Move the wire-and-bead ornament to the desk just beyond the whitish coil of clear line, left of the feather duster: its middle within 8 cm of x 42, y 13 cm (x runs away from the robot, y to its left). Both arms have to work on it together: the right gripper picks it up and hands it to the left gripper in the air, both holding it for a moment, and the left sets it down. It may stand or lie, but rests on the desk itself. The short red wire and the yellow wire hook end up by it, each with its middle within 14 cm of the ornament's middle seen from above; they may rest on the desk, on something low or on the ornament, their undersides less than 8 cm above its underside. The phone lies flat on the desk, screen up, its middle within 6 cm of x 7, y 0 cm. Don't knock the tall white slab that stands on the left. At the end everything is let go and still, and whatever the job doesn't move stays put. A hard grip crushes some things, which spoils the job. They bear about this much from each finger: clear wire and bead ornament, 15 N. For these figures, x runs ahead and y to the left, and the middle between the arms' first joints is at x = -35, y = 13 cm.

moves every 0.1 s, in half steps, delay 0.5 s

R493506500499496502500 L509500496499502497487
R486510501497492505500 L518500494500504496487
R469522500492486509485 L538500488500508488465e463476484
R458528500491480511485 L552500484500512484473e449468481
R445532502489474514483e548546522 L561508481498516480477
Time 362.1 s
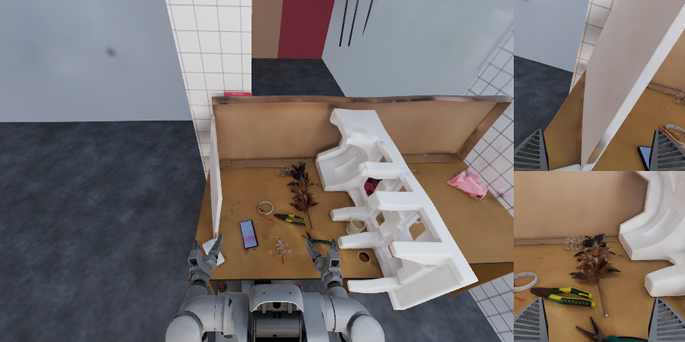C548 R580762374503535593600501497119e557721212 L447761374498536593595473512119e464720210

R439540500487470518491e559556531 L570510481498518476492
R457526502494480510500 L545510487498512485495e456486495
R458526503494480510490 L541516494498512485500e442498503
R443534501488474516490 L556518496499518478500
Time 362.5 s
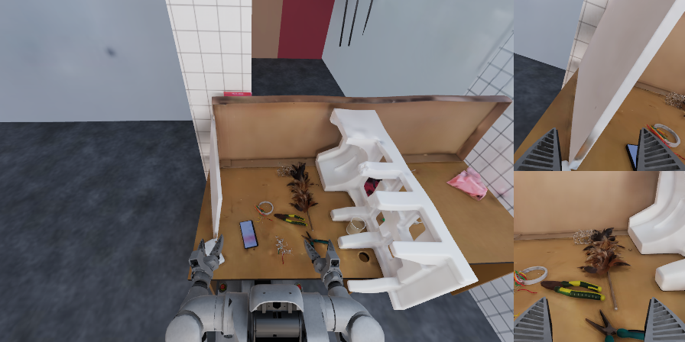C548 R575766374492539592600506506102e560724214 L454760372506535594593465507074e460718209

R463524503491482511500 L540514499500512484500
R462524505494480510491 L538516502500514481500
R449534499489474514490 L548516506499518474500e461536526
R464526502492482509495 L536514506500514481500e463530522
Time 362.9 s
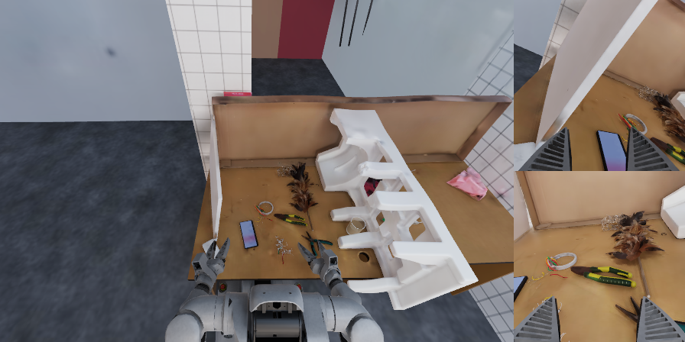C548 R565773373473544586596517522087e569732219 L464762370519534592588453499065e453716208

R472516504496486507496 L536514506500514484500
R468518502495484509500 L539516505500514481500
R469518500493484508500 L536516506499514483500
R482510503497492505500 L522508506499508490500
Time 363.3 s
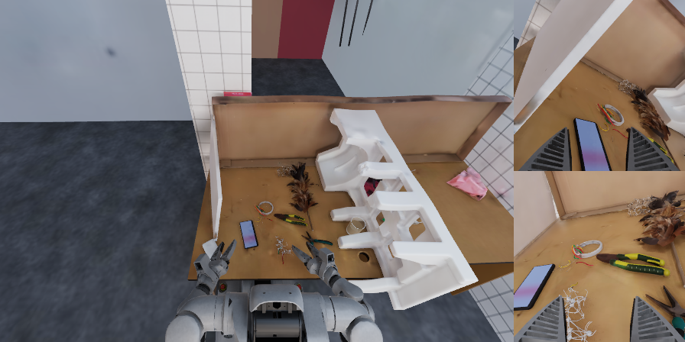C548 R555779372455547576589528535070e576740226 L473765370534530589579439490065e447720210

R489504503498494503500 L519506504501506491500
R488502500498494503500 L520506502502508489500
R490502501 L520508502501508491500
R493504500499498502500 L517506503500506493500
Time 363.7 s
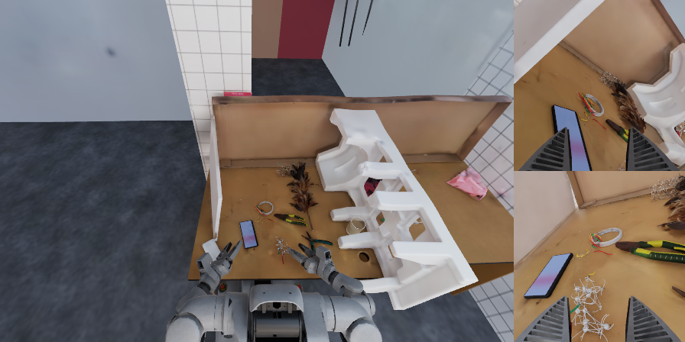C548 R550783372446547570584534542066e582745232 L480768371546525585570430483065e442726215

R491504499498496503500 L515504502500504493500
R493502500 L513502501499504495500
R495500501 L512502500499504495500
L512504500501504494500
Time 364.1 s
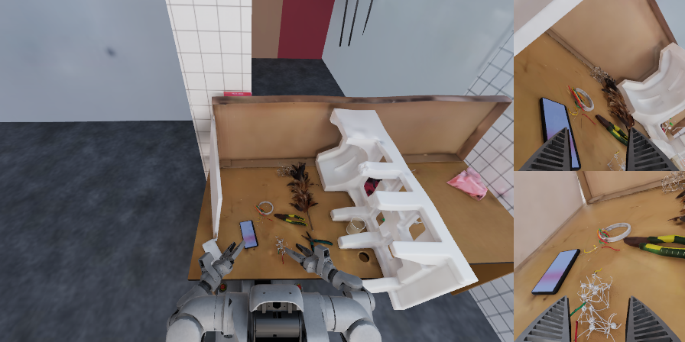C548 R548784373443547567582535544066e584747235 L483769371551522583565426480065e440729218

L512506500501504494500
L508502502
L502500504
hold
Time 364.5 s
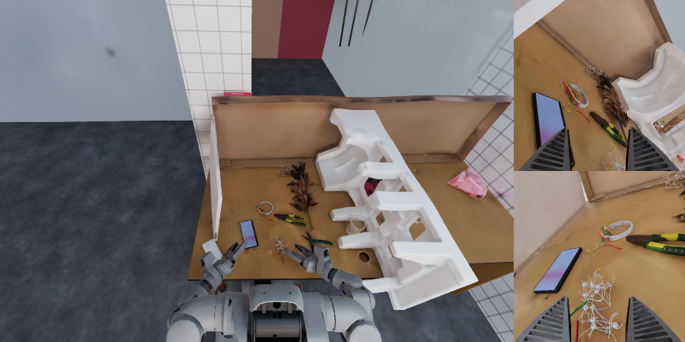C548 R548785373442547566581537545066e585747236 L486770372554520582561424479065e439731220

hold
hold
hold
hold
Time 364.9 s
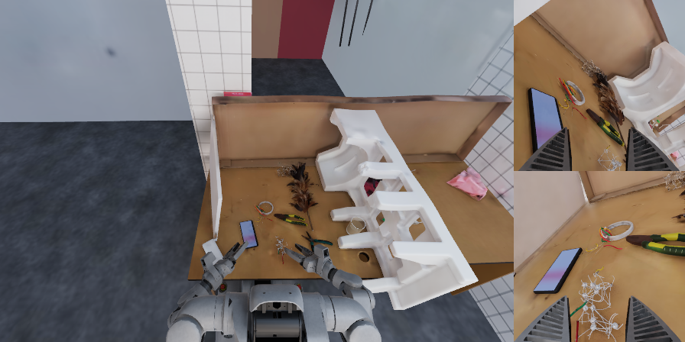C548 R547785373442547566581537545066e585747236 L487770372556519581559422478065e439732221

R494504506
R490508513
R484518526501498498495
R478526536501496498495
R476526544
R476524547502498497500
R481518540
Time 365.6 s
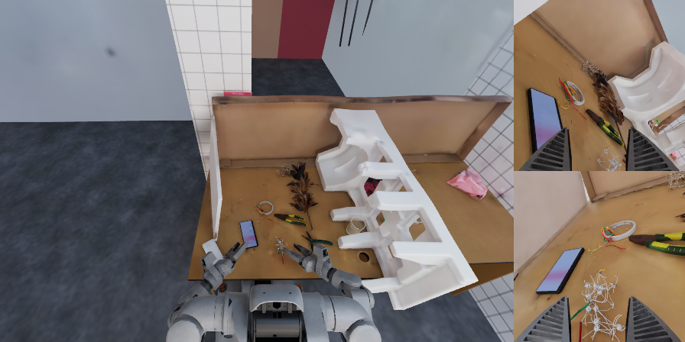C548 R545785373441547566580538546066e585749238 L487771372556519581559422477065e439732221

R488516532
R495512520
R501508514
R504504509501500498495
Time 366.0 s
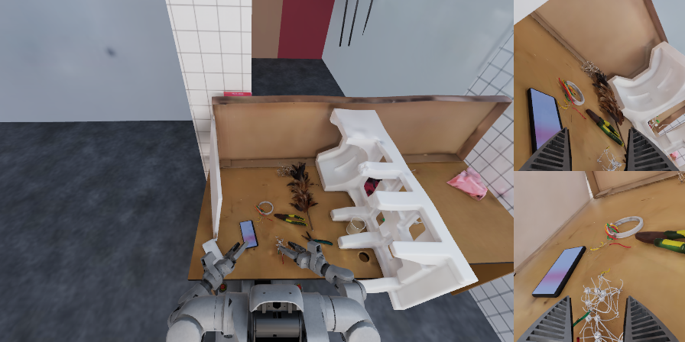C548 R539790380439547564579538548061e585752244 L487770372556519581559422477065e439732221

R505502508501500498495
R504500505501500498495
R505500503501502498495
R503500502501502498495
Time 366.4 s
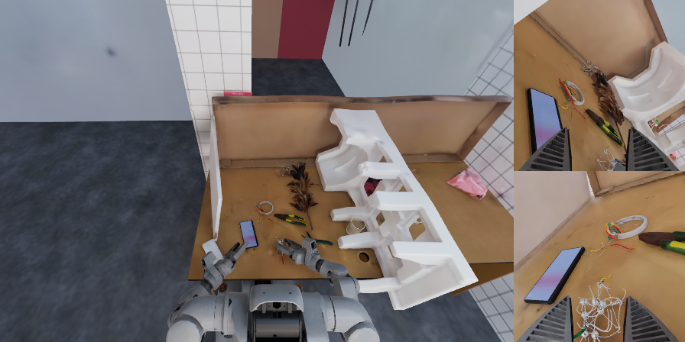C548 R536793384439547563579538549061e584754249 L487770372556519581559422477065e439732221

R503500502501500498495
R503500499500500500495
R503500499500500500495
R503500502500502500495
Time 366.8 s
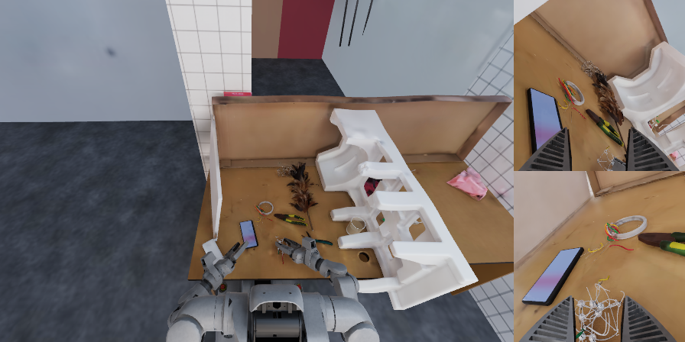C548 R536793384439547563579538549051e584755249 L487770372556519581559422477065e439732221

R503500502500500500495
R503502499500500500495
R503502499500500500495
R502500501500500500495
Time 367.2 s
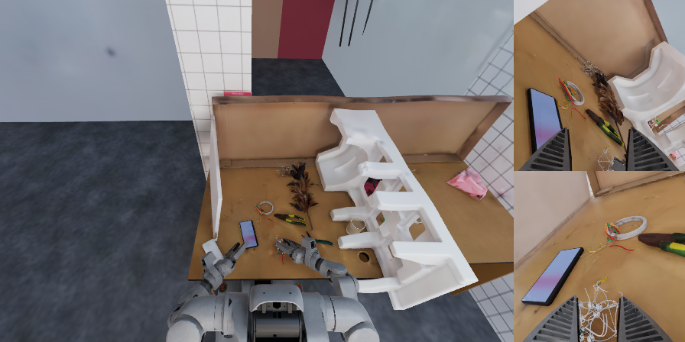C548 R536793384439547563579537549043e584755249 L487770372556519581559422477065e439732221

R500500500500500500495
R500500500500500500495
R500492500500500500508
R500484500
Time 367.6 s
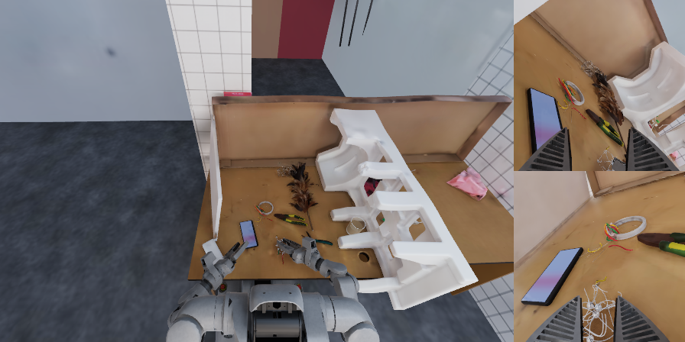C548 R536793385439547564579537549037e584755249 L487770372556519581559422477065e439732221

R497466498503500502500
R493452500507502504500
R487450494514502508500 L508496502499504495500
R484450492519504511500 L517494506499506490500
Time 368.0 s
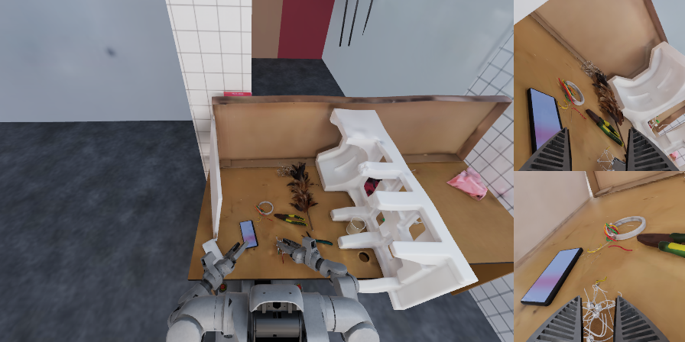C548 R537793385439547564579537549037e584755249 L487770372556519581559422477065e439732221

R483454490526504516500 L532494512499514483500
R477456488529504518500 L548490517500518477500
R479462488529506518500 L554490523500522472500
R479460488530506516500 L558486524500524469500
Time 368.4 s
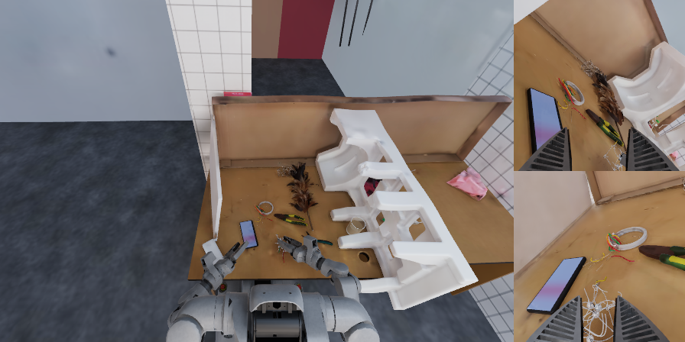C548 R536784385438542567579536550037e582753246 L488770372557517580557421477065e438734222

R481462489530506516500 L555488524499522471500
R485466491526506516500 L549488523501518475500
R490476494519504511500 L535490516501514482500
R490480497514502508500 L527492514499512486500
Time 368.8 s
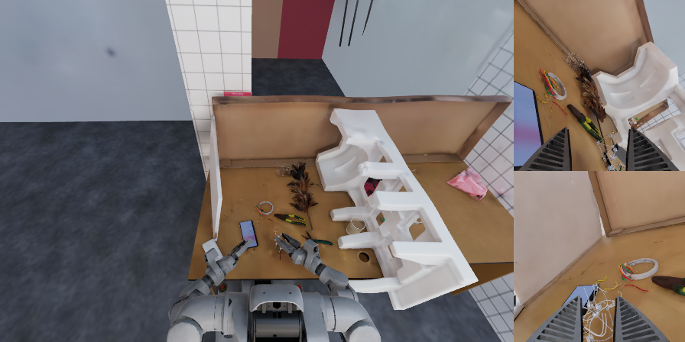C548 R533776384437524574577534554037e577749238 L495768375566510575544414473065e435739229

R490482497512502507500 L526494511499510486500
R489482498512502507500 L523496509500510488500
R491484499510502506500 L516496508501508491500
R493484500509502505500 L515496507500506493500
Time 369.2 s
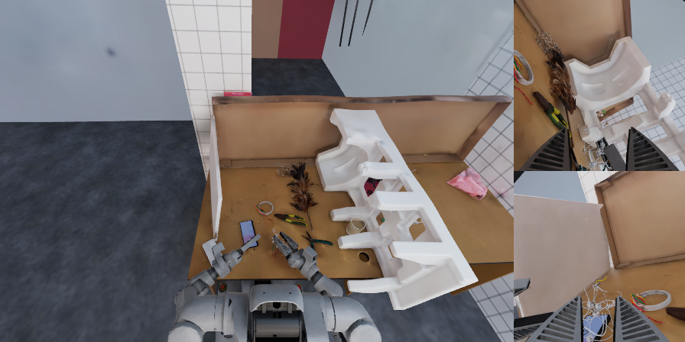C548 R529768382439501579575531558037e569746233 L506765379577494564520408468065e432749244

R495486501507500504500 L511498505499504495500
R495488501506500501500 L511498502499504495500
R493488503507502504500 L511498502499504495500
R493488500507502504500 L512498503500506496500
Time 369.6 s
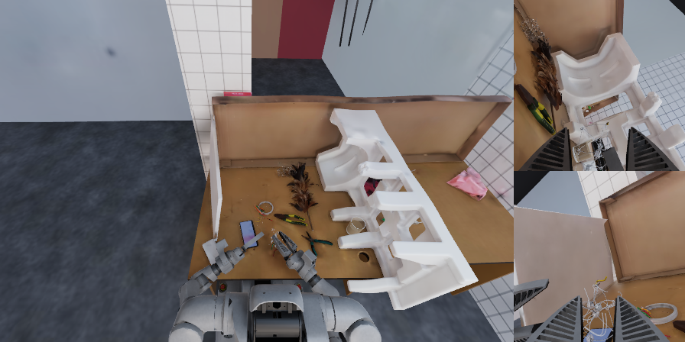C548 R528765381440492580575530559037e565746233 L510764381580488559510406467065e432752251

R493488500505500503500 L512498503500506496500
R495490501 L506500501
R496492502
R496494502
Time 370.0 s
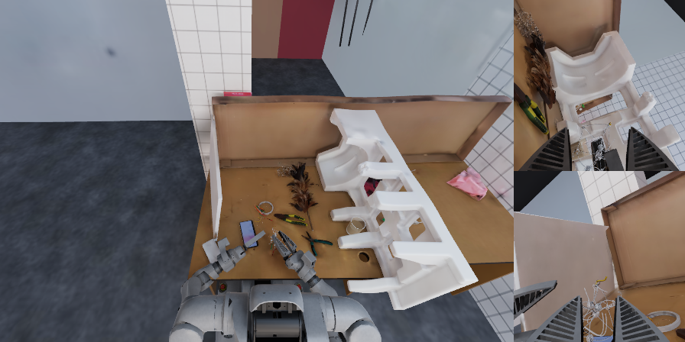C548 R528764381441489580575529560037e564746233 L512764382580485557506406467065e432753254

R496494502
R496494502
R496494502
R497496501
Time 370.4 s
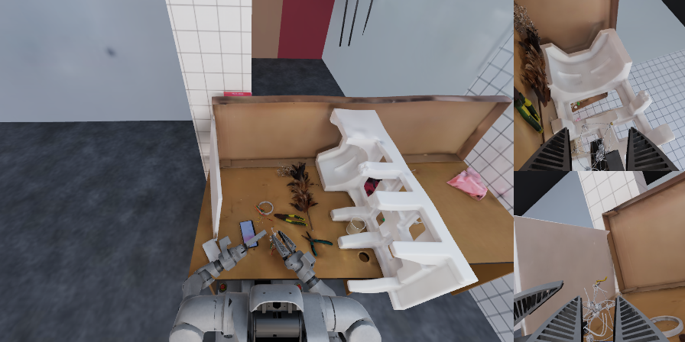C548 R527763381441486580575528560037e563747234 L514763382582483555503406467065e431754257

hold
hold
hold
L507500504
L511498509
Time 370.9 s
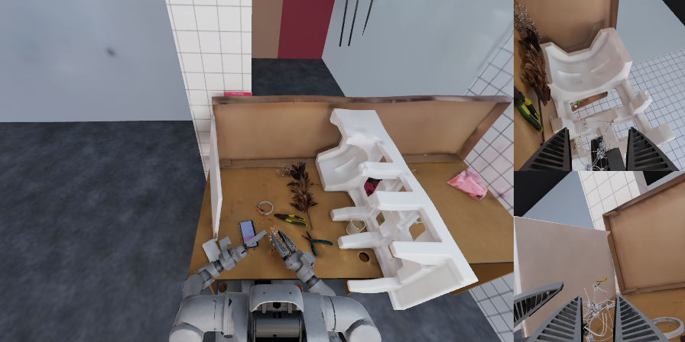C548 R527762381441486580575528560036e563747234 L514763382582483555503406467065e432754257

L525498517500498500495
L531496521500498500495
L522496518
L517496518
L518498516
L518498516
L514498515
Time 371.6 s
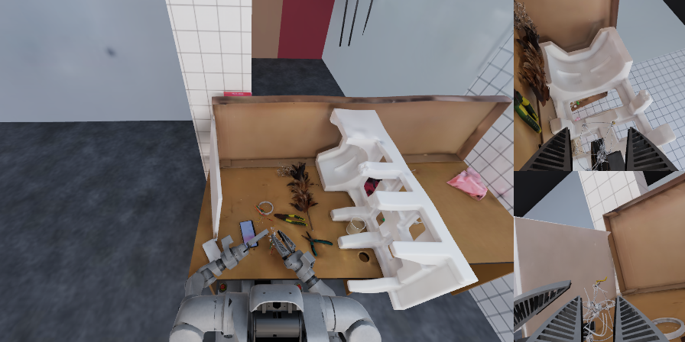C548 R527762381441485580575528560036e563747234 L518763384582483555502406467060e433756259

L511498513
L510498511
L510500511
L510500511
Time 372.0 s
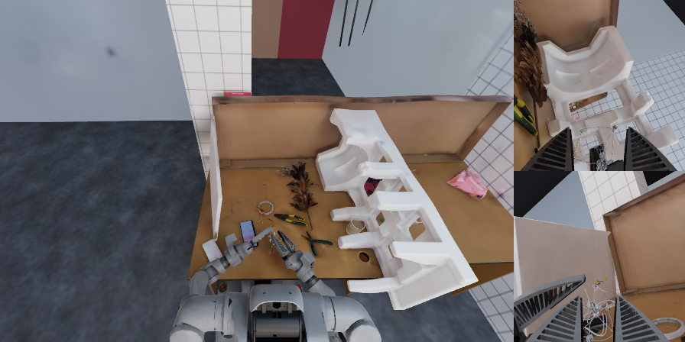C548 R527762381441485580575528560036e563747234 L521762387582483555502406467060e436757261

L508500510
L508500510
L505502508500500500495
L501502505500500500495
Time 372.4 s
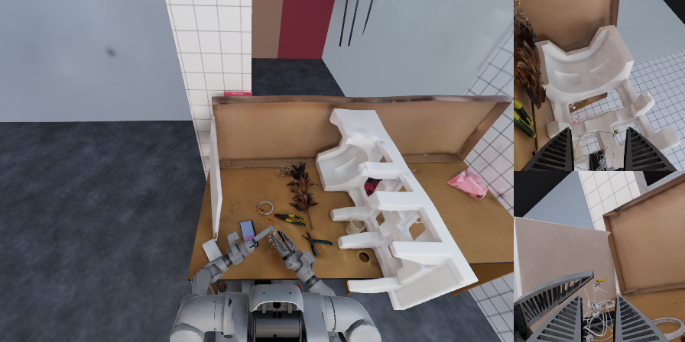C548 R527762381441485580575528560036e563747234 L524761388582483555502406467060e437758262

L501500503500498500495
L500500500500498500495
L500500500500500500495
L502502501500500500495
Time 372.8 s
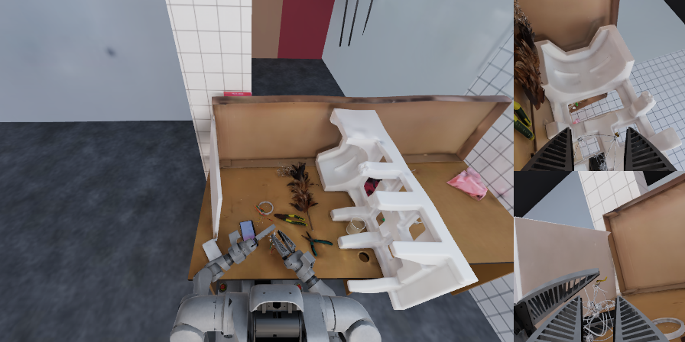C548 R527762381441485580575528560036e563747234 L525761390582483555502406467058e438758263

L502502501500500500495
L500500500500500500495
L499500502500500500495
L499500502500500500495
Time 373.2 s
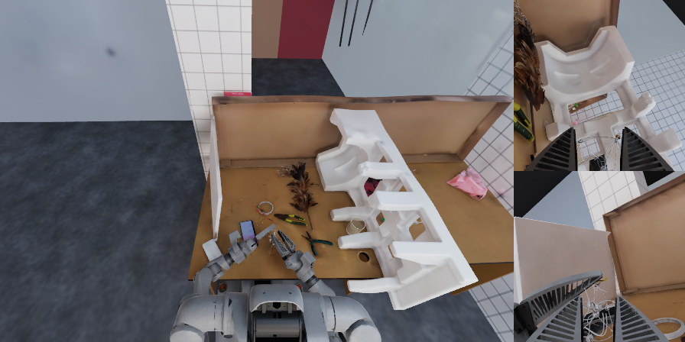C548 R527762381441485580575528560036e563747234 L525761390581482555502406467050e438758263

L499500502500500500495
L500498500500500500495
L500498500500500500495
L500500500500500500495
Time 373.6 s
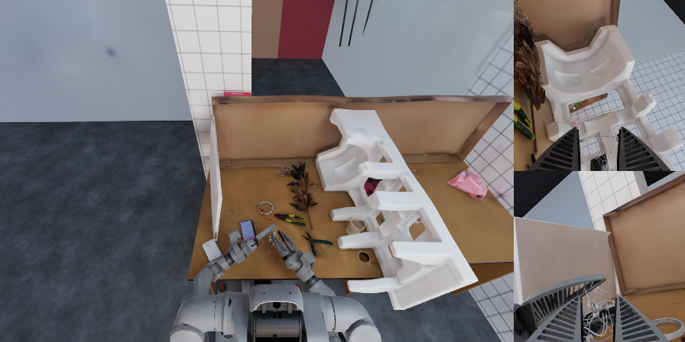C548 R527762381441485580575528560036e563747234 L525761390582482555502406467042e438758263

L500500500500500500508
hold
hold
hold
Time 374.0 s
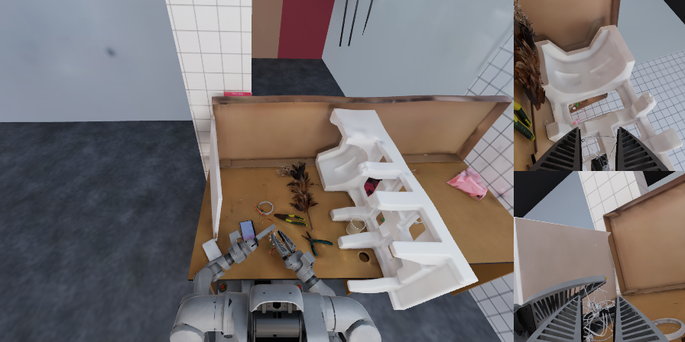C548 R527762381441485580575528560036e563747234 L525761390582482555502406467040e438758264

R500500500500500500526
R500500500500500500526
R500500500500500500515
hold
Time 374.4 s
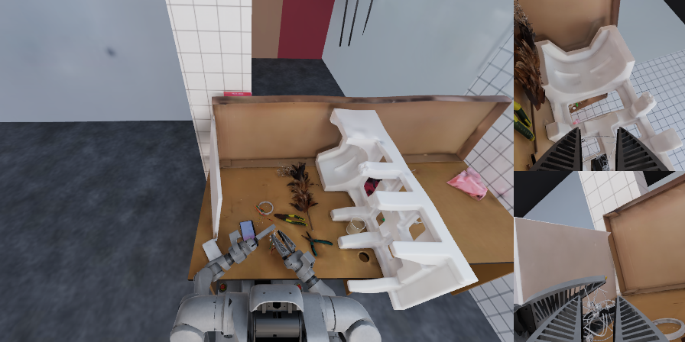C548 R527762381441485580575528560036e563747234 L525761390582483555502406467040e438758264

hold
hold
hold
R508500491
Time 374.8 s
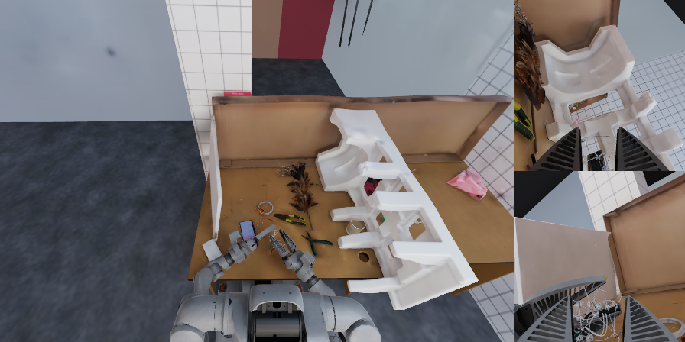C548 R527762381441485580575528560061e563747234 L525761390582483555502406467040e438758264

R513500482
R528498461 L496502514498496503500
R539498447 L493504531495490504500
R540500445 L492502551492486505500
R536500449 L490504567490482505500
R528500458 L490498559490484505500
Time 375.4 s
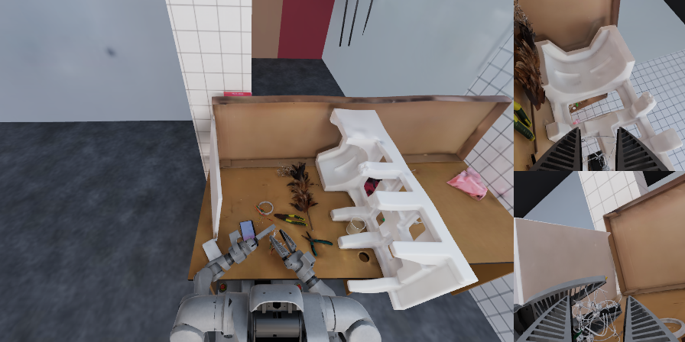C548 R527762380441485580575529560061e563746233 L525761390582483555502406467040e439759264

R519500469 L490498559490482505500
R515500479 L490502567490480505500
R513500482 L489500573490480505500
R508502491499500497500 L490500574489480507500
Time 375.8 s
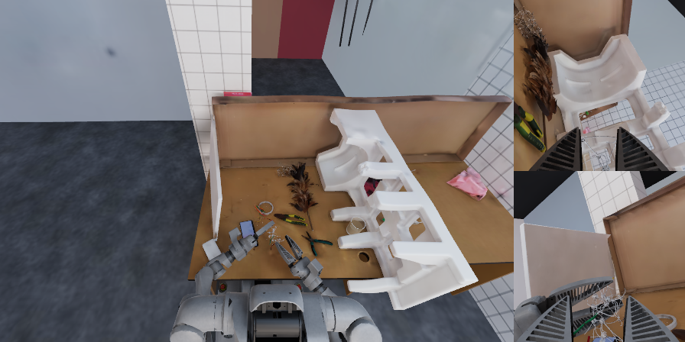C548 R535761370441485580575529560061e565742228 L523764399576490564510404473040e443760264

R504506500499498495500 L489498575490480508500
R503508507499498495500 L488500574490480508500e521506534
R501512514496496491500 L488500574489478507500e512504538
R500514523496496488500 L485504575489478507500
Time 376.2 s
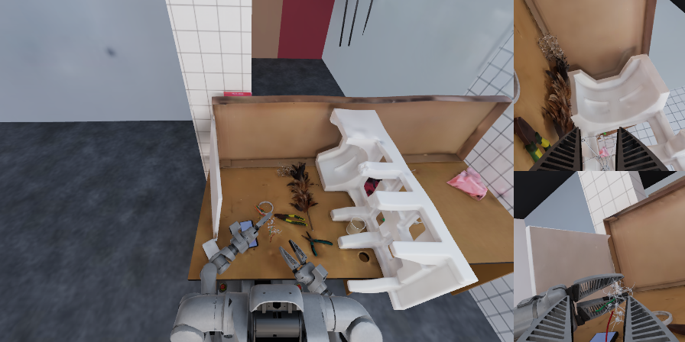C548 R538761366441485580574529560061e566739225 L521766412568500574518403483040e451761267

R497512524496496488500 L483504574489480507500
R498516527494494487496 L485504575490482508500
R500518531493492484500 L489502575491482506500e500500561
R498518534493492481500 L489504575491482506500e489498564
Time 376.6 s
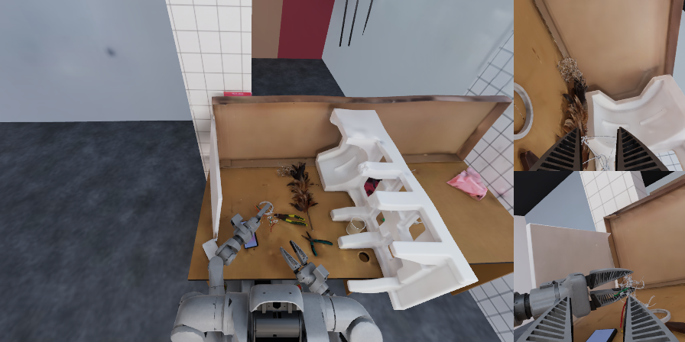C548 R538763367440488579575527561061e568740225 L518767427556510582526404495040e458762274

R497520536493494481500 L480512575491484506500
R499520537493492481500 L480512575492486505500
R501522538493492481500 L487510576494486506500
R501512526496496488500 L493502547498492503500e480492549
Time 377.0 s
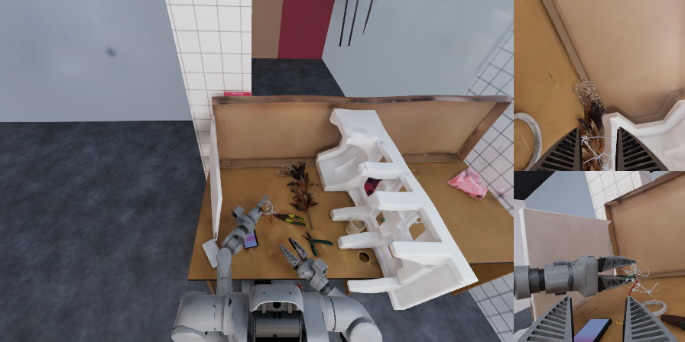C548 R538766372436497577575524562057e573742228 L516769441544520588531405506040e462763283

R501512526496496488500 L495502546496494502500e472490553
R502520532493494484500 L477520561494490506500
R502520539494492480500 L483514574494488506500
R502510527497494486500 L495504546496492502500
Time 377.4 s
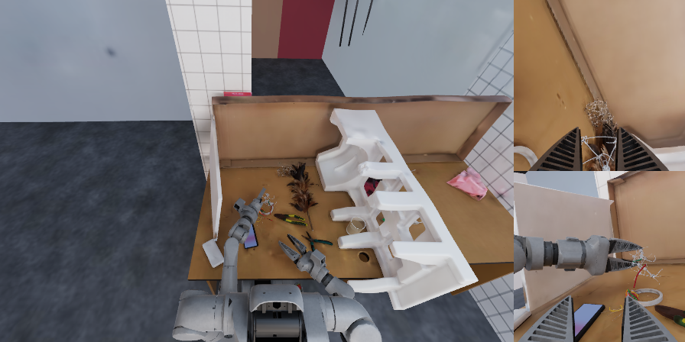C548 R537771379433509574574519565057e579746233 L512772456533527590534407515040e462761296

R502510527497494486495 L494502548496492502500e490482552
R503518534493494484495 L487514560495490504500e487472567
R501520540493494481500 L476514574494488506500
R498522546490492478500 L484520572495490504500
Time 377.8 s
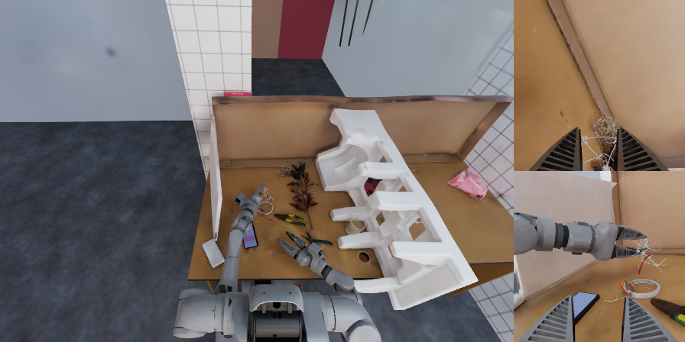C548 R537774384432517571573516566057e584749239 L510775465528531591535409520040e460759305

R499526551489490475500 L491526569495490504500
R501514540495492481500 L494518545498494503500
R505518545495492481495 L500518531e491474539
R503528549490490478495 L499536525e486476534
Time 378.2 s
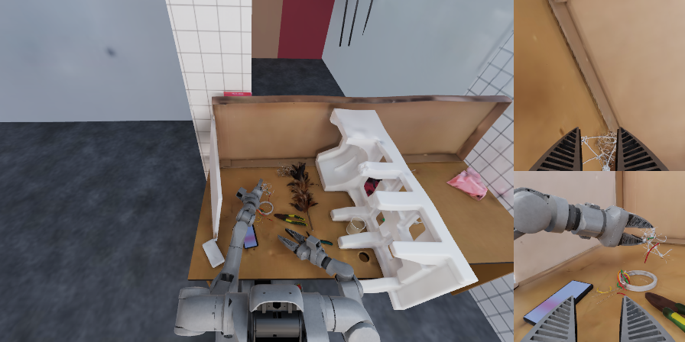C548 R537778390431529567572512569051e592753250 L508778477521535591536411527040e461754318

R507514539494494482500 L490530517
R508508537496496484500 L495518509
R503518534493494484500 L501514505
R507514539495494485500 L501516505
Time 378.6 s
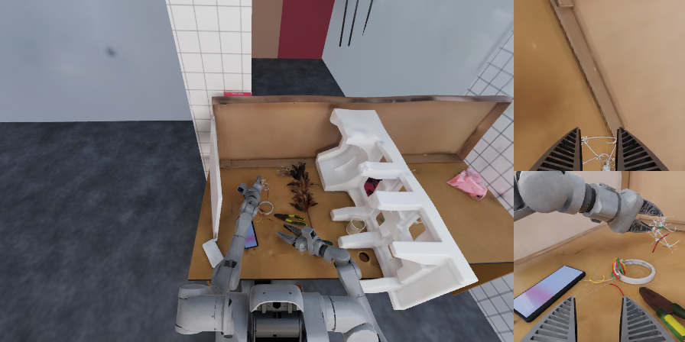C548 R536783398432542560568507573049e599755264 L508783486517538591536412530040e462748328

R508504526497498489500 L501508503
R506504520498498492500 L502504501
R503508518498498492500 Le489492510
R507508519498498492500 L500502500e487492511
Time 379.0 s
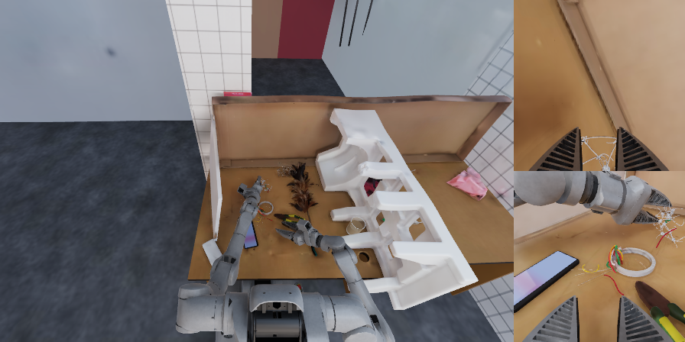C548 R536788405435553554565503576046e603755278 L506789489516538591537412530040e461746332

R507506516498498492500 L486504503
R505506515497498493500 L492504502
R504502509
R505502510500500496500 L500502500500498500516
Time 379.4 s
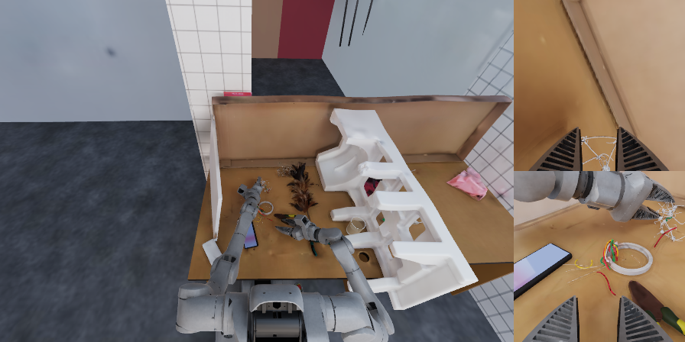C548 R536789409437558551563501577046e605754287 L508790489517537591536412530040e460745333

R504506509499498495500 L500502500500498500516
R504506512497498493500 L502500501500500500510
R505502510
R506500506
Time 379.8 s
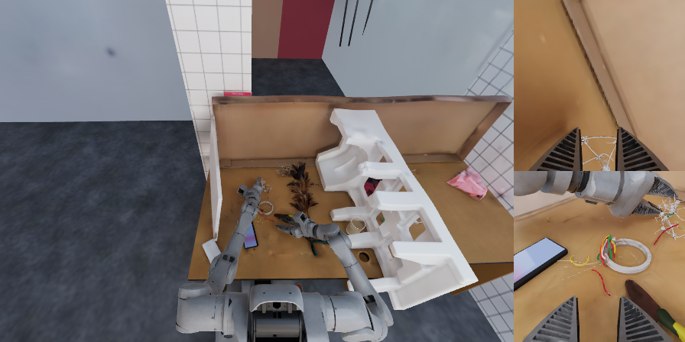C548 R536790411438561549562500578046e606753292 L507790489516538591537412530040e459744334

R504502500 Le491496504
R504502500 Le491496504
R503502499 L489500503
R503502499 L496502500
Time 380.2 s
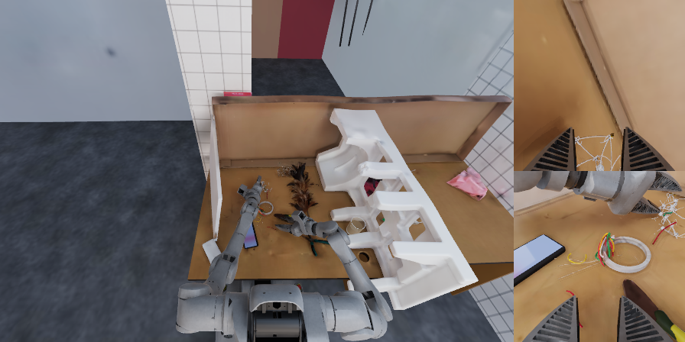C548 R536791413439564548562500579046e606753295 L507790489515538591536412530054e459744334

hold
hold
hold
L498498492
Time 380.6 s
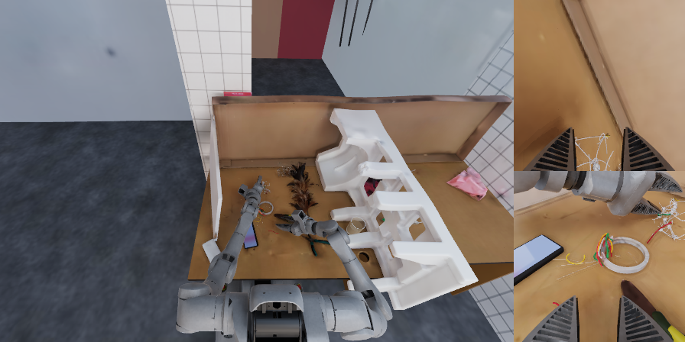C548 R536791413440564548562500579046e606753295 L507790489516537591536412530054e458743335

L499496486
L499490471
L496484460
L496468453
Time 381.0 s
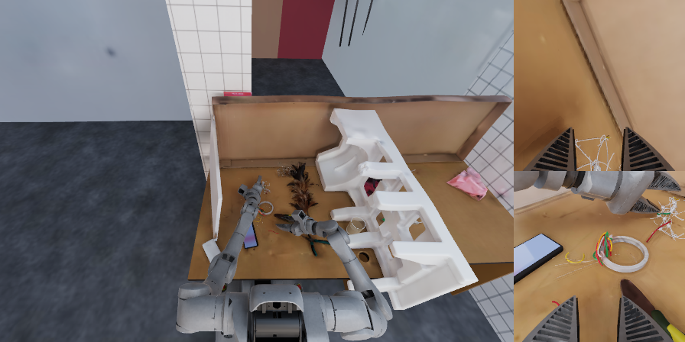C548 R537791413440564548562499579046e606753295 L507790489516538591537412530054e458744334

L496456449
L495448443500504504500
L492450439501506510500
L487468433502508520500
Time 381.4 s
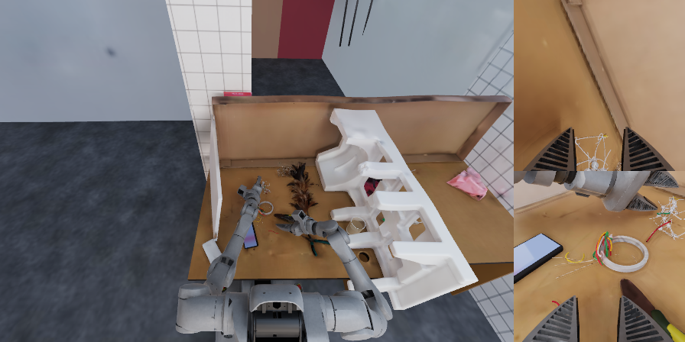C548 R537791413440564548562499579046e606753295 L506787486515537592536412530054e457746331

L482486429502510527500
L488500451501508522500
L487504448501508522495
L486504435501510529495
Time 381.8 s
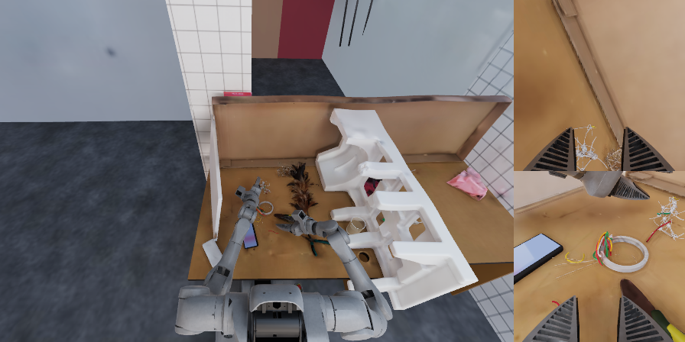C548 R537791413440564548562499579046e606753295 L504776475515538591539413530054e452753321

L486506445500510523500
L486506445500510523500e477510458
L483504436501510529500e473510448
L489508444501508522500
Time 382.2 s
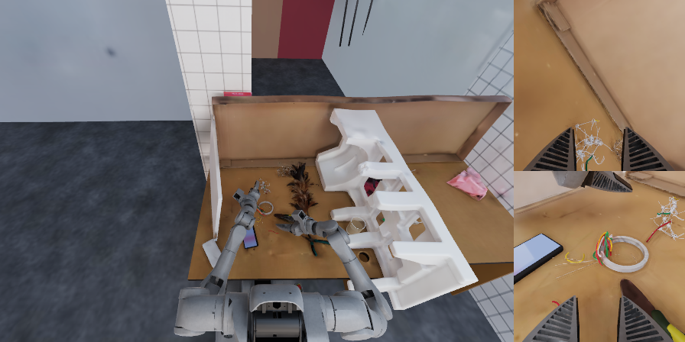C548 R536791413440564548562499579046e606753295 L501774464514539591553419526053e446756313

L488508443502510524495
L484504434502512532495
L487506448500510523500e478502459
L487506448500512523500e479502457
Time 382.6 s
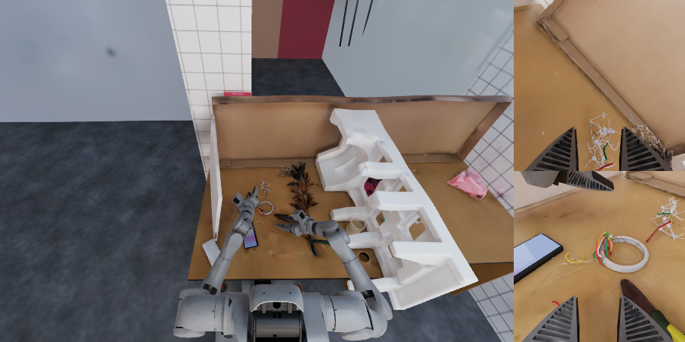C548 R536791413440564548562499579046e606753295 L497773452512540591569430521049e439757306

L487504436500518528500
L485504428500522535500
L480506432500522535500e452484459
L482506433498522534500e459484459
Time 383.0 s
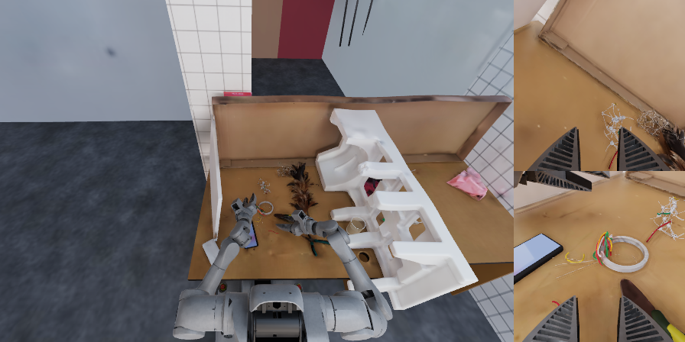C548 R536791413440564548562499579046e606753295 L494774442511541591580443516044e432757298

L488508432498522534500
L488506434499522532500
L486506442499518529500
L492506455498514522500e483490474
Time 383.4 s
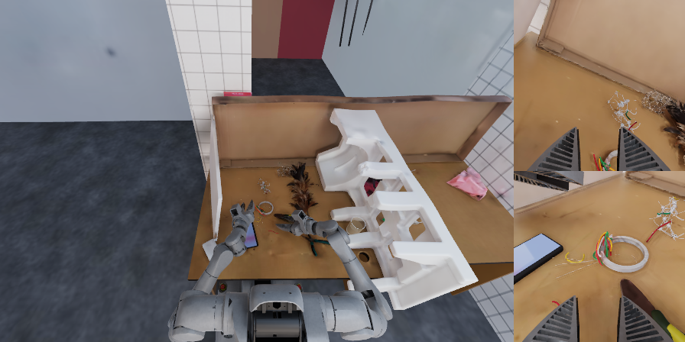C548 R536791413440564548562499579046e606753295 L490773430514543589592461505044e424754291

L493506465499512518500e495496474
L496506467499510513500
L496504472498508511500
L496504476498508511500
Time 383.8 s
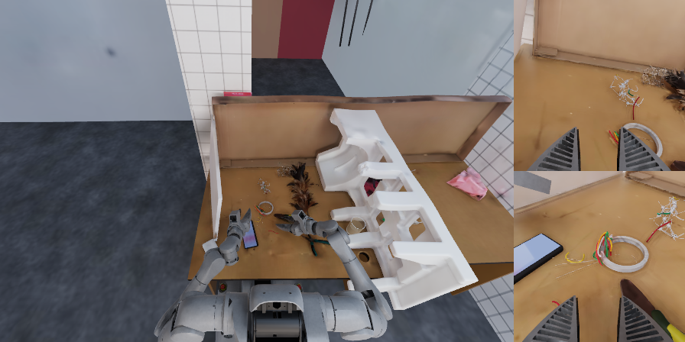C548 R537791413440564548562499579046e606753295 L488773418516546587598482492044e416750285

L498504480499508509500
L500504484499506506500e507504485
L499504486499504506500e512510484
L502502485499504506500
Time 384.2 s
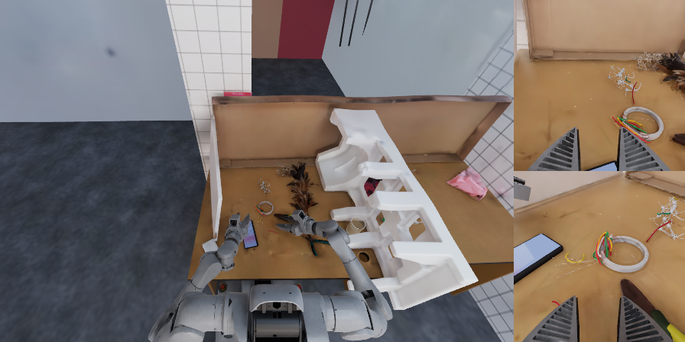C548 R536791413440564548562499579046e606753295 L486773413516548586599492486044e413748282

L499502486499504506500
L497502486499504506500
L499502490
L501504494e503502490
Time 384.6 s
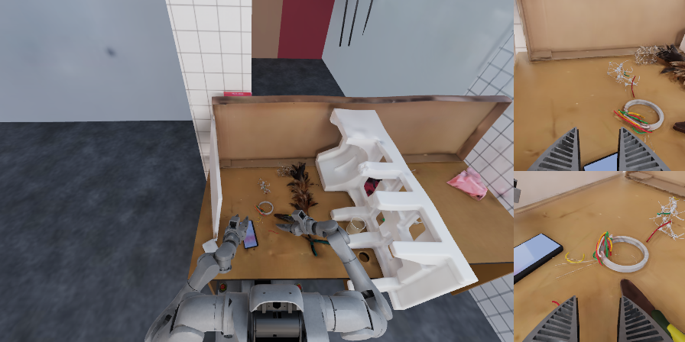C548 R537791413440564548562499579046e606753295 L485774410517549585598497482044e412747280

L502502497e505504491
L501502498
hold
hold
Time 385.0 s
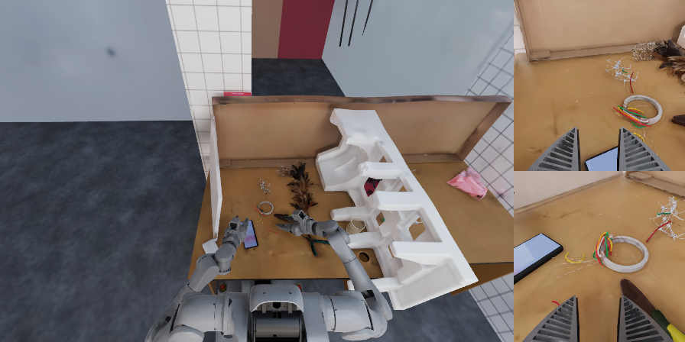C548 R537791413440564548562499579046e606753295 L485773408517550585598500480044e412747279

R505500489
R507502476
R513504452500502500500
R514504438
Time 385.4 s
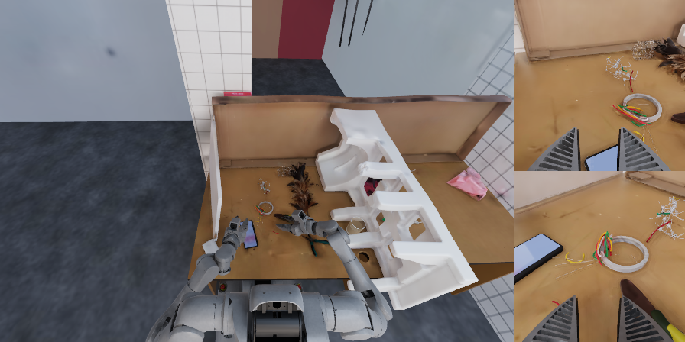C548 R537791413440564548562499579046e607753294 L485773408517550585598500480044e413748279

R509510447
R505510456497502501500
R507502462
R506504464
R505506468
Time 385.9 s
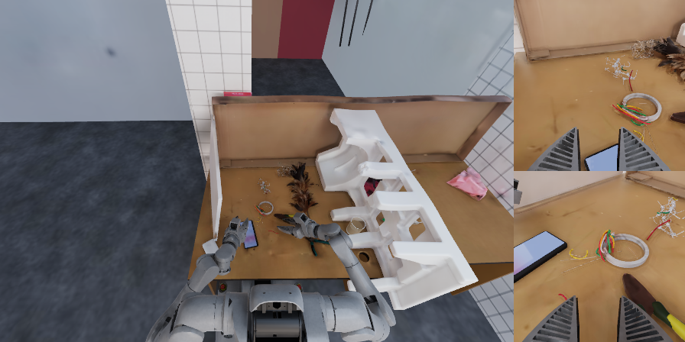C548 R539790406441564549562498578046e608753288 L485774408517551584598500480044e413748279

R501502475
R500500481
R499498486
R501498487
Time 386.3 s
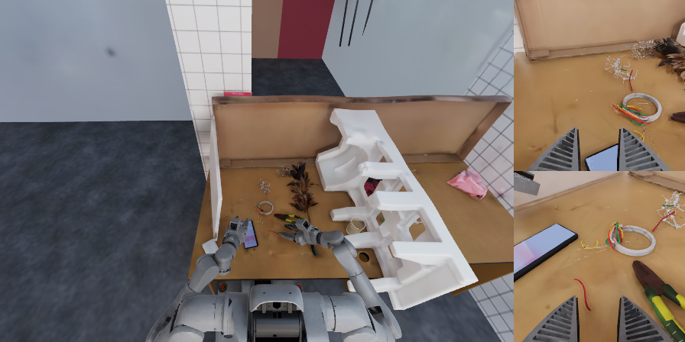C548 R541791399441564549563498578046e609752280 L485774408517551584598500480044e413748279

R501498487
R499500486
R499500486
R499498490
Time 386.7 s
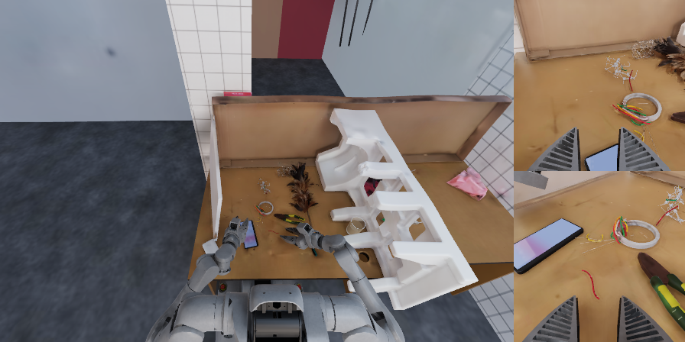C548 R542792395441565549563499578046e609752276 L485774408517551584598500480044e413748279

R499498495
R497498498
R497498498
R497498498
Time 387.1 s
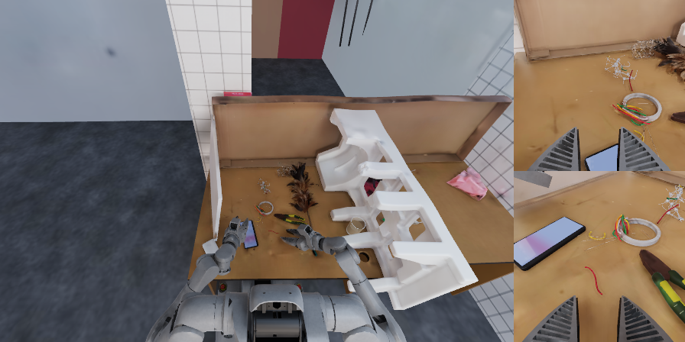C548 R542792393441565549563499578046e610751274 L485774408517551584598500480044e413748279

R497498498
hold
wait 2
R494502506499502502495
R488504512499502502495
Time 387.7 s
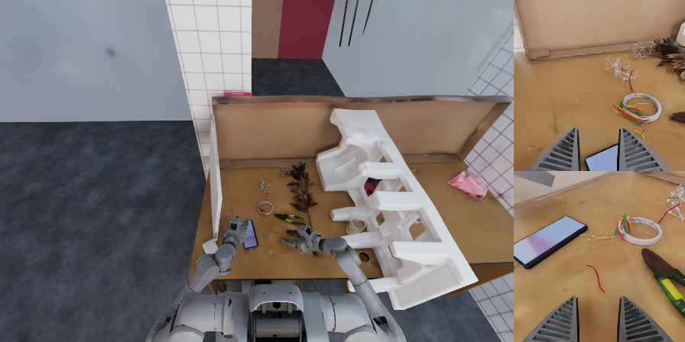C548 R542792392441565549563499578046e610751273 L485774408517551584598500480044e413748279

R474514524500502500490
R465518535500502500490
R465518542501502498490
R468518546501502498490
R476516537501502498492
R485514528
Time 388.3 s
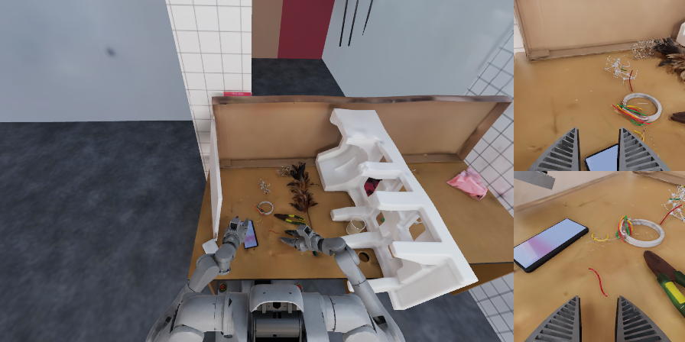C548 R538793393440564548563500577037e608752275 L485774408517551584598500480044e413748279

R494514517
R500510512
R502508508
R500508507
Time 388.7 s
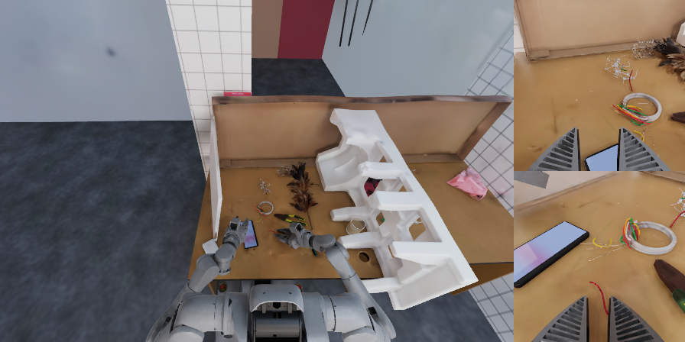C548 R531797400440564549564500577020e604755281 L485774408517551584598500480044e413748279

R501506505
R501504505
R502504504501500498495
R502504504501500498495
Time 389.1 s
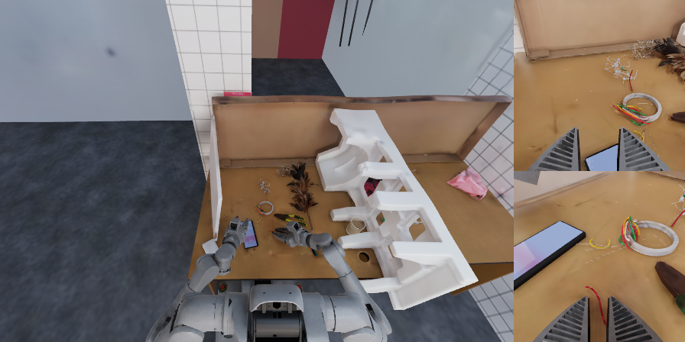C548 R530799402441564549564501577020e603756283 L485774408517551584598500480044e413748279

R502502504501500498492
R502502504501500498493
R503504502500500500495
R503502502500500500495
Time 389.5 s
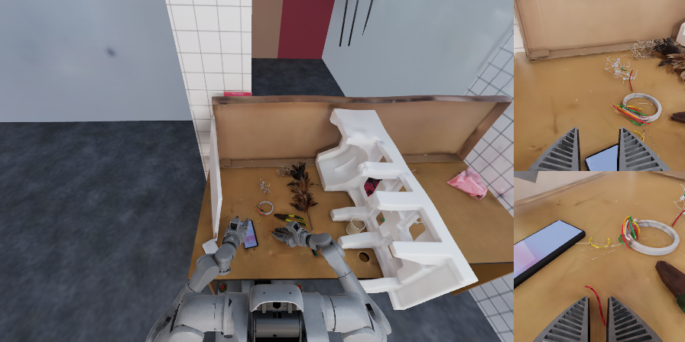C548 R530800402441564549564500577017e602756283 L485774408517551584598500480044e413748279

hold
hold
hold
hold
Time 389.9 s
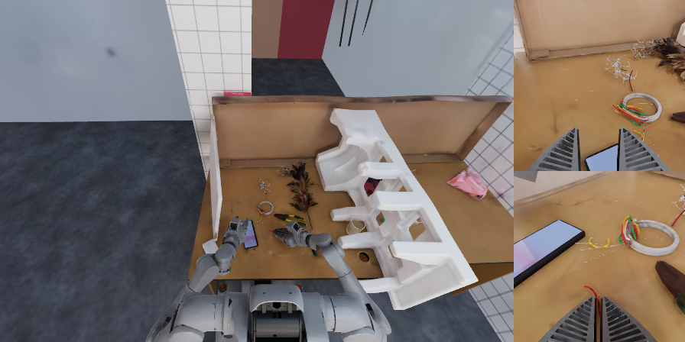C548 R530800402441564549564500577002e602756283 L485774408517551584598500480044e413748279

R502494501500500500505
R502486501
R502470501
R498456499
R496462500
R496472500
R497484498
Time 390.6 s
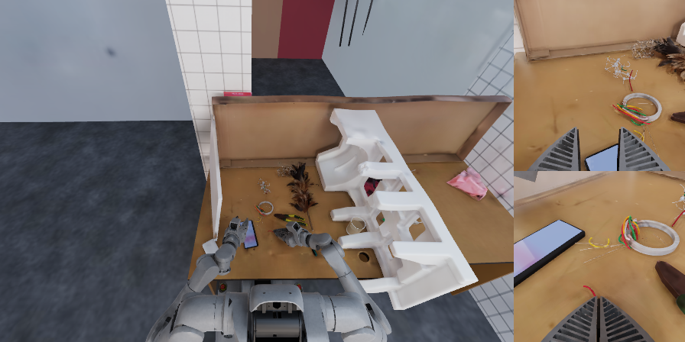C548 R530800402441564549564500577000e603756283 L485774408517551584598500480044e413748279

R495490497
R495494497
R495496497
R495496497
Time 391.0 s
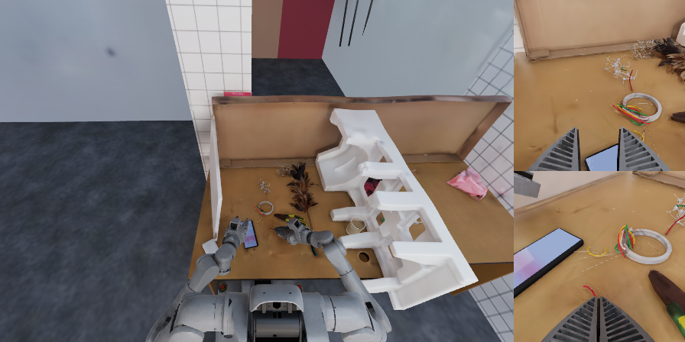C548 R531794403441564549564499577000e603756285 L485774408517551584598500480044e413748279

R495496497
R497496498
hold
hold
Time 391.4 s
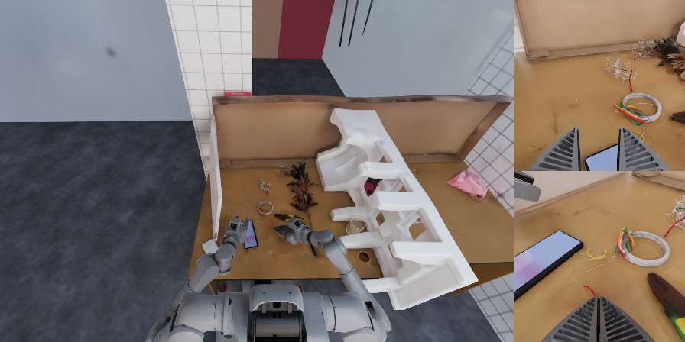C548 R530793403441564549564500577000e603755286 L485774408517551584598500480044e413748279

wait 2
R501496514 L504502500
R502492527500502500500 L508506498
R503486549500504500500 L510508499
R503482565500504500500 L508506502
R504480563501504498500 L505504503
R506484564501504498500 L508506502500500500500
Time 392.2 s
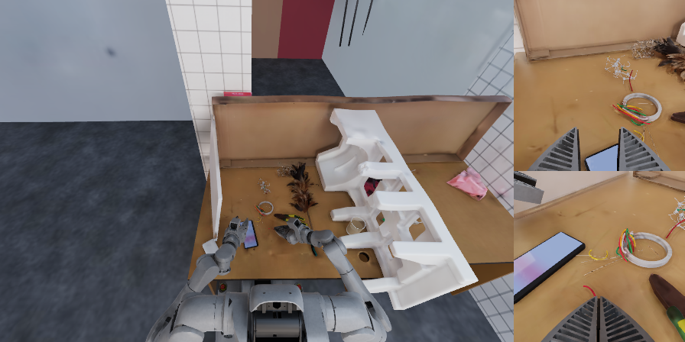C548 R530792403441564549564500577000e603755288 L485774408517551584598500480044e413748279

R509488571500504500500 L512510503e517512499
R511486574500506500500 L514510504500502500500e522516499
R513490576 L520516498
R516498578 L520518498
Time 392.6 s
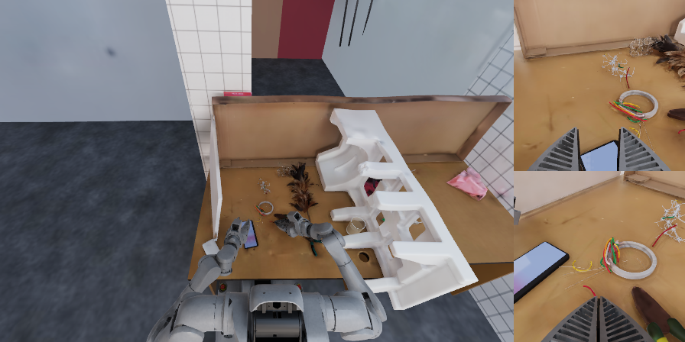C548 R531789414442564551566500575000e601755297 L487775407518551584598500479044e414749279

R519500581503504499500 L519516500498500499500
R517502580 L520514502498500499500
R514506577501504498500 L521516504497502501500
R517506573 L521516504
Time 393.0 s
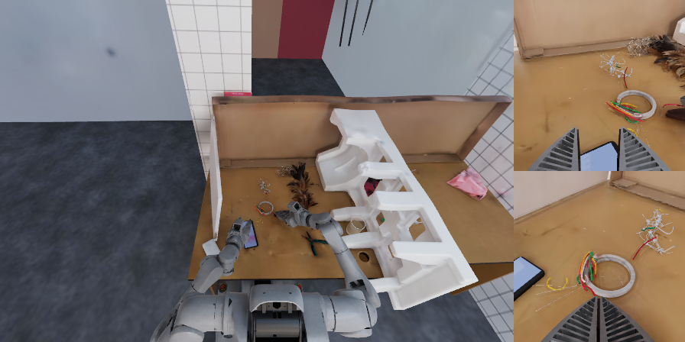C548 R532787427443564552568501573000e599753308 L490777407518551584598501478044e416750279

R507514570 L527520502
R500524561503502499500 L529522501497500501500e526516507
R498518541 L519514504e523512505
R494522525 L517512503
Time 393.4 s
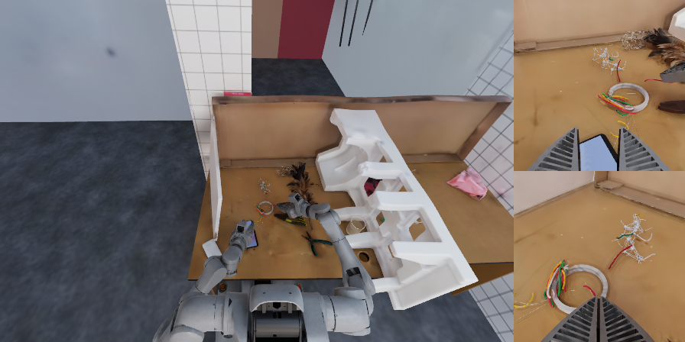C548 R536789441445564553570501572000e596750318 L494781407520553583597500477044e419752280

R491530518 L519514500498502499500
R489530514 L518510501
R494522510 L517510503
R498516508 L517510503500502500500
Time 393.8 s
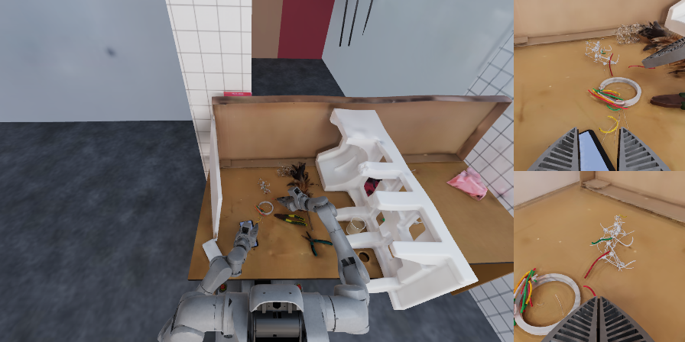C548 R536792452445564554571501571000e592747325 L499785407519554582597500477044e422754282

R500516504 L514508504
R500512504 L511504505e516508500
R501510503 L512504503e517508499
R501510503 L513510498
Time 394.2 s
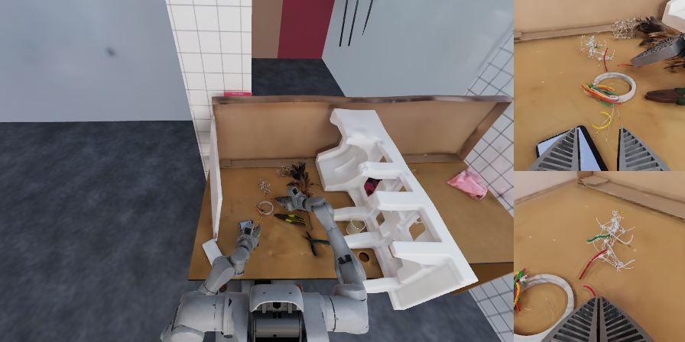C548 R534796455445564554571501571000e590747327 L502788406520555581597500476044e424755283

R502508501 L508510498
R502506501501500498518 L507506500498500499500
R503506502501500498518 L509506501
R503506502501500498512 L509504501
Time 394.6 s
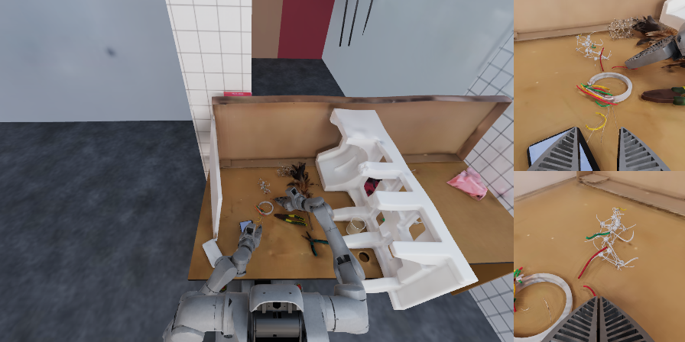C548 R534798455445564554571501571000e589747327 L504789407521555581597500475044e425756284

R502506501 L504502500
R500504500
hold
hold
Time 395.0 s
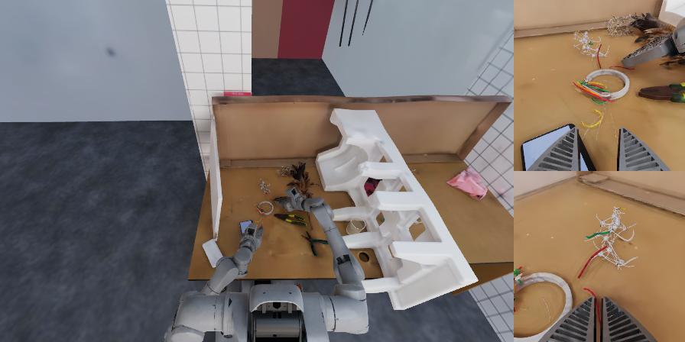C548 R534798455445564554571501571011e589747327 L505791407521556581597500475044e426756284

hold
hold
R505492496
R507482492
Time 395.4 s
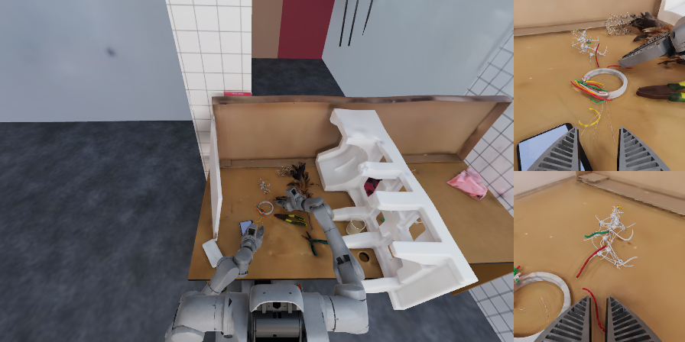C548 R534799456445564554571500571017e589747327 L506791406521556580597500475044e427756284

R518462483498502499500
R526446476500504500500
R538444464503514502513
R546454455505522503513
R547472446504526505518
R546480444504530505513
R528492454501522505507
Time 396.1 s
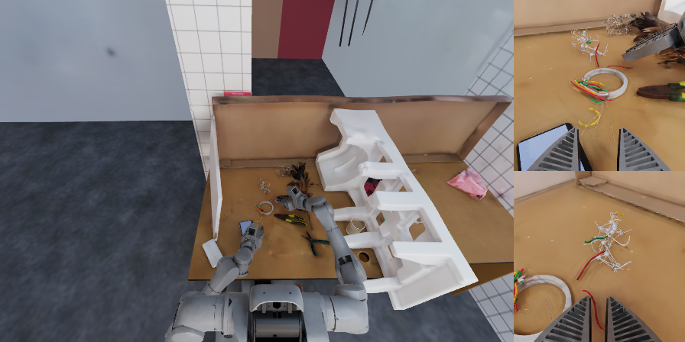C548 R536793454446564556571499570017e591748325 L506791407521556580597500475044e427756284

R528492454503522507505
R546480455506528506500
R534490460504522505500
R534490460504522505500
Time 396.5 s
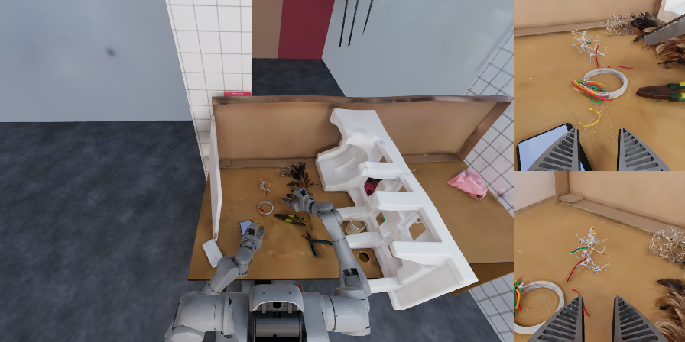C548 R548781447458559569584496554039e592753313 L506791407521556580597500475044e427756284

R545482460504526505500
R535486461504524505500
R529490468502520504500
R528492473502516504500e478506463
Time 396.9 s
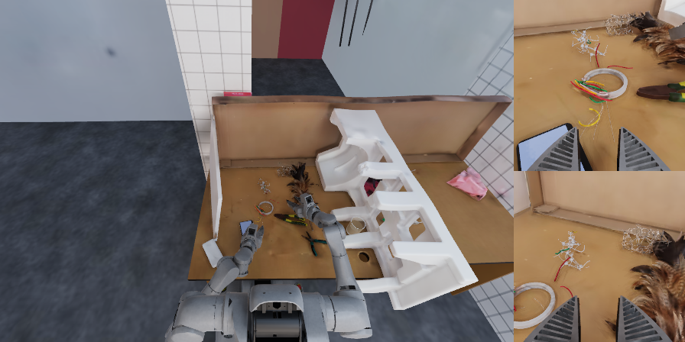C548 R555777440468554578591497540043e585759301 L506791407521556580597500475044e427756284

R526492476503514502500e484504469
R518494478501512503500
R514492485501508503500
R514496488502506501500
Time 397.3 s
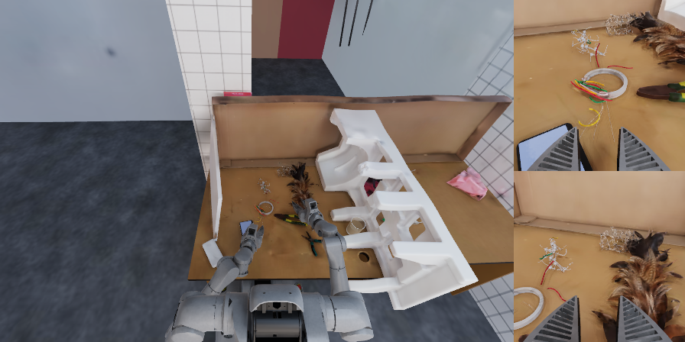C548 R563773434480550584597498525043e578762292 L506791407521556580597500475044e427756284

R513500489502506501500
R512498491502506501500
R514496492502506501500
R514494492502506501500
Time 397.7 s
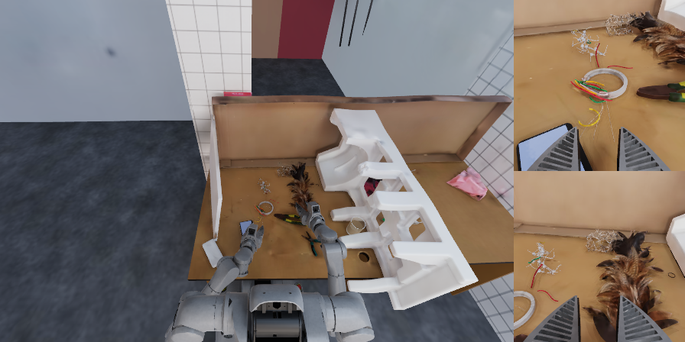C548 R566770431486548586599499517043e574763287 L506791407521556580597500475044e427756284

R514494492500506500500
R510496495
R506502494
R504502498
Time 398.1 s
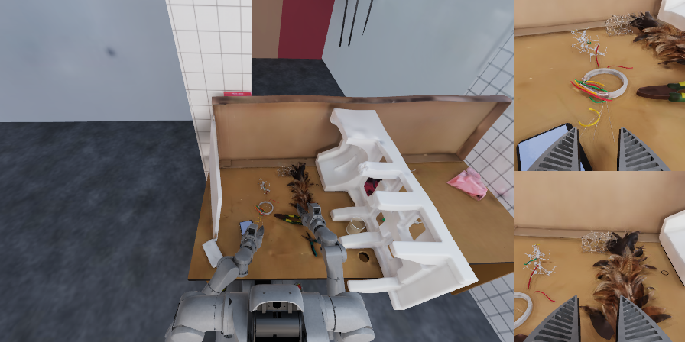C548 R568770429488547587599499514043e572763285 L506791407521556580597500475044e427756284

R504502498
R504504498
R504504498
R504502498
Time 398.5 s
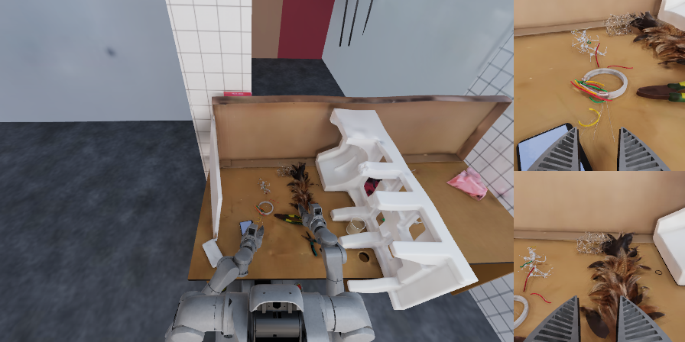C548 R569769429491547588599499511043e571763284 L506791407521556580597500475044e427756284

R504502498
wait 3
L502504508500502500495
L506506518500502500495
L510510534500504500490
L515514549500506500490
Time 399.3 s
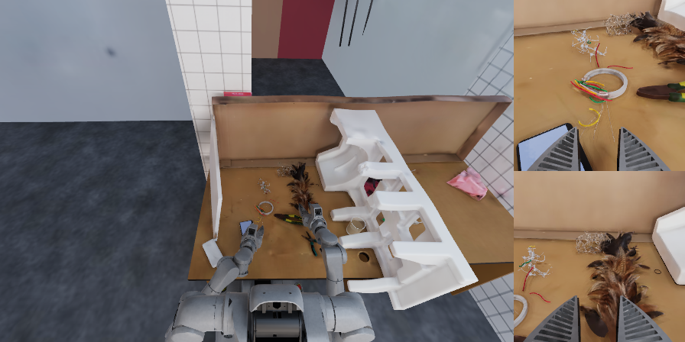C548 R570769428491547588599499511043e571763284 L506791407521556580597500475044e427756285

L515516556500504500490
L515516556500504500490
L513514545502502501493
L507512535
L506510518
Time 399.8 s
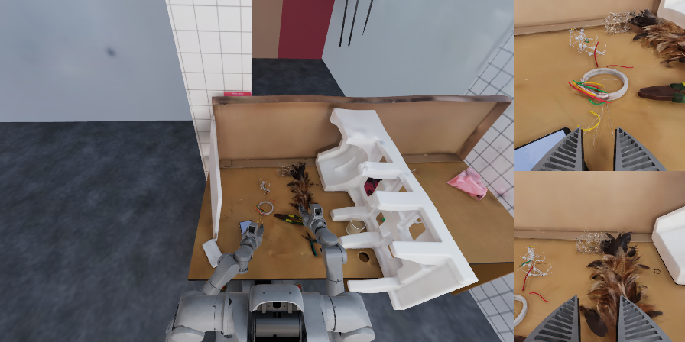C548 R570769428491547588599499511043e571763284 L507794412523556579596500472030e427756289

L503506511
L501506505
L501504503
L500506500
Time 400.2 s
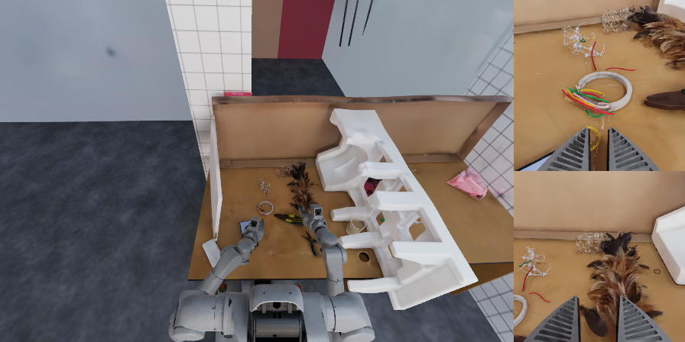C548 R570769428491547588599499511043e571763284 L510798421524556579596501471019e428756296

L500506500
L500506500500502500495
L499506497500502500495
L497506498499500502492
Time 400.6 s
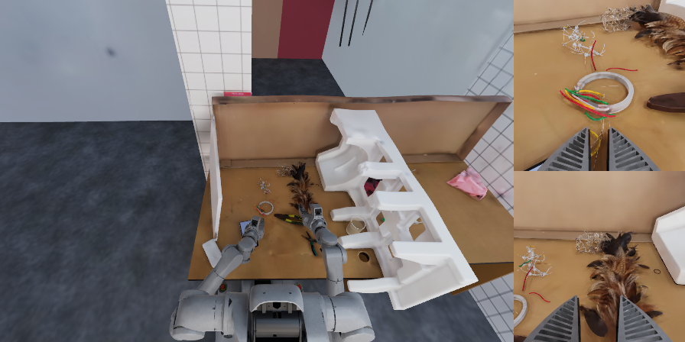C548 R570769428491547588599499511043e571763284 L510799422524556579596500471019e429756298

L497504498499500502493
L497504498499500502495
L497504498499500502495
L497504498
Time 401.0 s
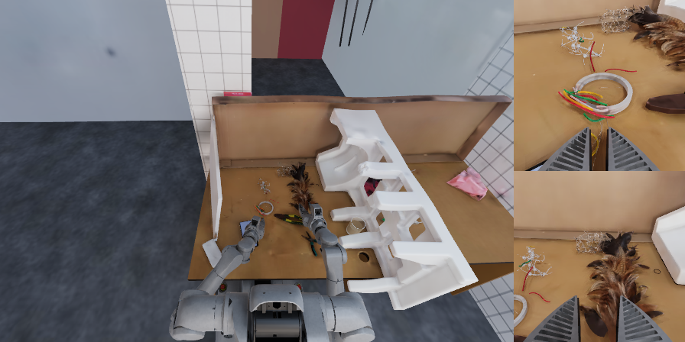C548 R570769428491547588599499511043e571763284 L511799422525555580596500470015e429756298

L496504500
L497502501
L497502501
L496496500
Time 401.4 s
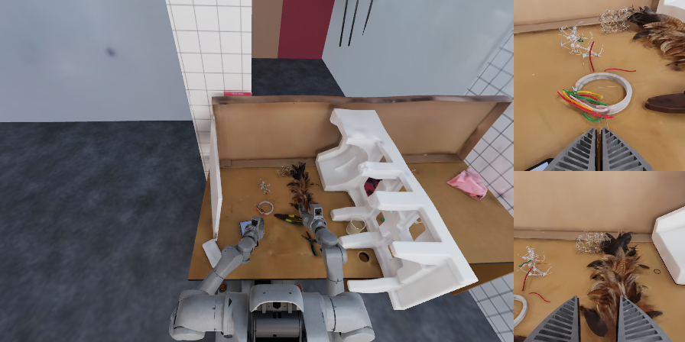C548 R570769428491547588599499511043e571763284 L511799422525556579595500470000e429756298

L497488498
L498472499
L504456500
L505458503
L507468504
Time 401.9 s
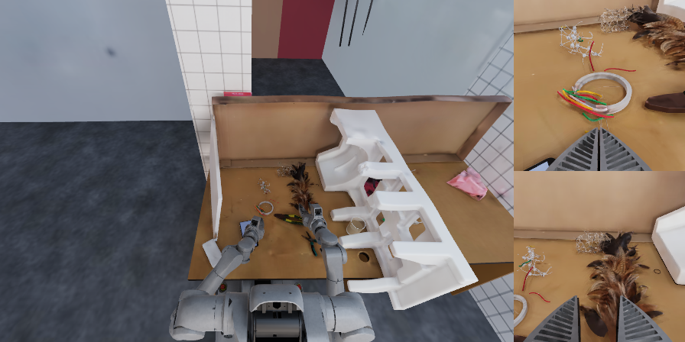C548 R570769428491547588599499511043e571763284 L511799422524556579596500470000e429756298

L505480503
L505488503
L504492500
L504492500
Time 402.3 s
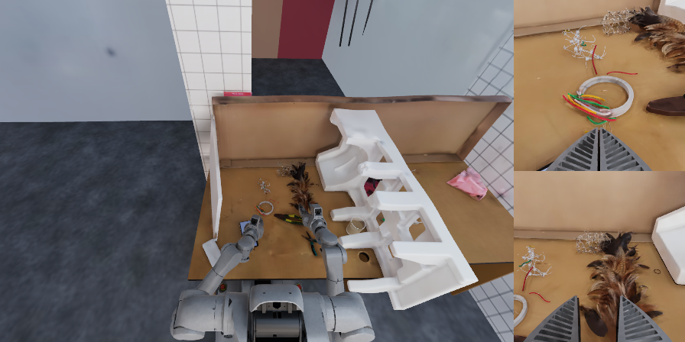C548 R570769428491547588599499511043e571763284 L510794422523557579596501471000e429756298

L504492500
L503494502
L503496502
L503496502
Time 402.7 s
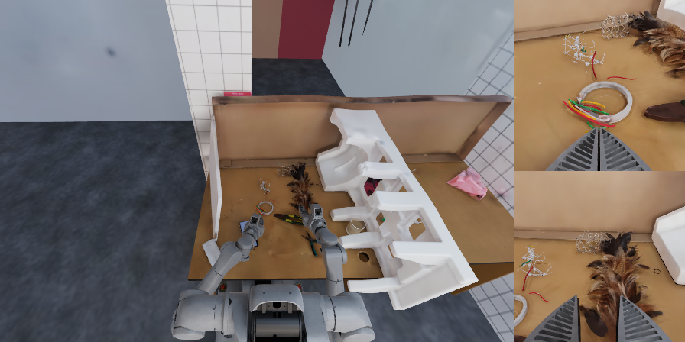C548 R570769428491547588599499511043e571763284 L510793422524557579596501471000e430756299

hold
hold
hold
L498494515500496500500
L494488529500492500500
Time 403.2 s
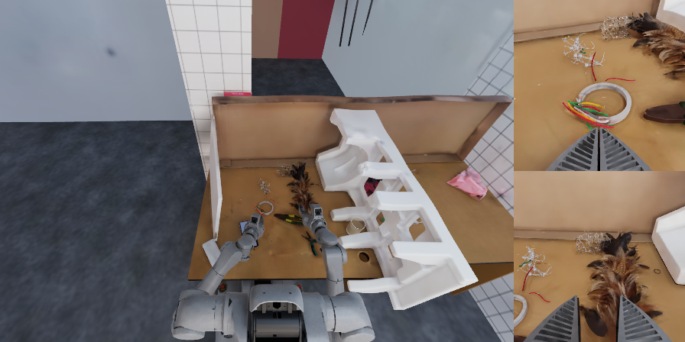C548 R570769428491547588599499511043e571763284 L510792422524556579596501471000e431756299

L489482549500488500500
L487478564500484500500
L489478561501484498500
L489484564501486498500
L483488571500484500500
L481486577500484500500
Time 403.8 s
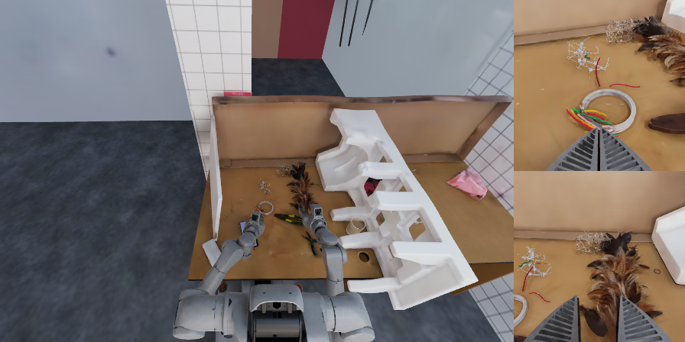C548 R570769428491547588599499511043e571763284 L509790427520556580597501475000e434756302

L484492577501486498500
L481498577503486499500
L480502575502486501500e538484542
L486510569502490501500e536484538
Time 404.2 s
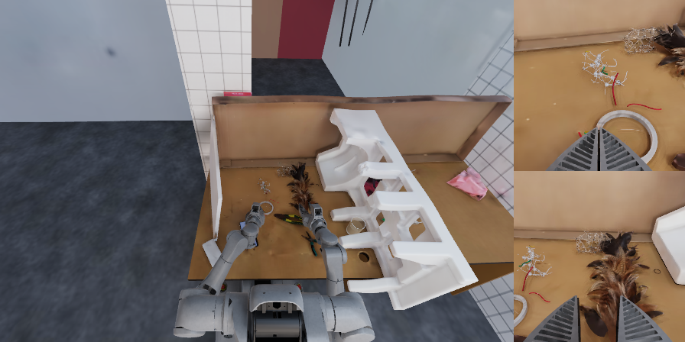C548 R570769428491547588599499511043e571763284 L506788440511557582599500486000e442756311

L496518556501492498500
L494520548501494498500
L497508528
L498510520
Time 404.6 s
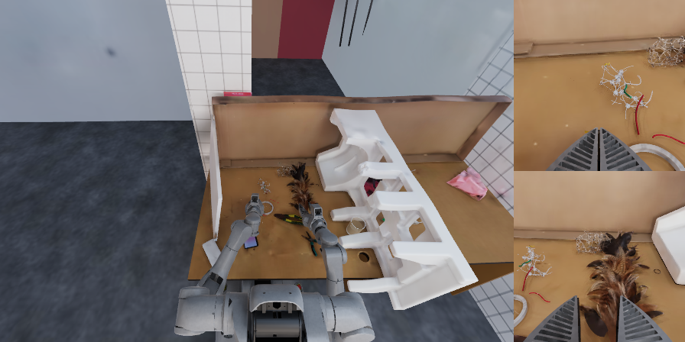C548 R570769428491547588599499511043e571763284 L502788455503556583600501496000e448753320

L500518516
L499520513
L499516513
L498512511
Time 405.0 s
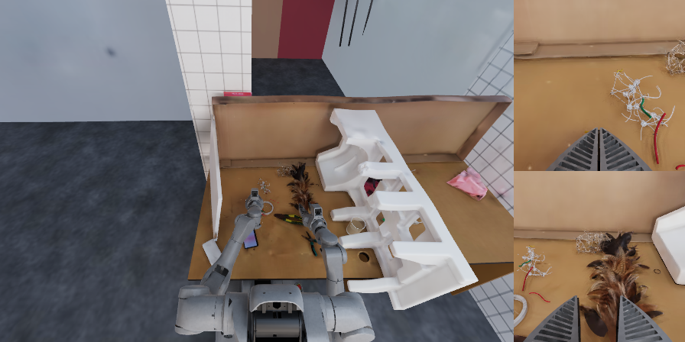C548 R570769428491547588599499511043e571763284 L501792463500556583600499500000e452750325

L498510508
L499510506
L499510506
L499510506
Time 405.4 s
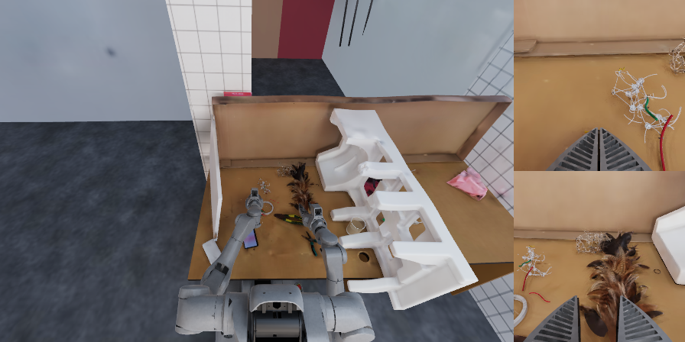C548 R570769428491547588599499511043e571763284 L501795466500556583600499500000e452749327

L498508503
L499506502
L499502502499500502518
L499502502499500502518
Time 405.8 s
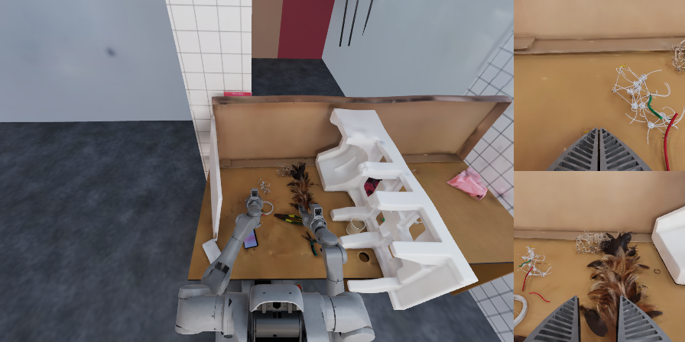C548 R570769428491547588599499511043e571763284 L501797467500556583600499500000e452749327

L500500500501500503513
hold
hold
hold
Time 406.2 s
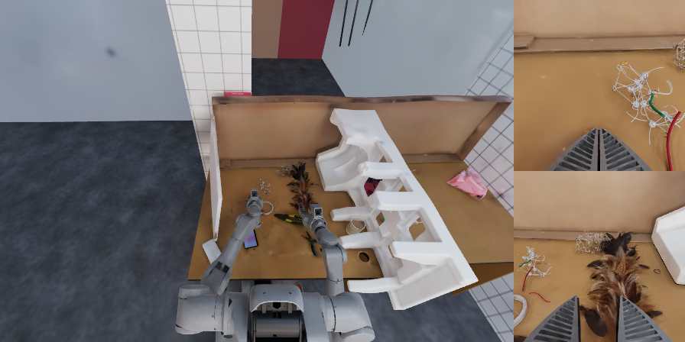C548 R570769428491547588599499511043e571763284 L501798467500556583600499500004e452748328

hold
hold
hold
hold
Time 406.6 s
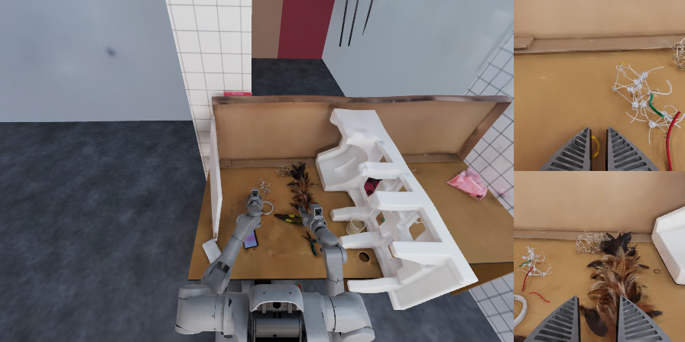C548 R570769428491547588599499511043e571763284 L501798468500556583600500500016e452749328

hold
L499490495
L498480492499498497500
L498462476
L499448462498502499500
R491502495 L498454445500506500510
R485504491 L490466435503506499510
R482506491 L488480439503506499506
R475506487500498500510 L484488437503506499510
R465506481500496500510 L484490430503506499509
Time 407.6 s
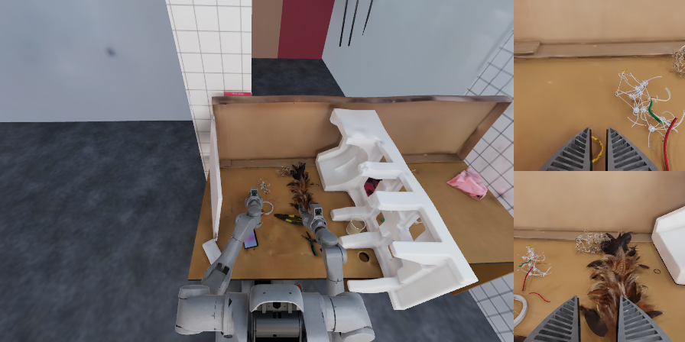C548 R570769428491547588599499511043e571763283 L501791464500556583600500501016e451750324

R460508478498496499505 L483494424502508501505e472522430
R473506486 L488498446
R469508481498498499507 L488498446500506500509
R456514473498498499507 L487490436503506499509
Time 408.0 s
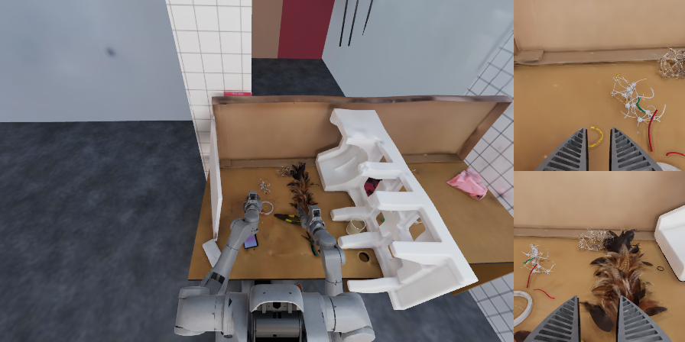C548 R566771426490548587599499511047e570763281 L499784452503553585600499497029e447755315

R447516468497496501500 L485492425503508499505
R466510479e502498478 L493498446500506500500
R466508479500498500507e504498479 L491498445502506501500
R448510473498496499507 L490490435503508499500
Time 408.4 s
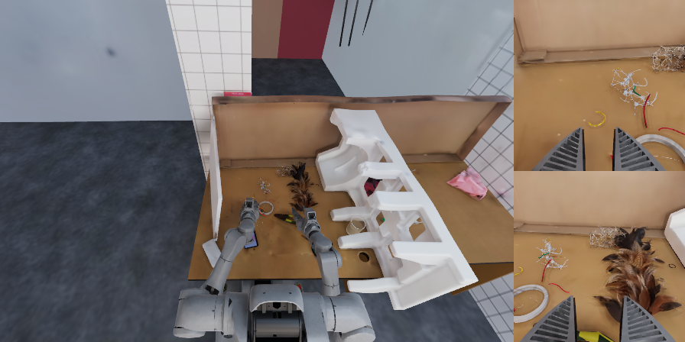C548 R560772422488548587599499514055e568763277 L496782441506551586600499493036e442758304

R438514467497494501500 L486488426503508499500
R462510477 L492494448503506499500
R464510478498498499507 L493494446503506499500
R453510474498496499507 L487488436503508499500
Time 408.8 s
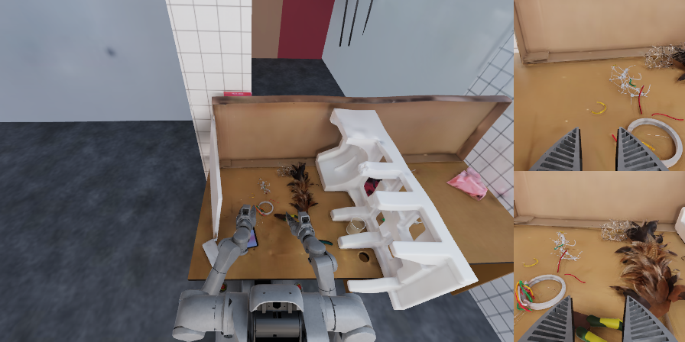C548 R551775417487550586599499516061e566762272 L494779429509549586599499489040e436759293

R443512468 L487488424503508499500
R464508478500498500500 L495494446501506498500
R464508478500496500507 L494494447503506499500
R453510474498496499507 L489488437503508499500
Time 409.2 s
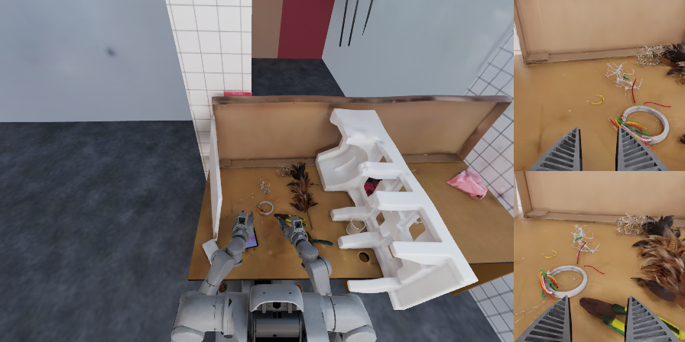C548 R541777412484551584598499519067e565761267 L491777418513547587599499486040e429757281

R443512468498496499500 L487488424503508499500
R465508481 L495496446502506501500
R463512480497498501506 L494496445502506501500
R451514473497496501506 L484488437503506499500
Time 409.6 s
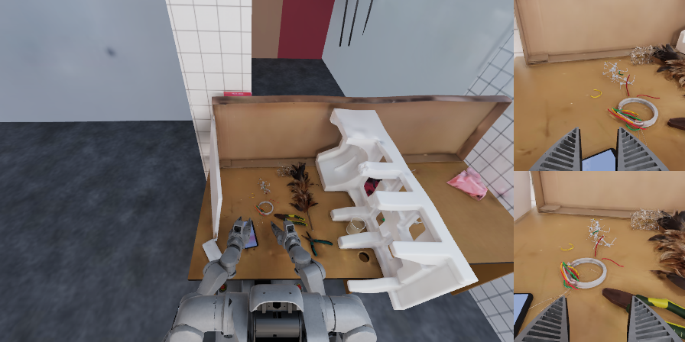C548 R532780406482552583598499522073e563760262 L489774407517545588598499482040e421752269

R441516466498494499500 L485488425503508499500
R466510479 L494498447
R465510481498498499507 L482498452498502499500
R453512474498498499507 L462486451503500499500
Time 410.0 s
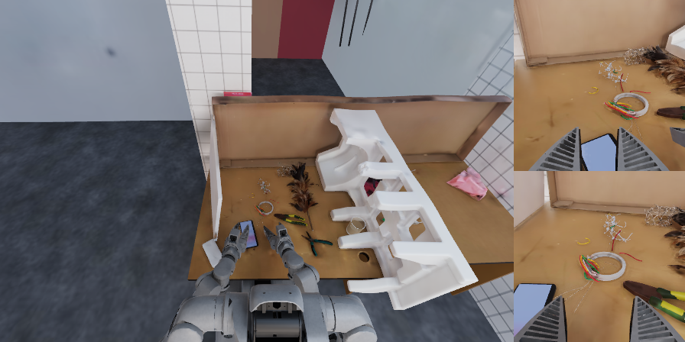C548 R523782401480554582597499524078e562759258 L486772396520543588598500478040e414743256

R444516469497496501500 L459488440
R454514475 L461496444499498497500
R465508481498498499500 L463498457
R473506486 L468496469501496498500
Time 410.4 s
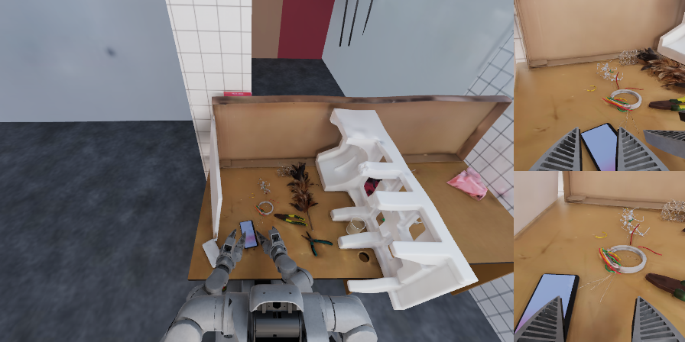C548 R513784395477555580596499528084e561758255 L481769385522541589597500476040e408730243

R478506489 L473498475
R482504491500498500500 L477498479
R487502494e503502502 L482500487
R489500495 L487500490498498499500
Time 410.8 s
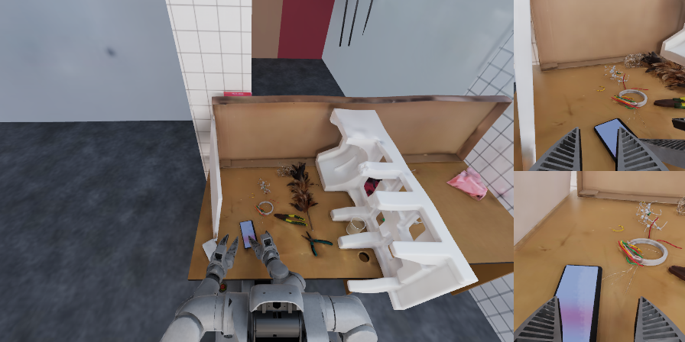C548 R504787390475556579595500530087e559756252 L472766377521539590597500477040e406716232

R486500496 L489498491e495480497
R485498498 L491496492e491478499
R488498497 L495496492
R489498498 L494498491501500498500
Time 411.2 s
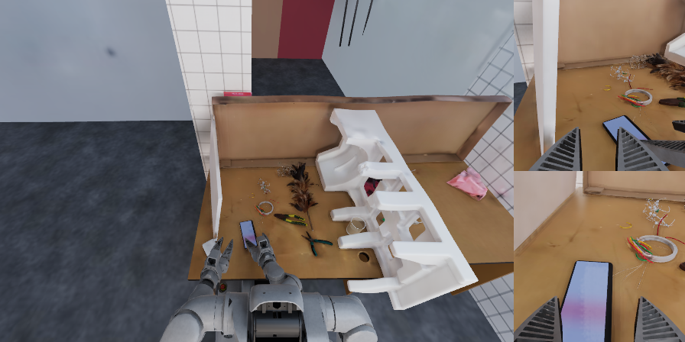C548 R501788388475557578595499531087e558756252 L467765373520538590598500478040e407707226

R489498498500498500500 L492498493
R492498498 L491500495
R494498499 L497500498
R495496501
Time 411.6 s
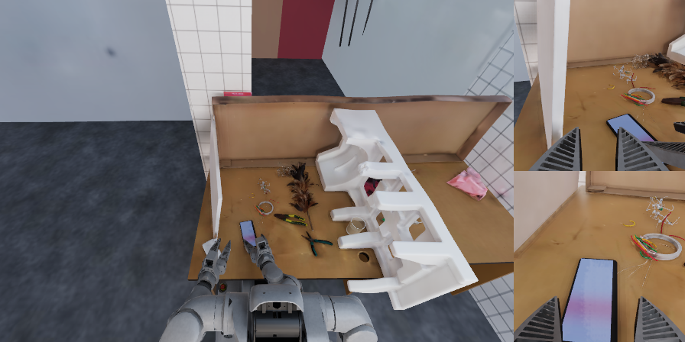C548 R499789387475557578595500531087e558756251 L465765371519538590598500479040e407704225

R496496502
R496496502
R496496502
R498496503
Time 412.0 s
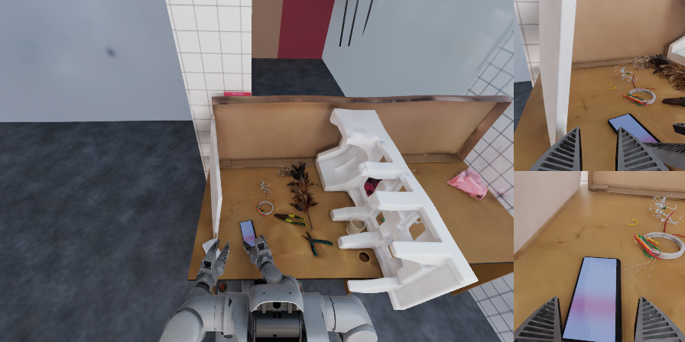C548 R498789386474558578595500532087e558756251 L464765370519538591598499480040e407702224

hold
hold
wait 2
R497504510
R492510516498500499500
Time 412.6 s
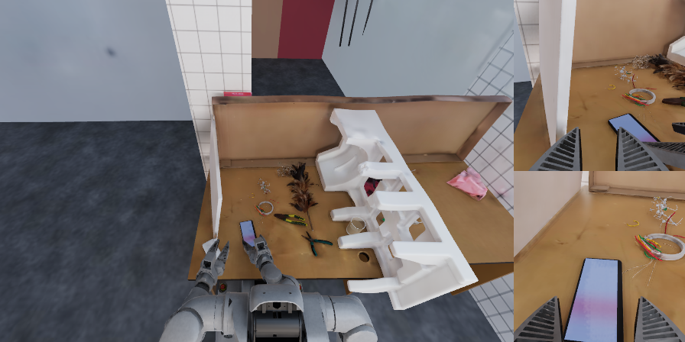C548 R497789386474557578595500532087e558756252 L464765370519538591598499479040e407702224

R488518535494500499500
R486526550492500498500
R481526554492500498500
R482528550494500499500
R485526536
R491522523
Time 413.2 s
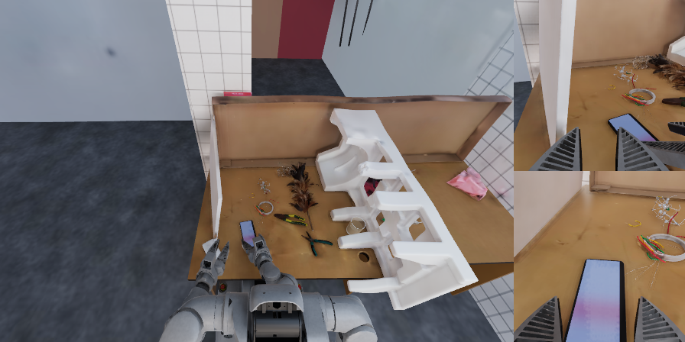C548 R496790389474558577595499532087e556756254 L464765370519538591598499479040e407702224

R495514511
R499510506
R500508504
R501506503
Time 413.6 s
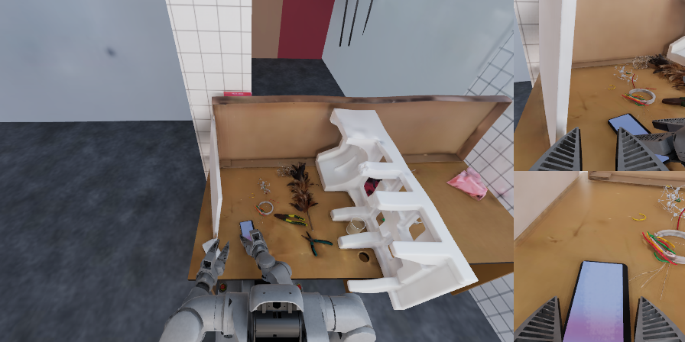C548 R493797398476562574595499532087e550758265 L464765370519538591598499479040e407702224

R502502501499500502492
R502500501499500502492
R502500501499500502484
R500500500499500502484
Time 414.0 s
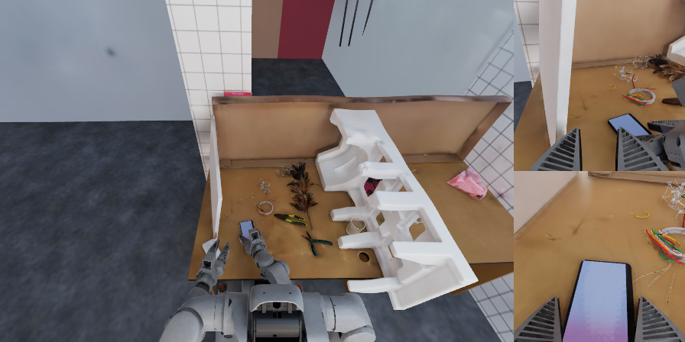C548 R492799400475562574595499532087e549758266 L464765370519538591598499479040e407702224

R500500500498500499484
R500500500498500499492
R500500500500500500492
R503496499500500500492
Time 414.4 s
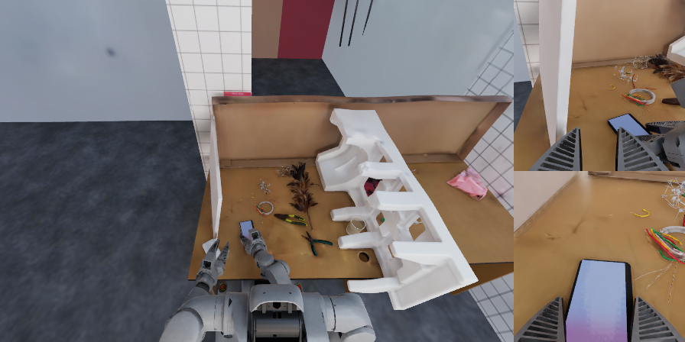C548 R492800400475562574595499532076e549758267 L464765370519538591598499479040e407702224

R505492499500498500490
R510482499500496500490
R513474501500494500490
R515468502500492500490
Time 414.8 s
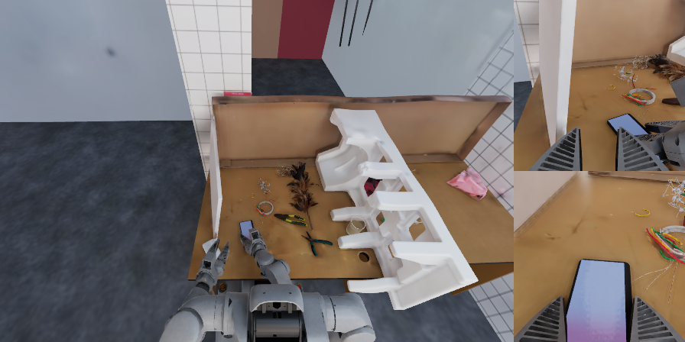C548 R492800400475563574595499532075e549758267 L464765370519538591598499479040e407702224

R517468503500492500490
R511474505
R507482504503498499490
R503490502
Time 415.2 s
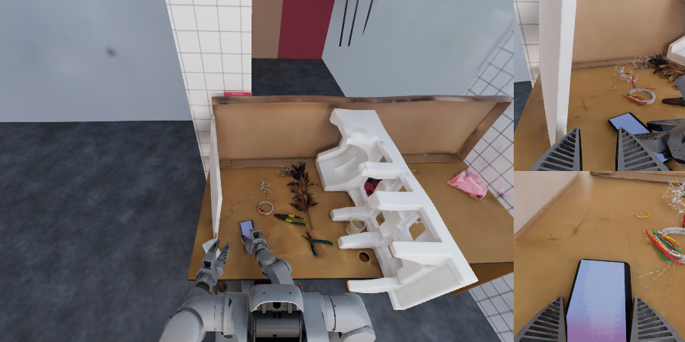C548 R494797400473563573594500535075e551759268 L464765370519538591598499479040e407702224

R502496501
hold
hold
R515496498
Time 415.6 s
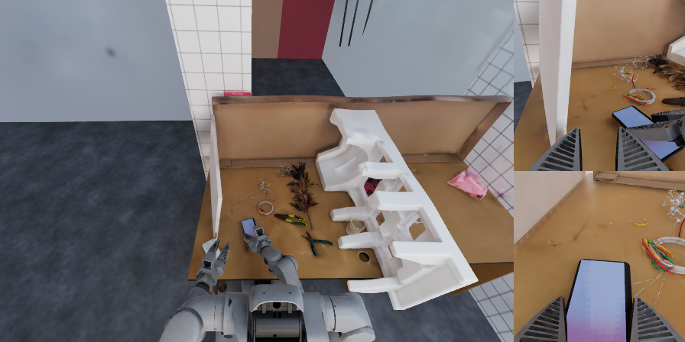C548 R496792400470563572592500538075e553760271 L464765370519538591598499479040e407702224

R532494494500504500490
R555496486498510499490
R566500479498512499490
R568500480498510499490
R569502479498510499490
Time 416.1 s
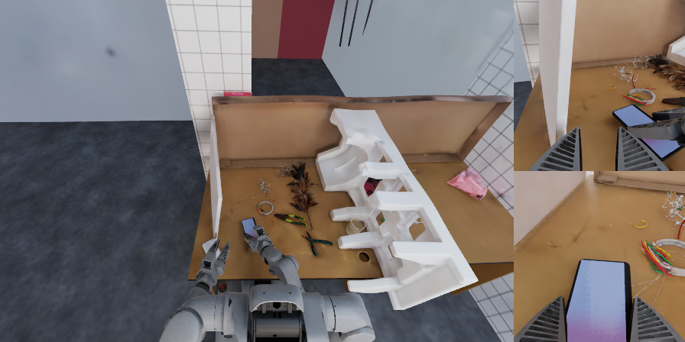C548 R497791400470562572592500539075e554760270 L464765370519538591598499479040e407702224

R570502477498510499490
R571504475498512499490
R544506482498506499490
R544510482498506499490
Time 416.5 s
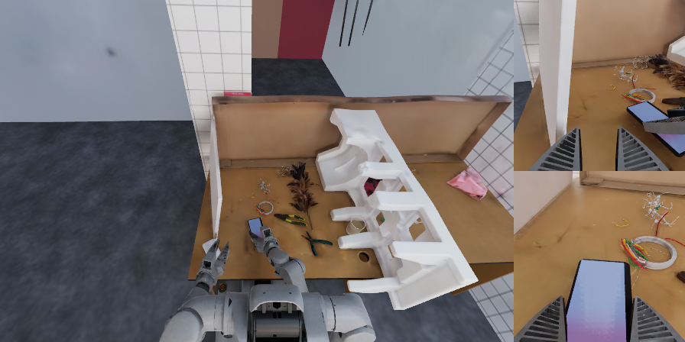C548 R509790398475562574595500532075e556760266 L464765370519538591598499479040e407702224

R560510482500508500490
R570512477499510502490
R542510481
R538516483500504500490
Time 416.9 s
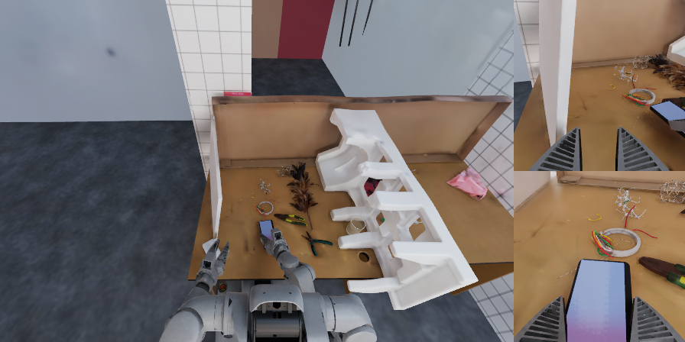C548 R521790395480563575597499526075e560759259 L464765370519538591598499479040e407702224

R554522484500506500490
R550524483
R531524488
R526526492
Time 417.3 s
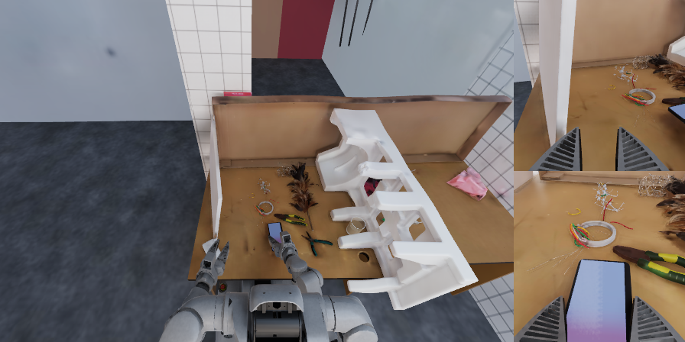C548 R533791392484563576598499521075e563757253 L464765370519538591598499479040e407702224

R519526493
R506520494
R499512497
R501510498
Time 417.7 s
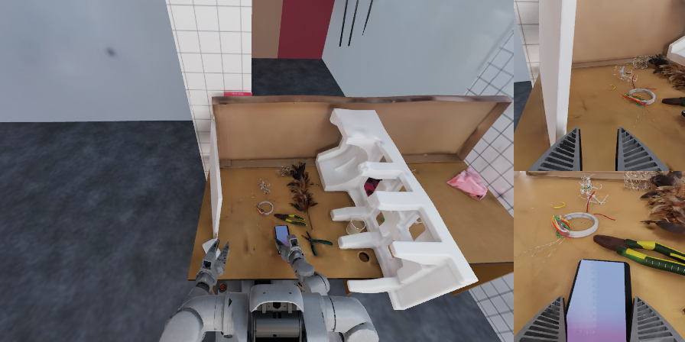C548 R541794390486563577598499518075e567756249 L464765370519538591598499479040e407702224

R501506498500502500520
R502504497500502500520
R500504496500502500515e510500499
R500504496e509500501
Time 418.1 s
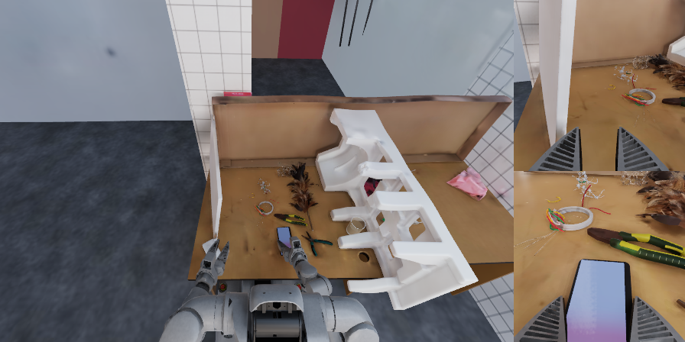C548 R544798390486563577598499518075e569755246 L464765370519538591598499479040e407702224

R499506497
R499504497
hold
R502492497
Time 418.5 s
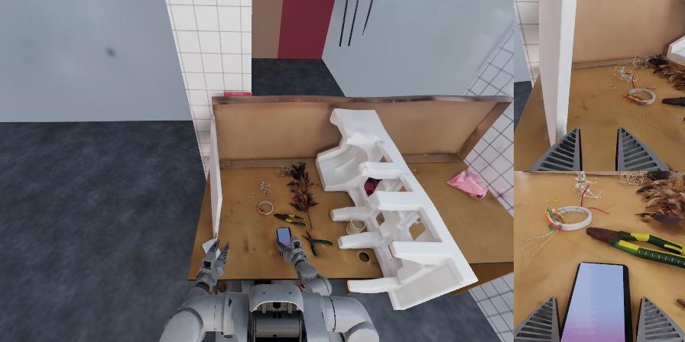C548 R544798390487562577599500517093e569755246 L464765370520538591598499479040e407702224

R500484496
R500464493503500502500
R499446490508500502500
R502432489517500503500
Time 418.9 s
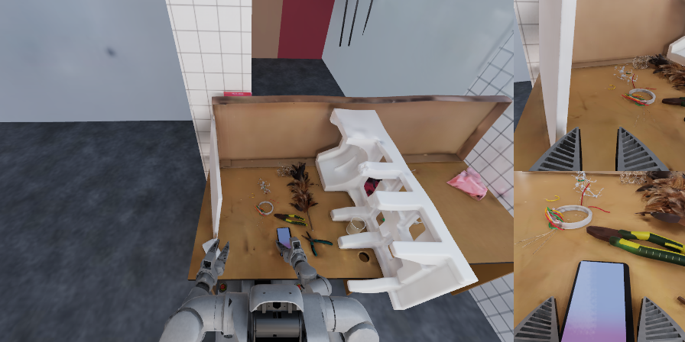C548 R544799389487563577599499517094e570754246 L464765370520538591598499479040e407702224

R503426490523500505500
R505446491518500501500
R504464493512500500500
R504482498506500501500
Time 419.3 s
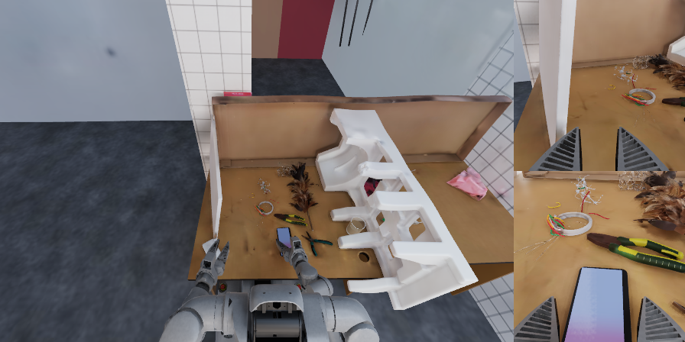C548 R544792389486560579599500517094e571753243 L464765370520538591598499479040e407702224

R504494498
hold
hold
hold
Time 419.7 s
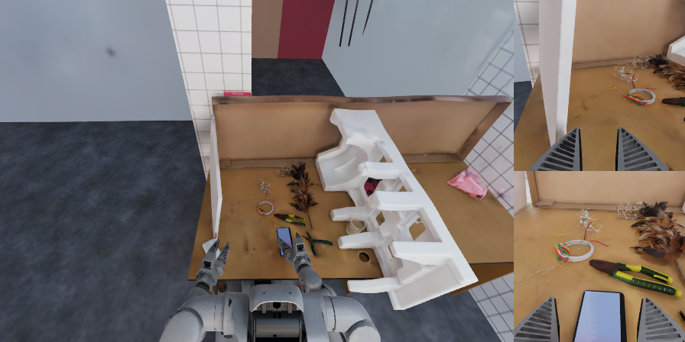C548 R544780387485549586598500517094e574748235 L464765370520538591598499479040e407702224

hold
hold
hold
hold
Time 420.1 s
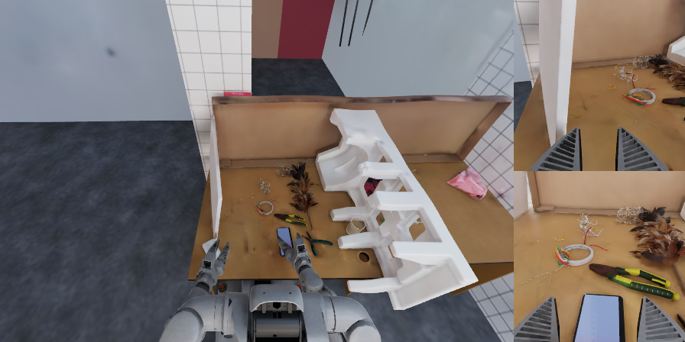C548 R544780387485549586599500517094e575747234 L464765370520538591598499479040e407702224

hold
hold
hold
hold
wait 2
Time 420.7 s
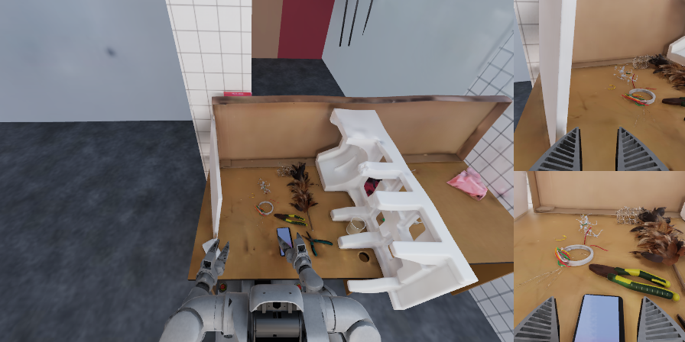C548 R544780387485549586598500517094e575747234 L464765370520538591598499479040e407702224

hold
hold
hold
hold
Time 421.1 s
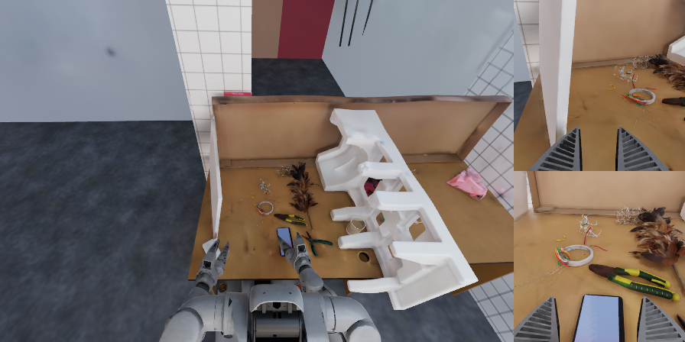C548 R544780387485549586599500517094e575747234 L464765370520538591598499479040e407702224

done
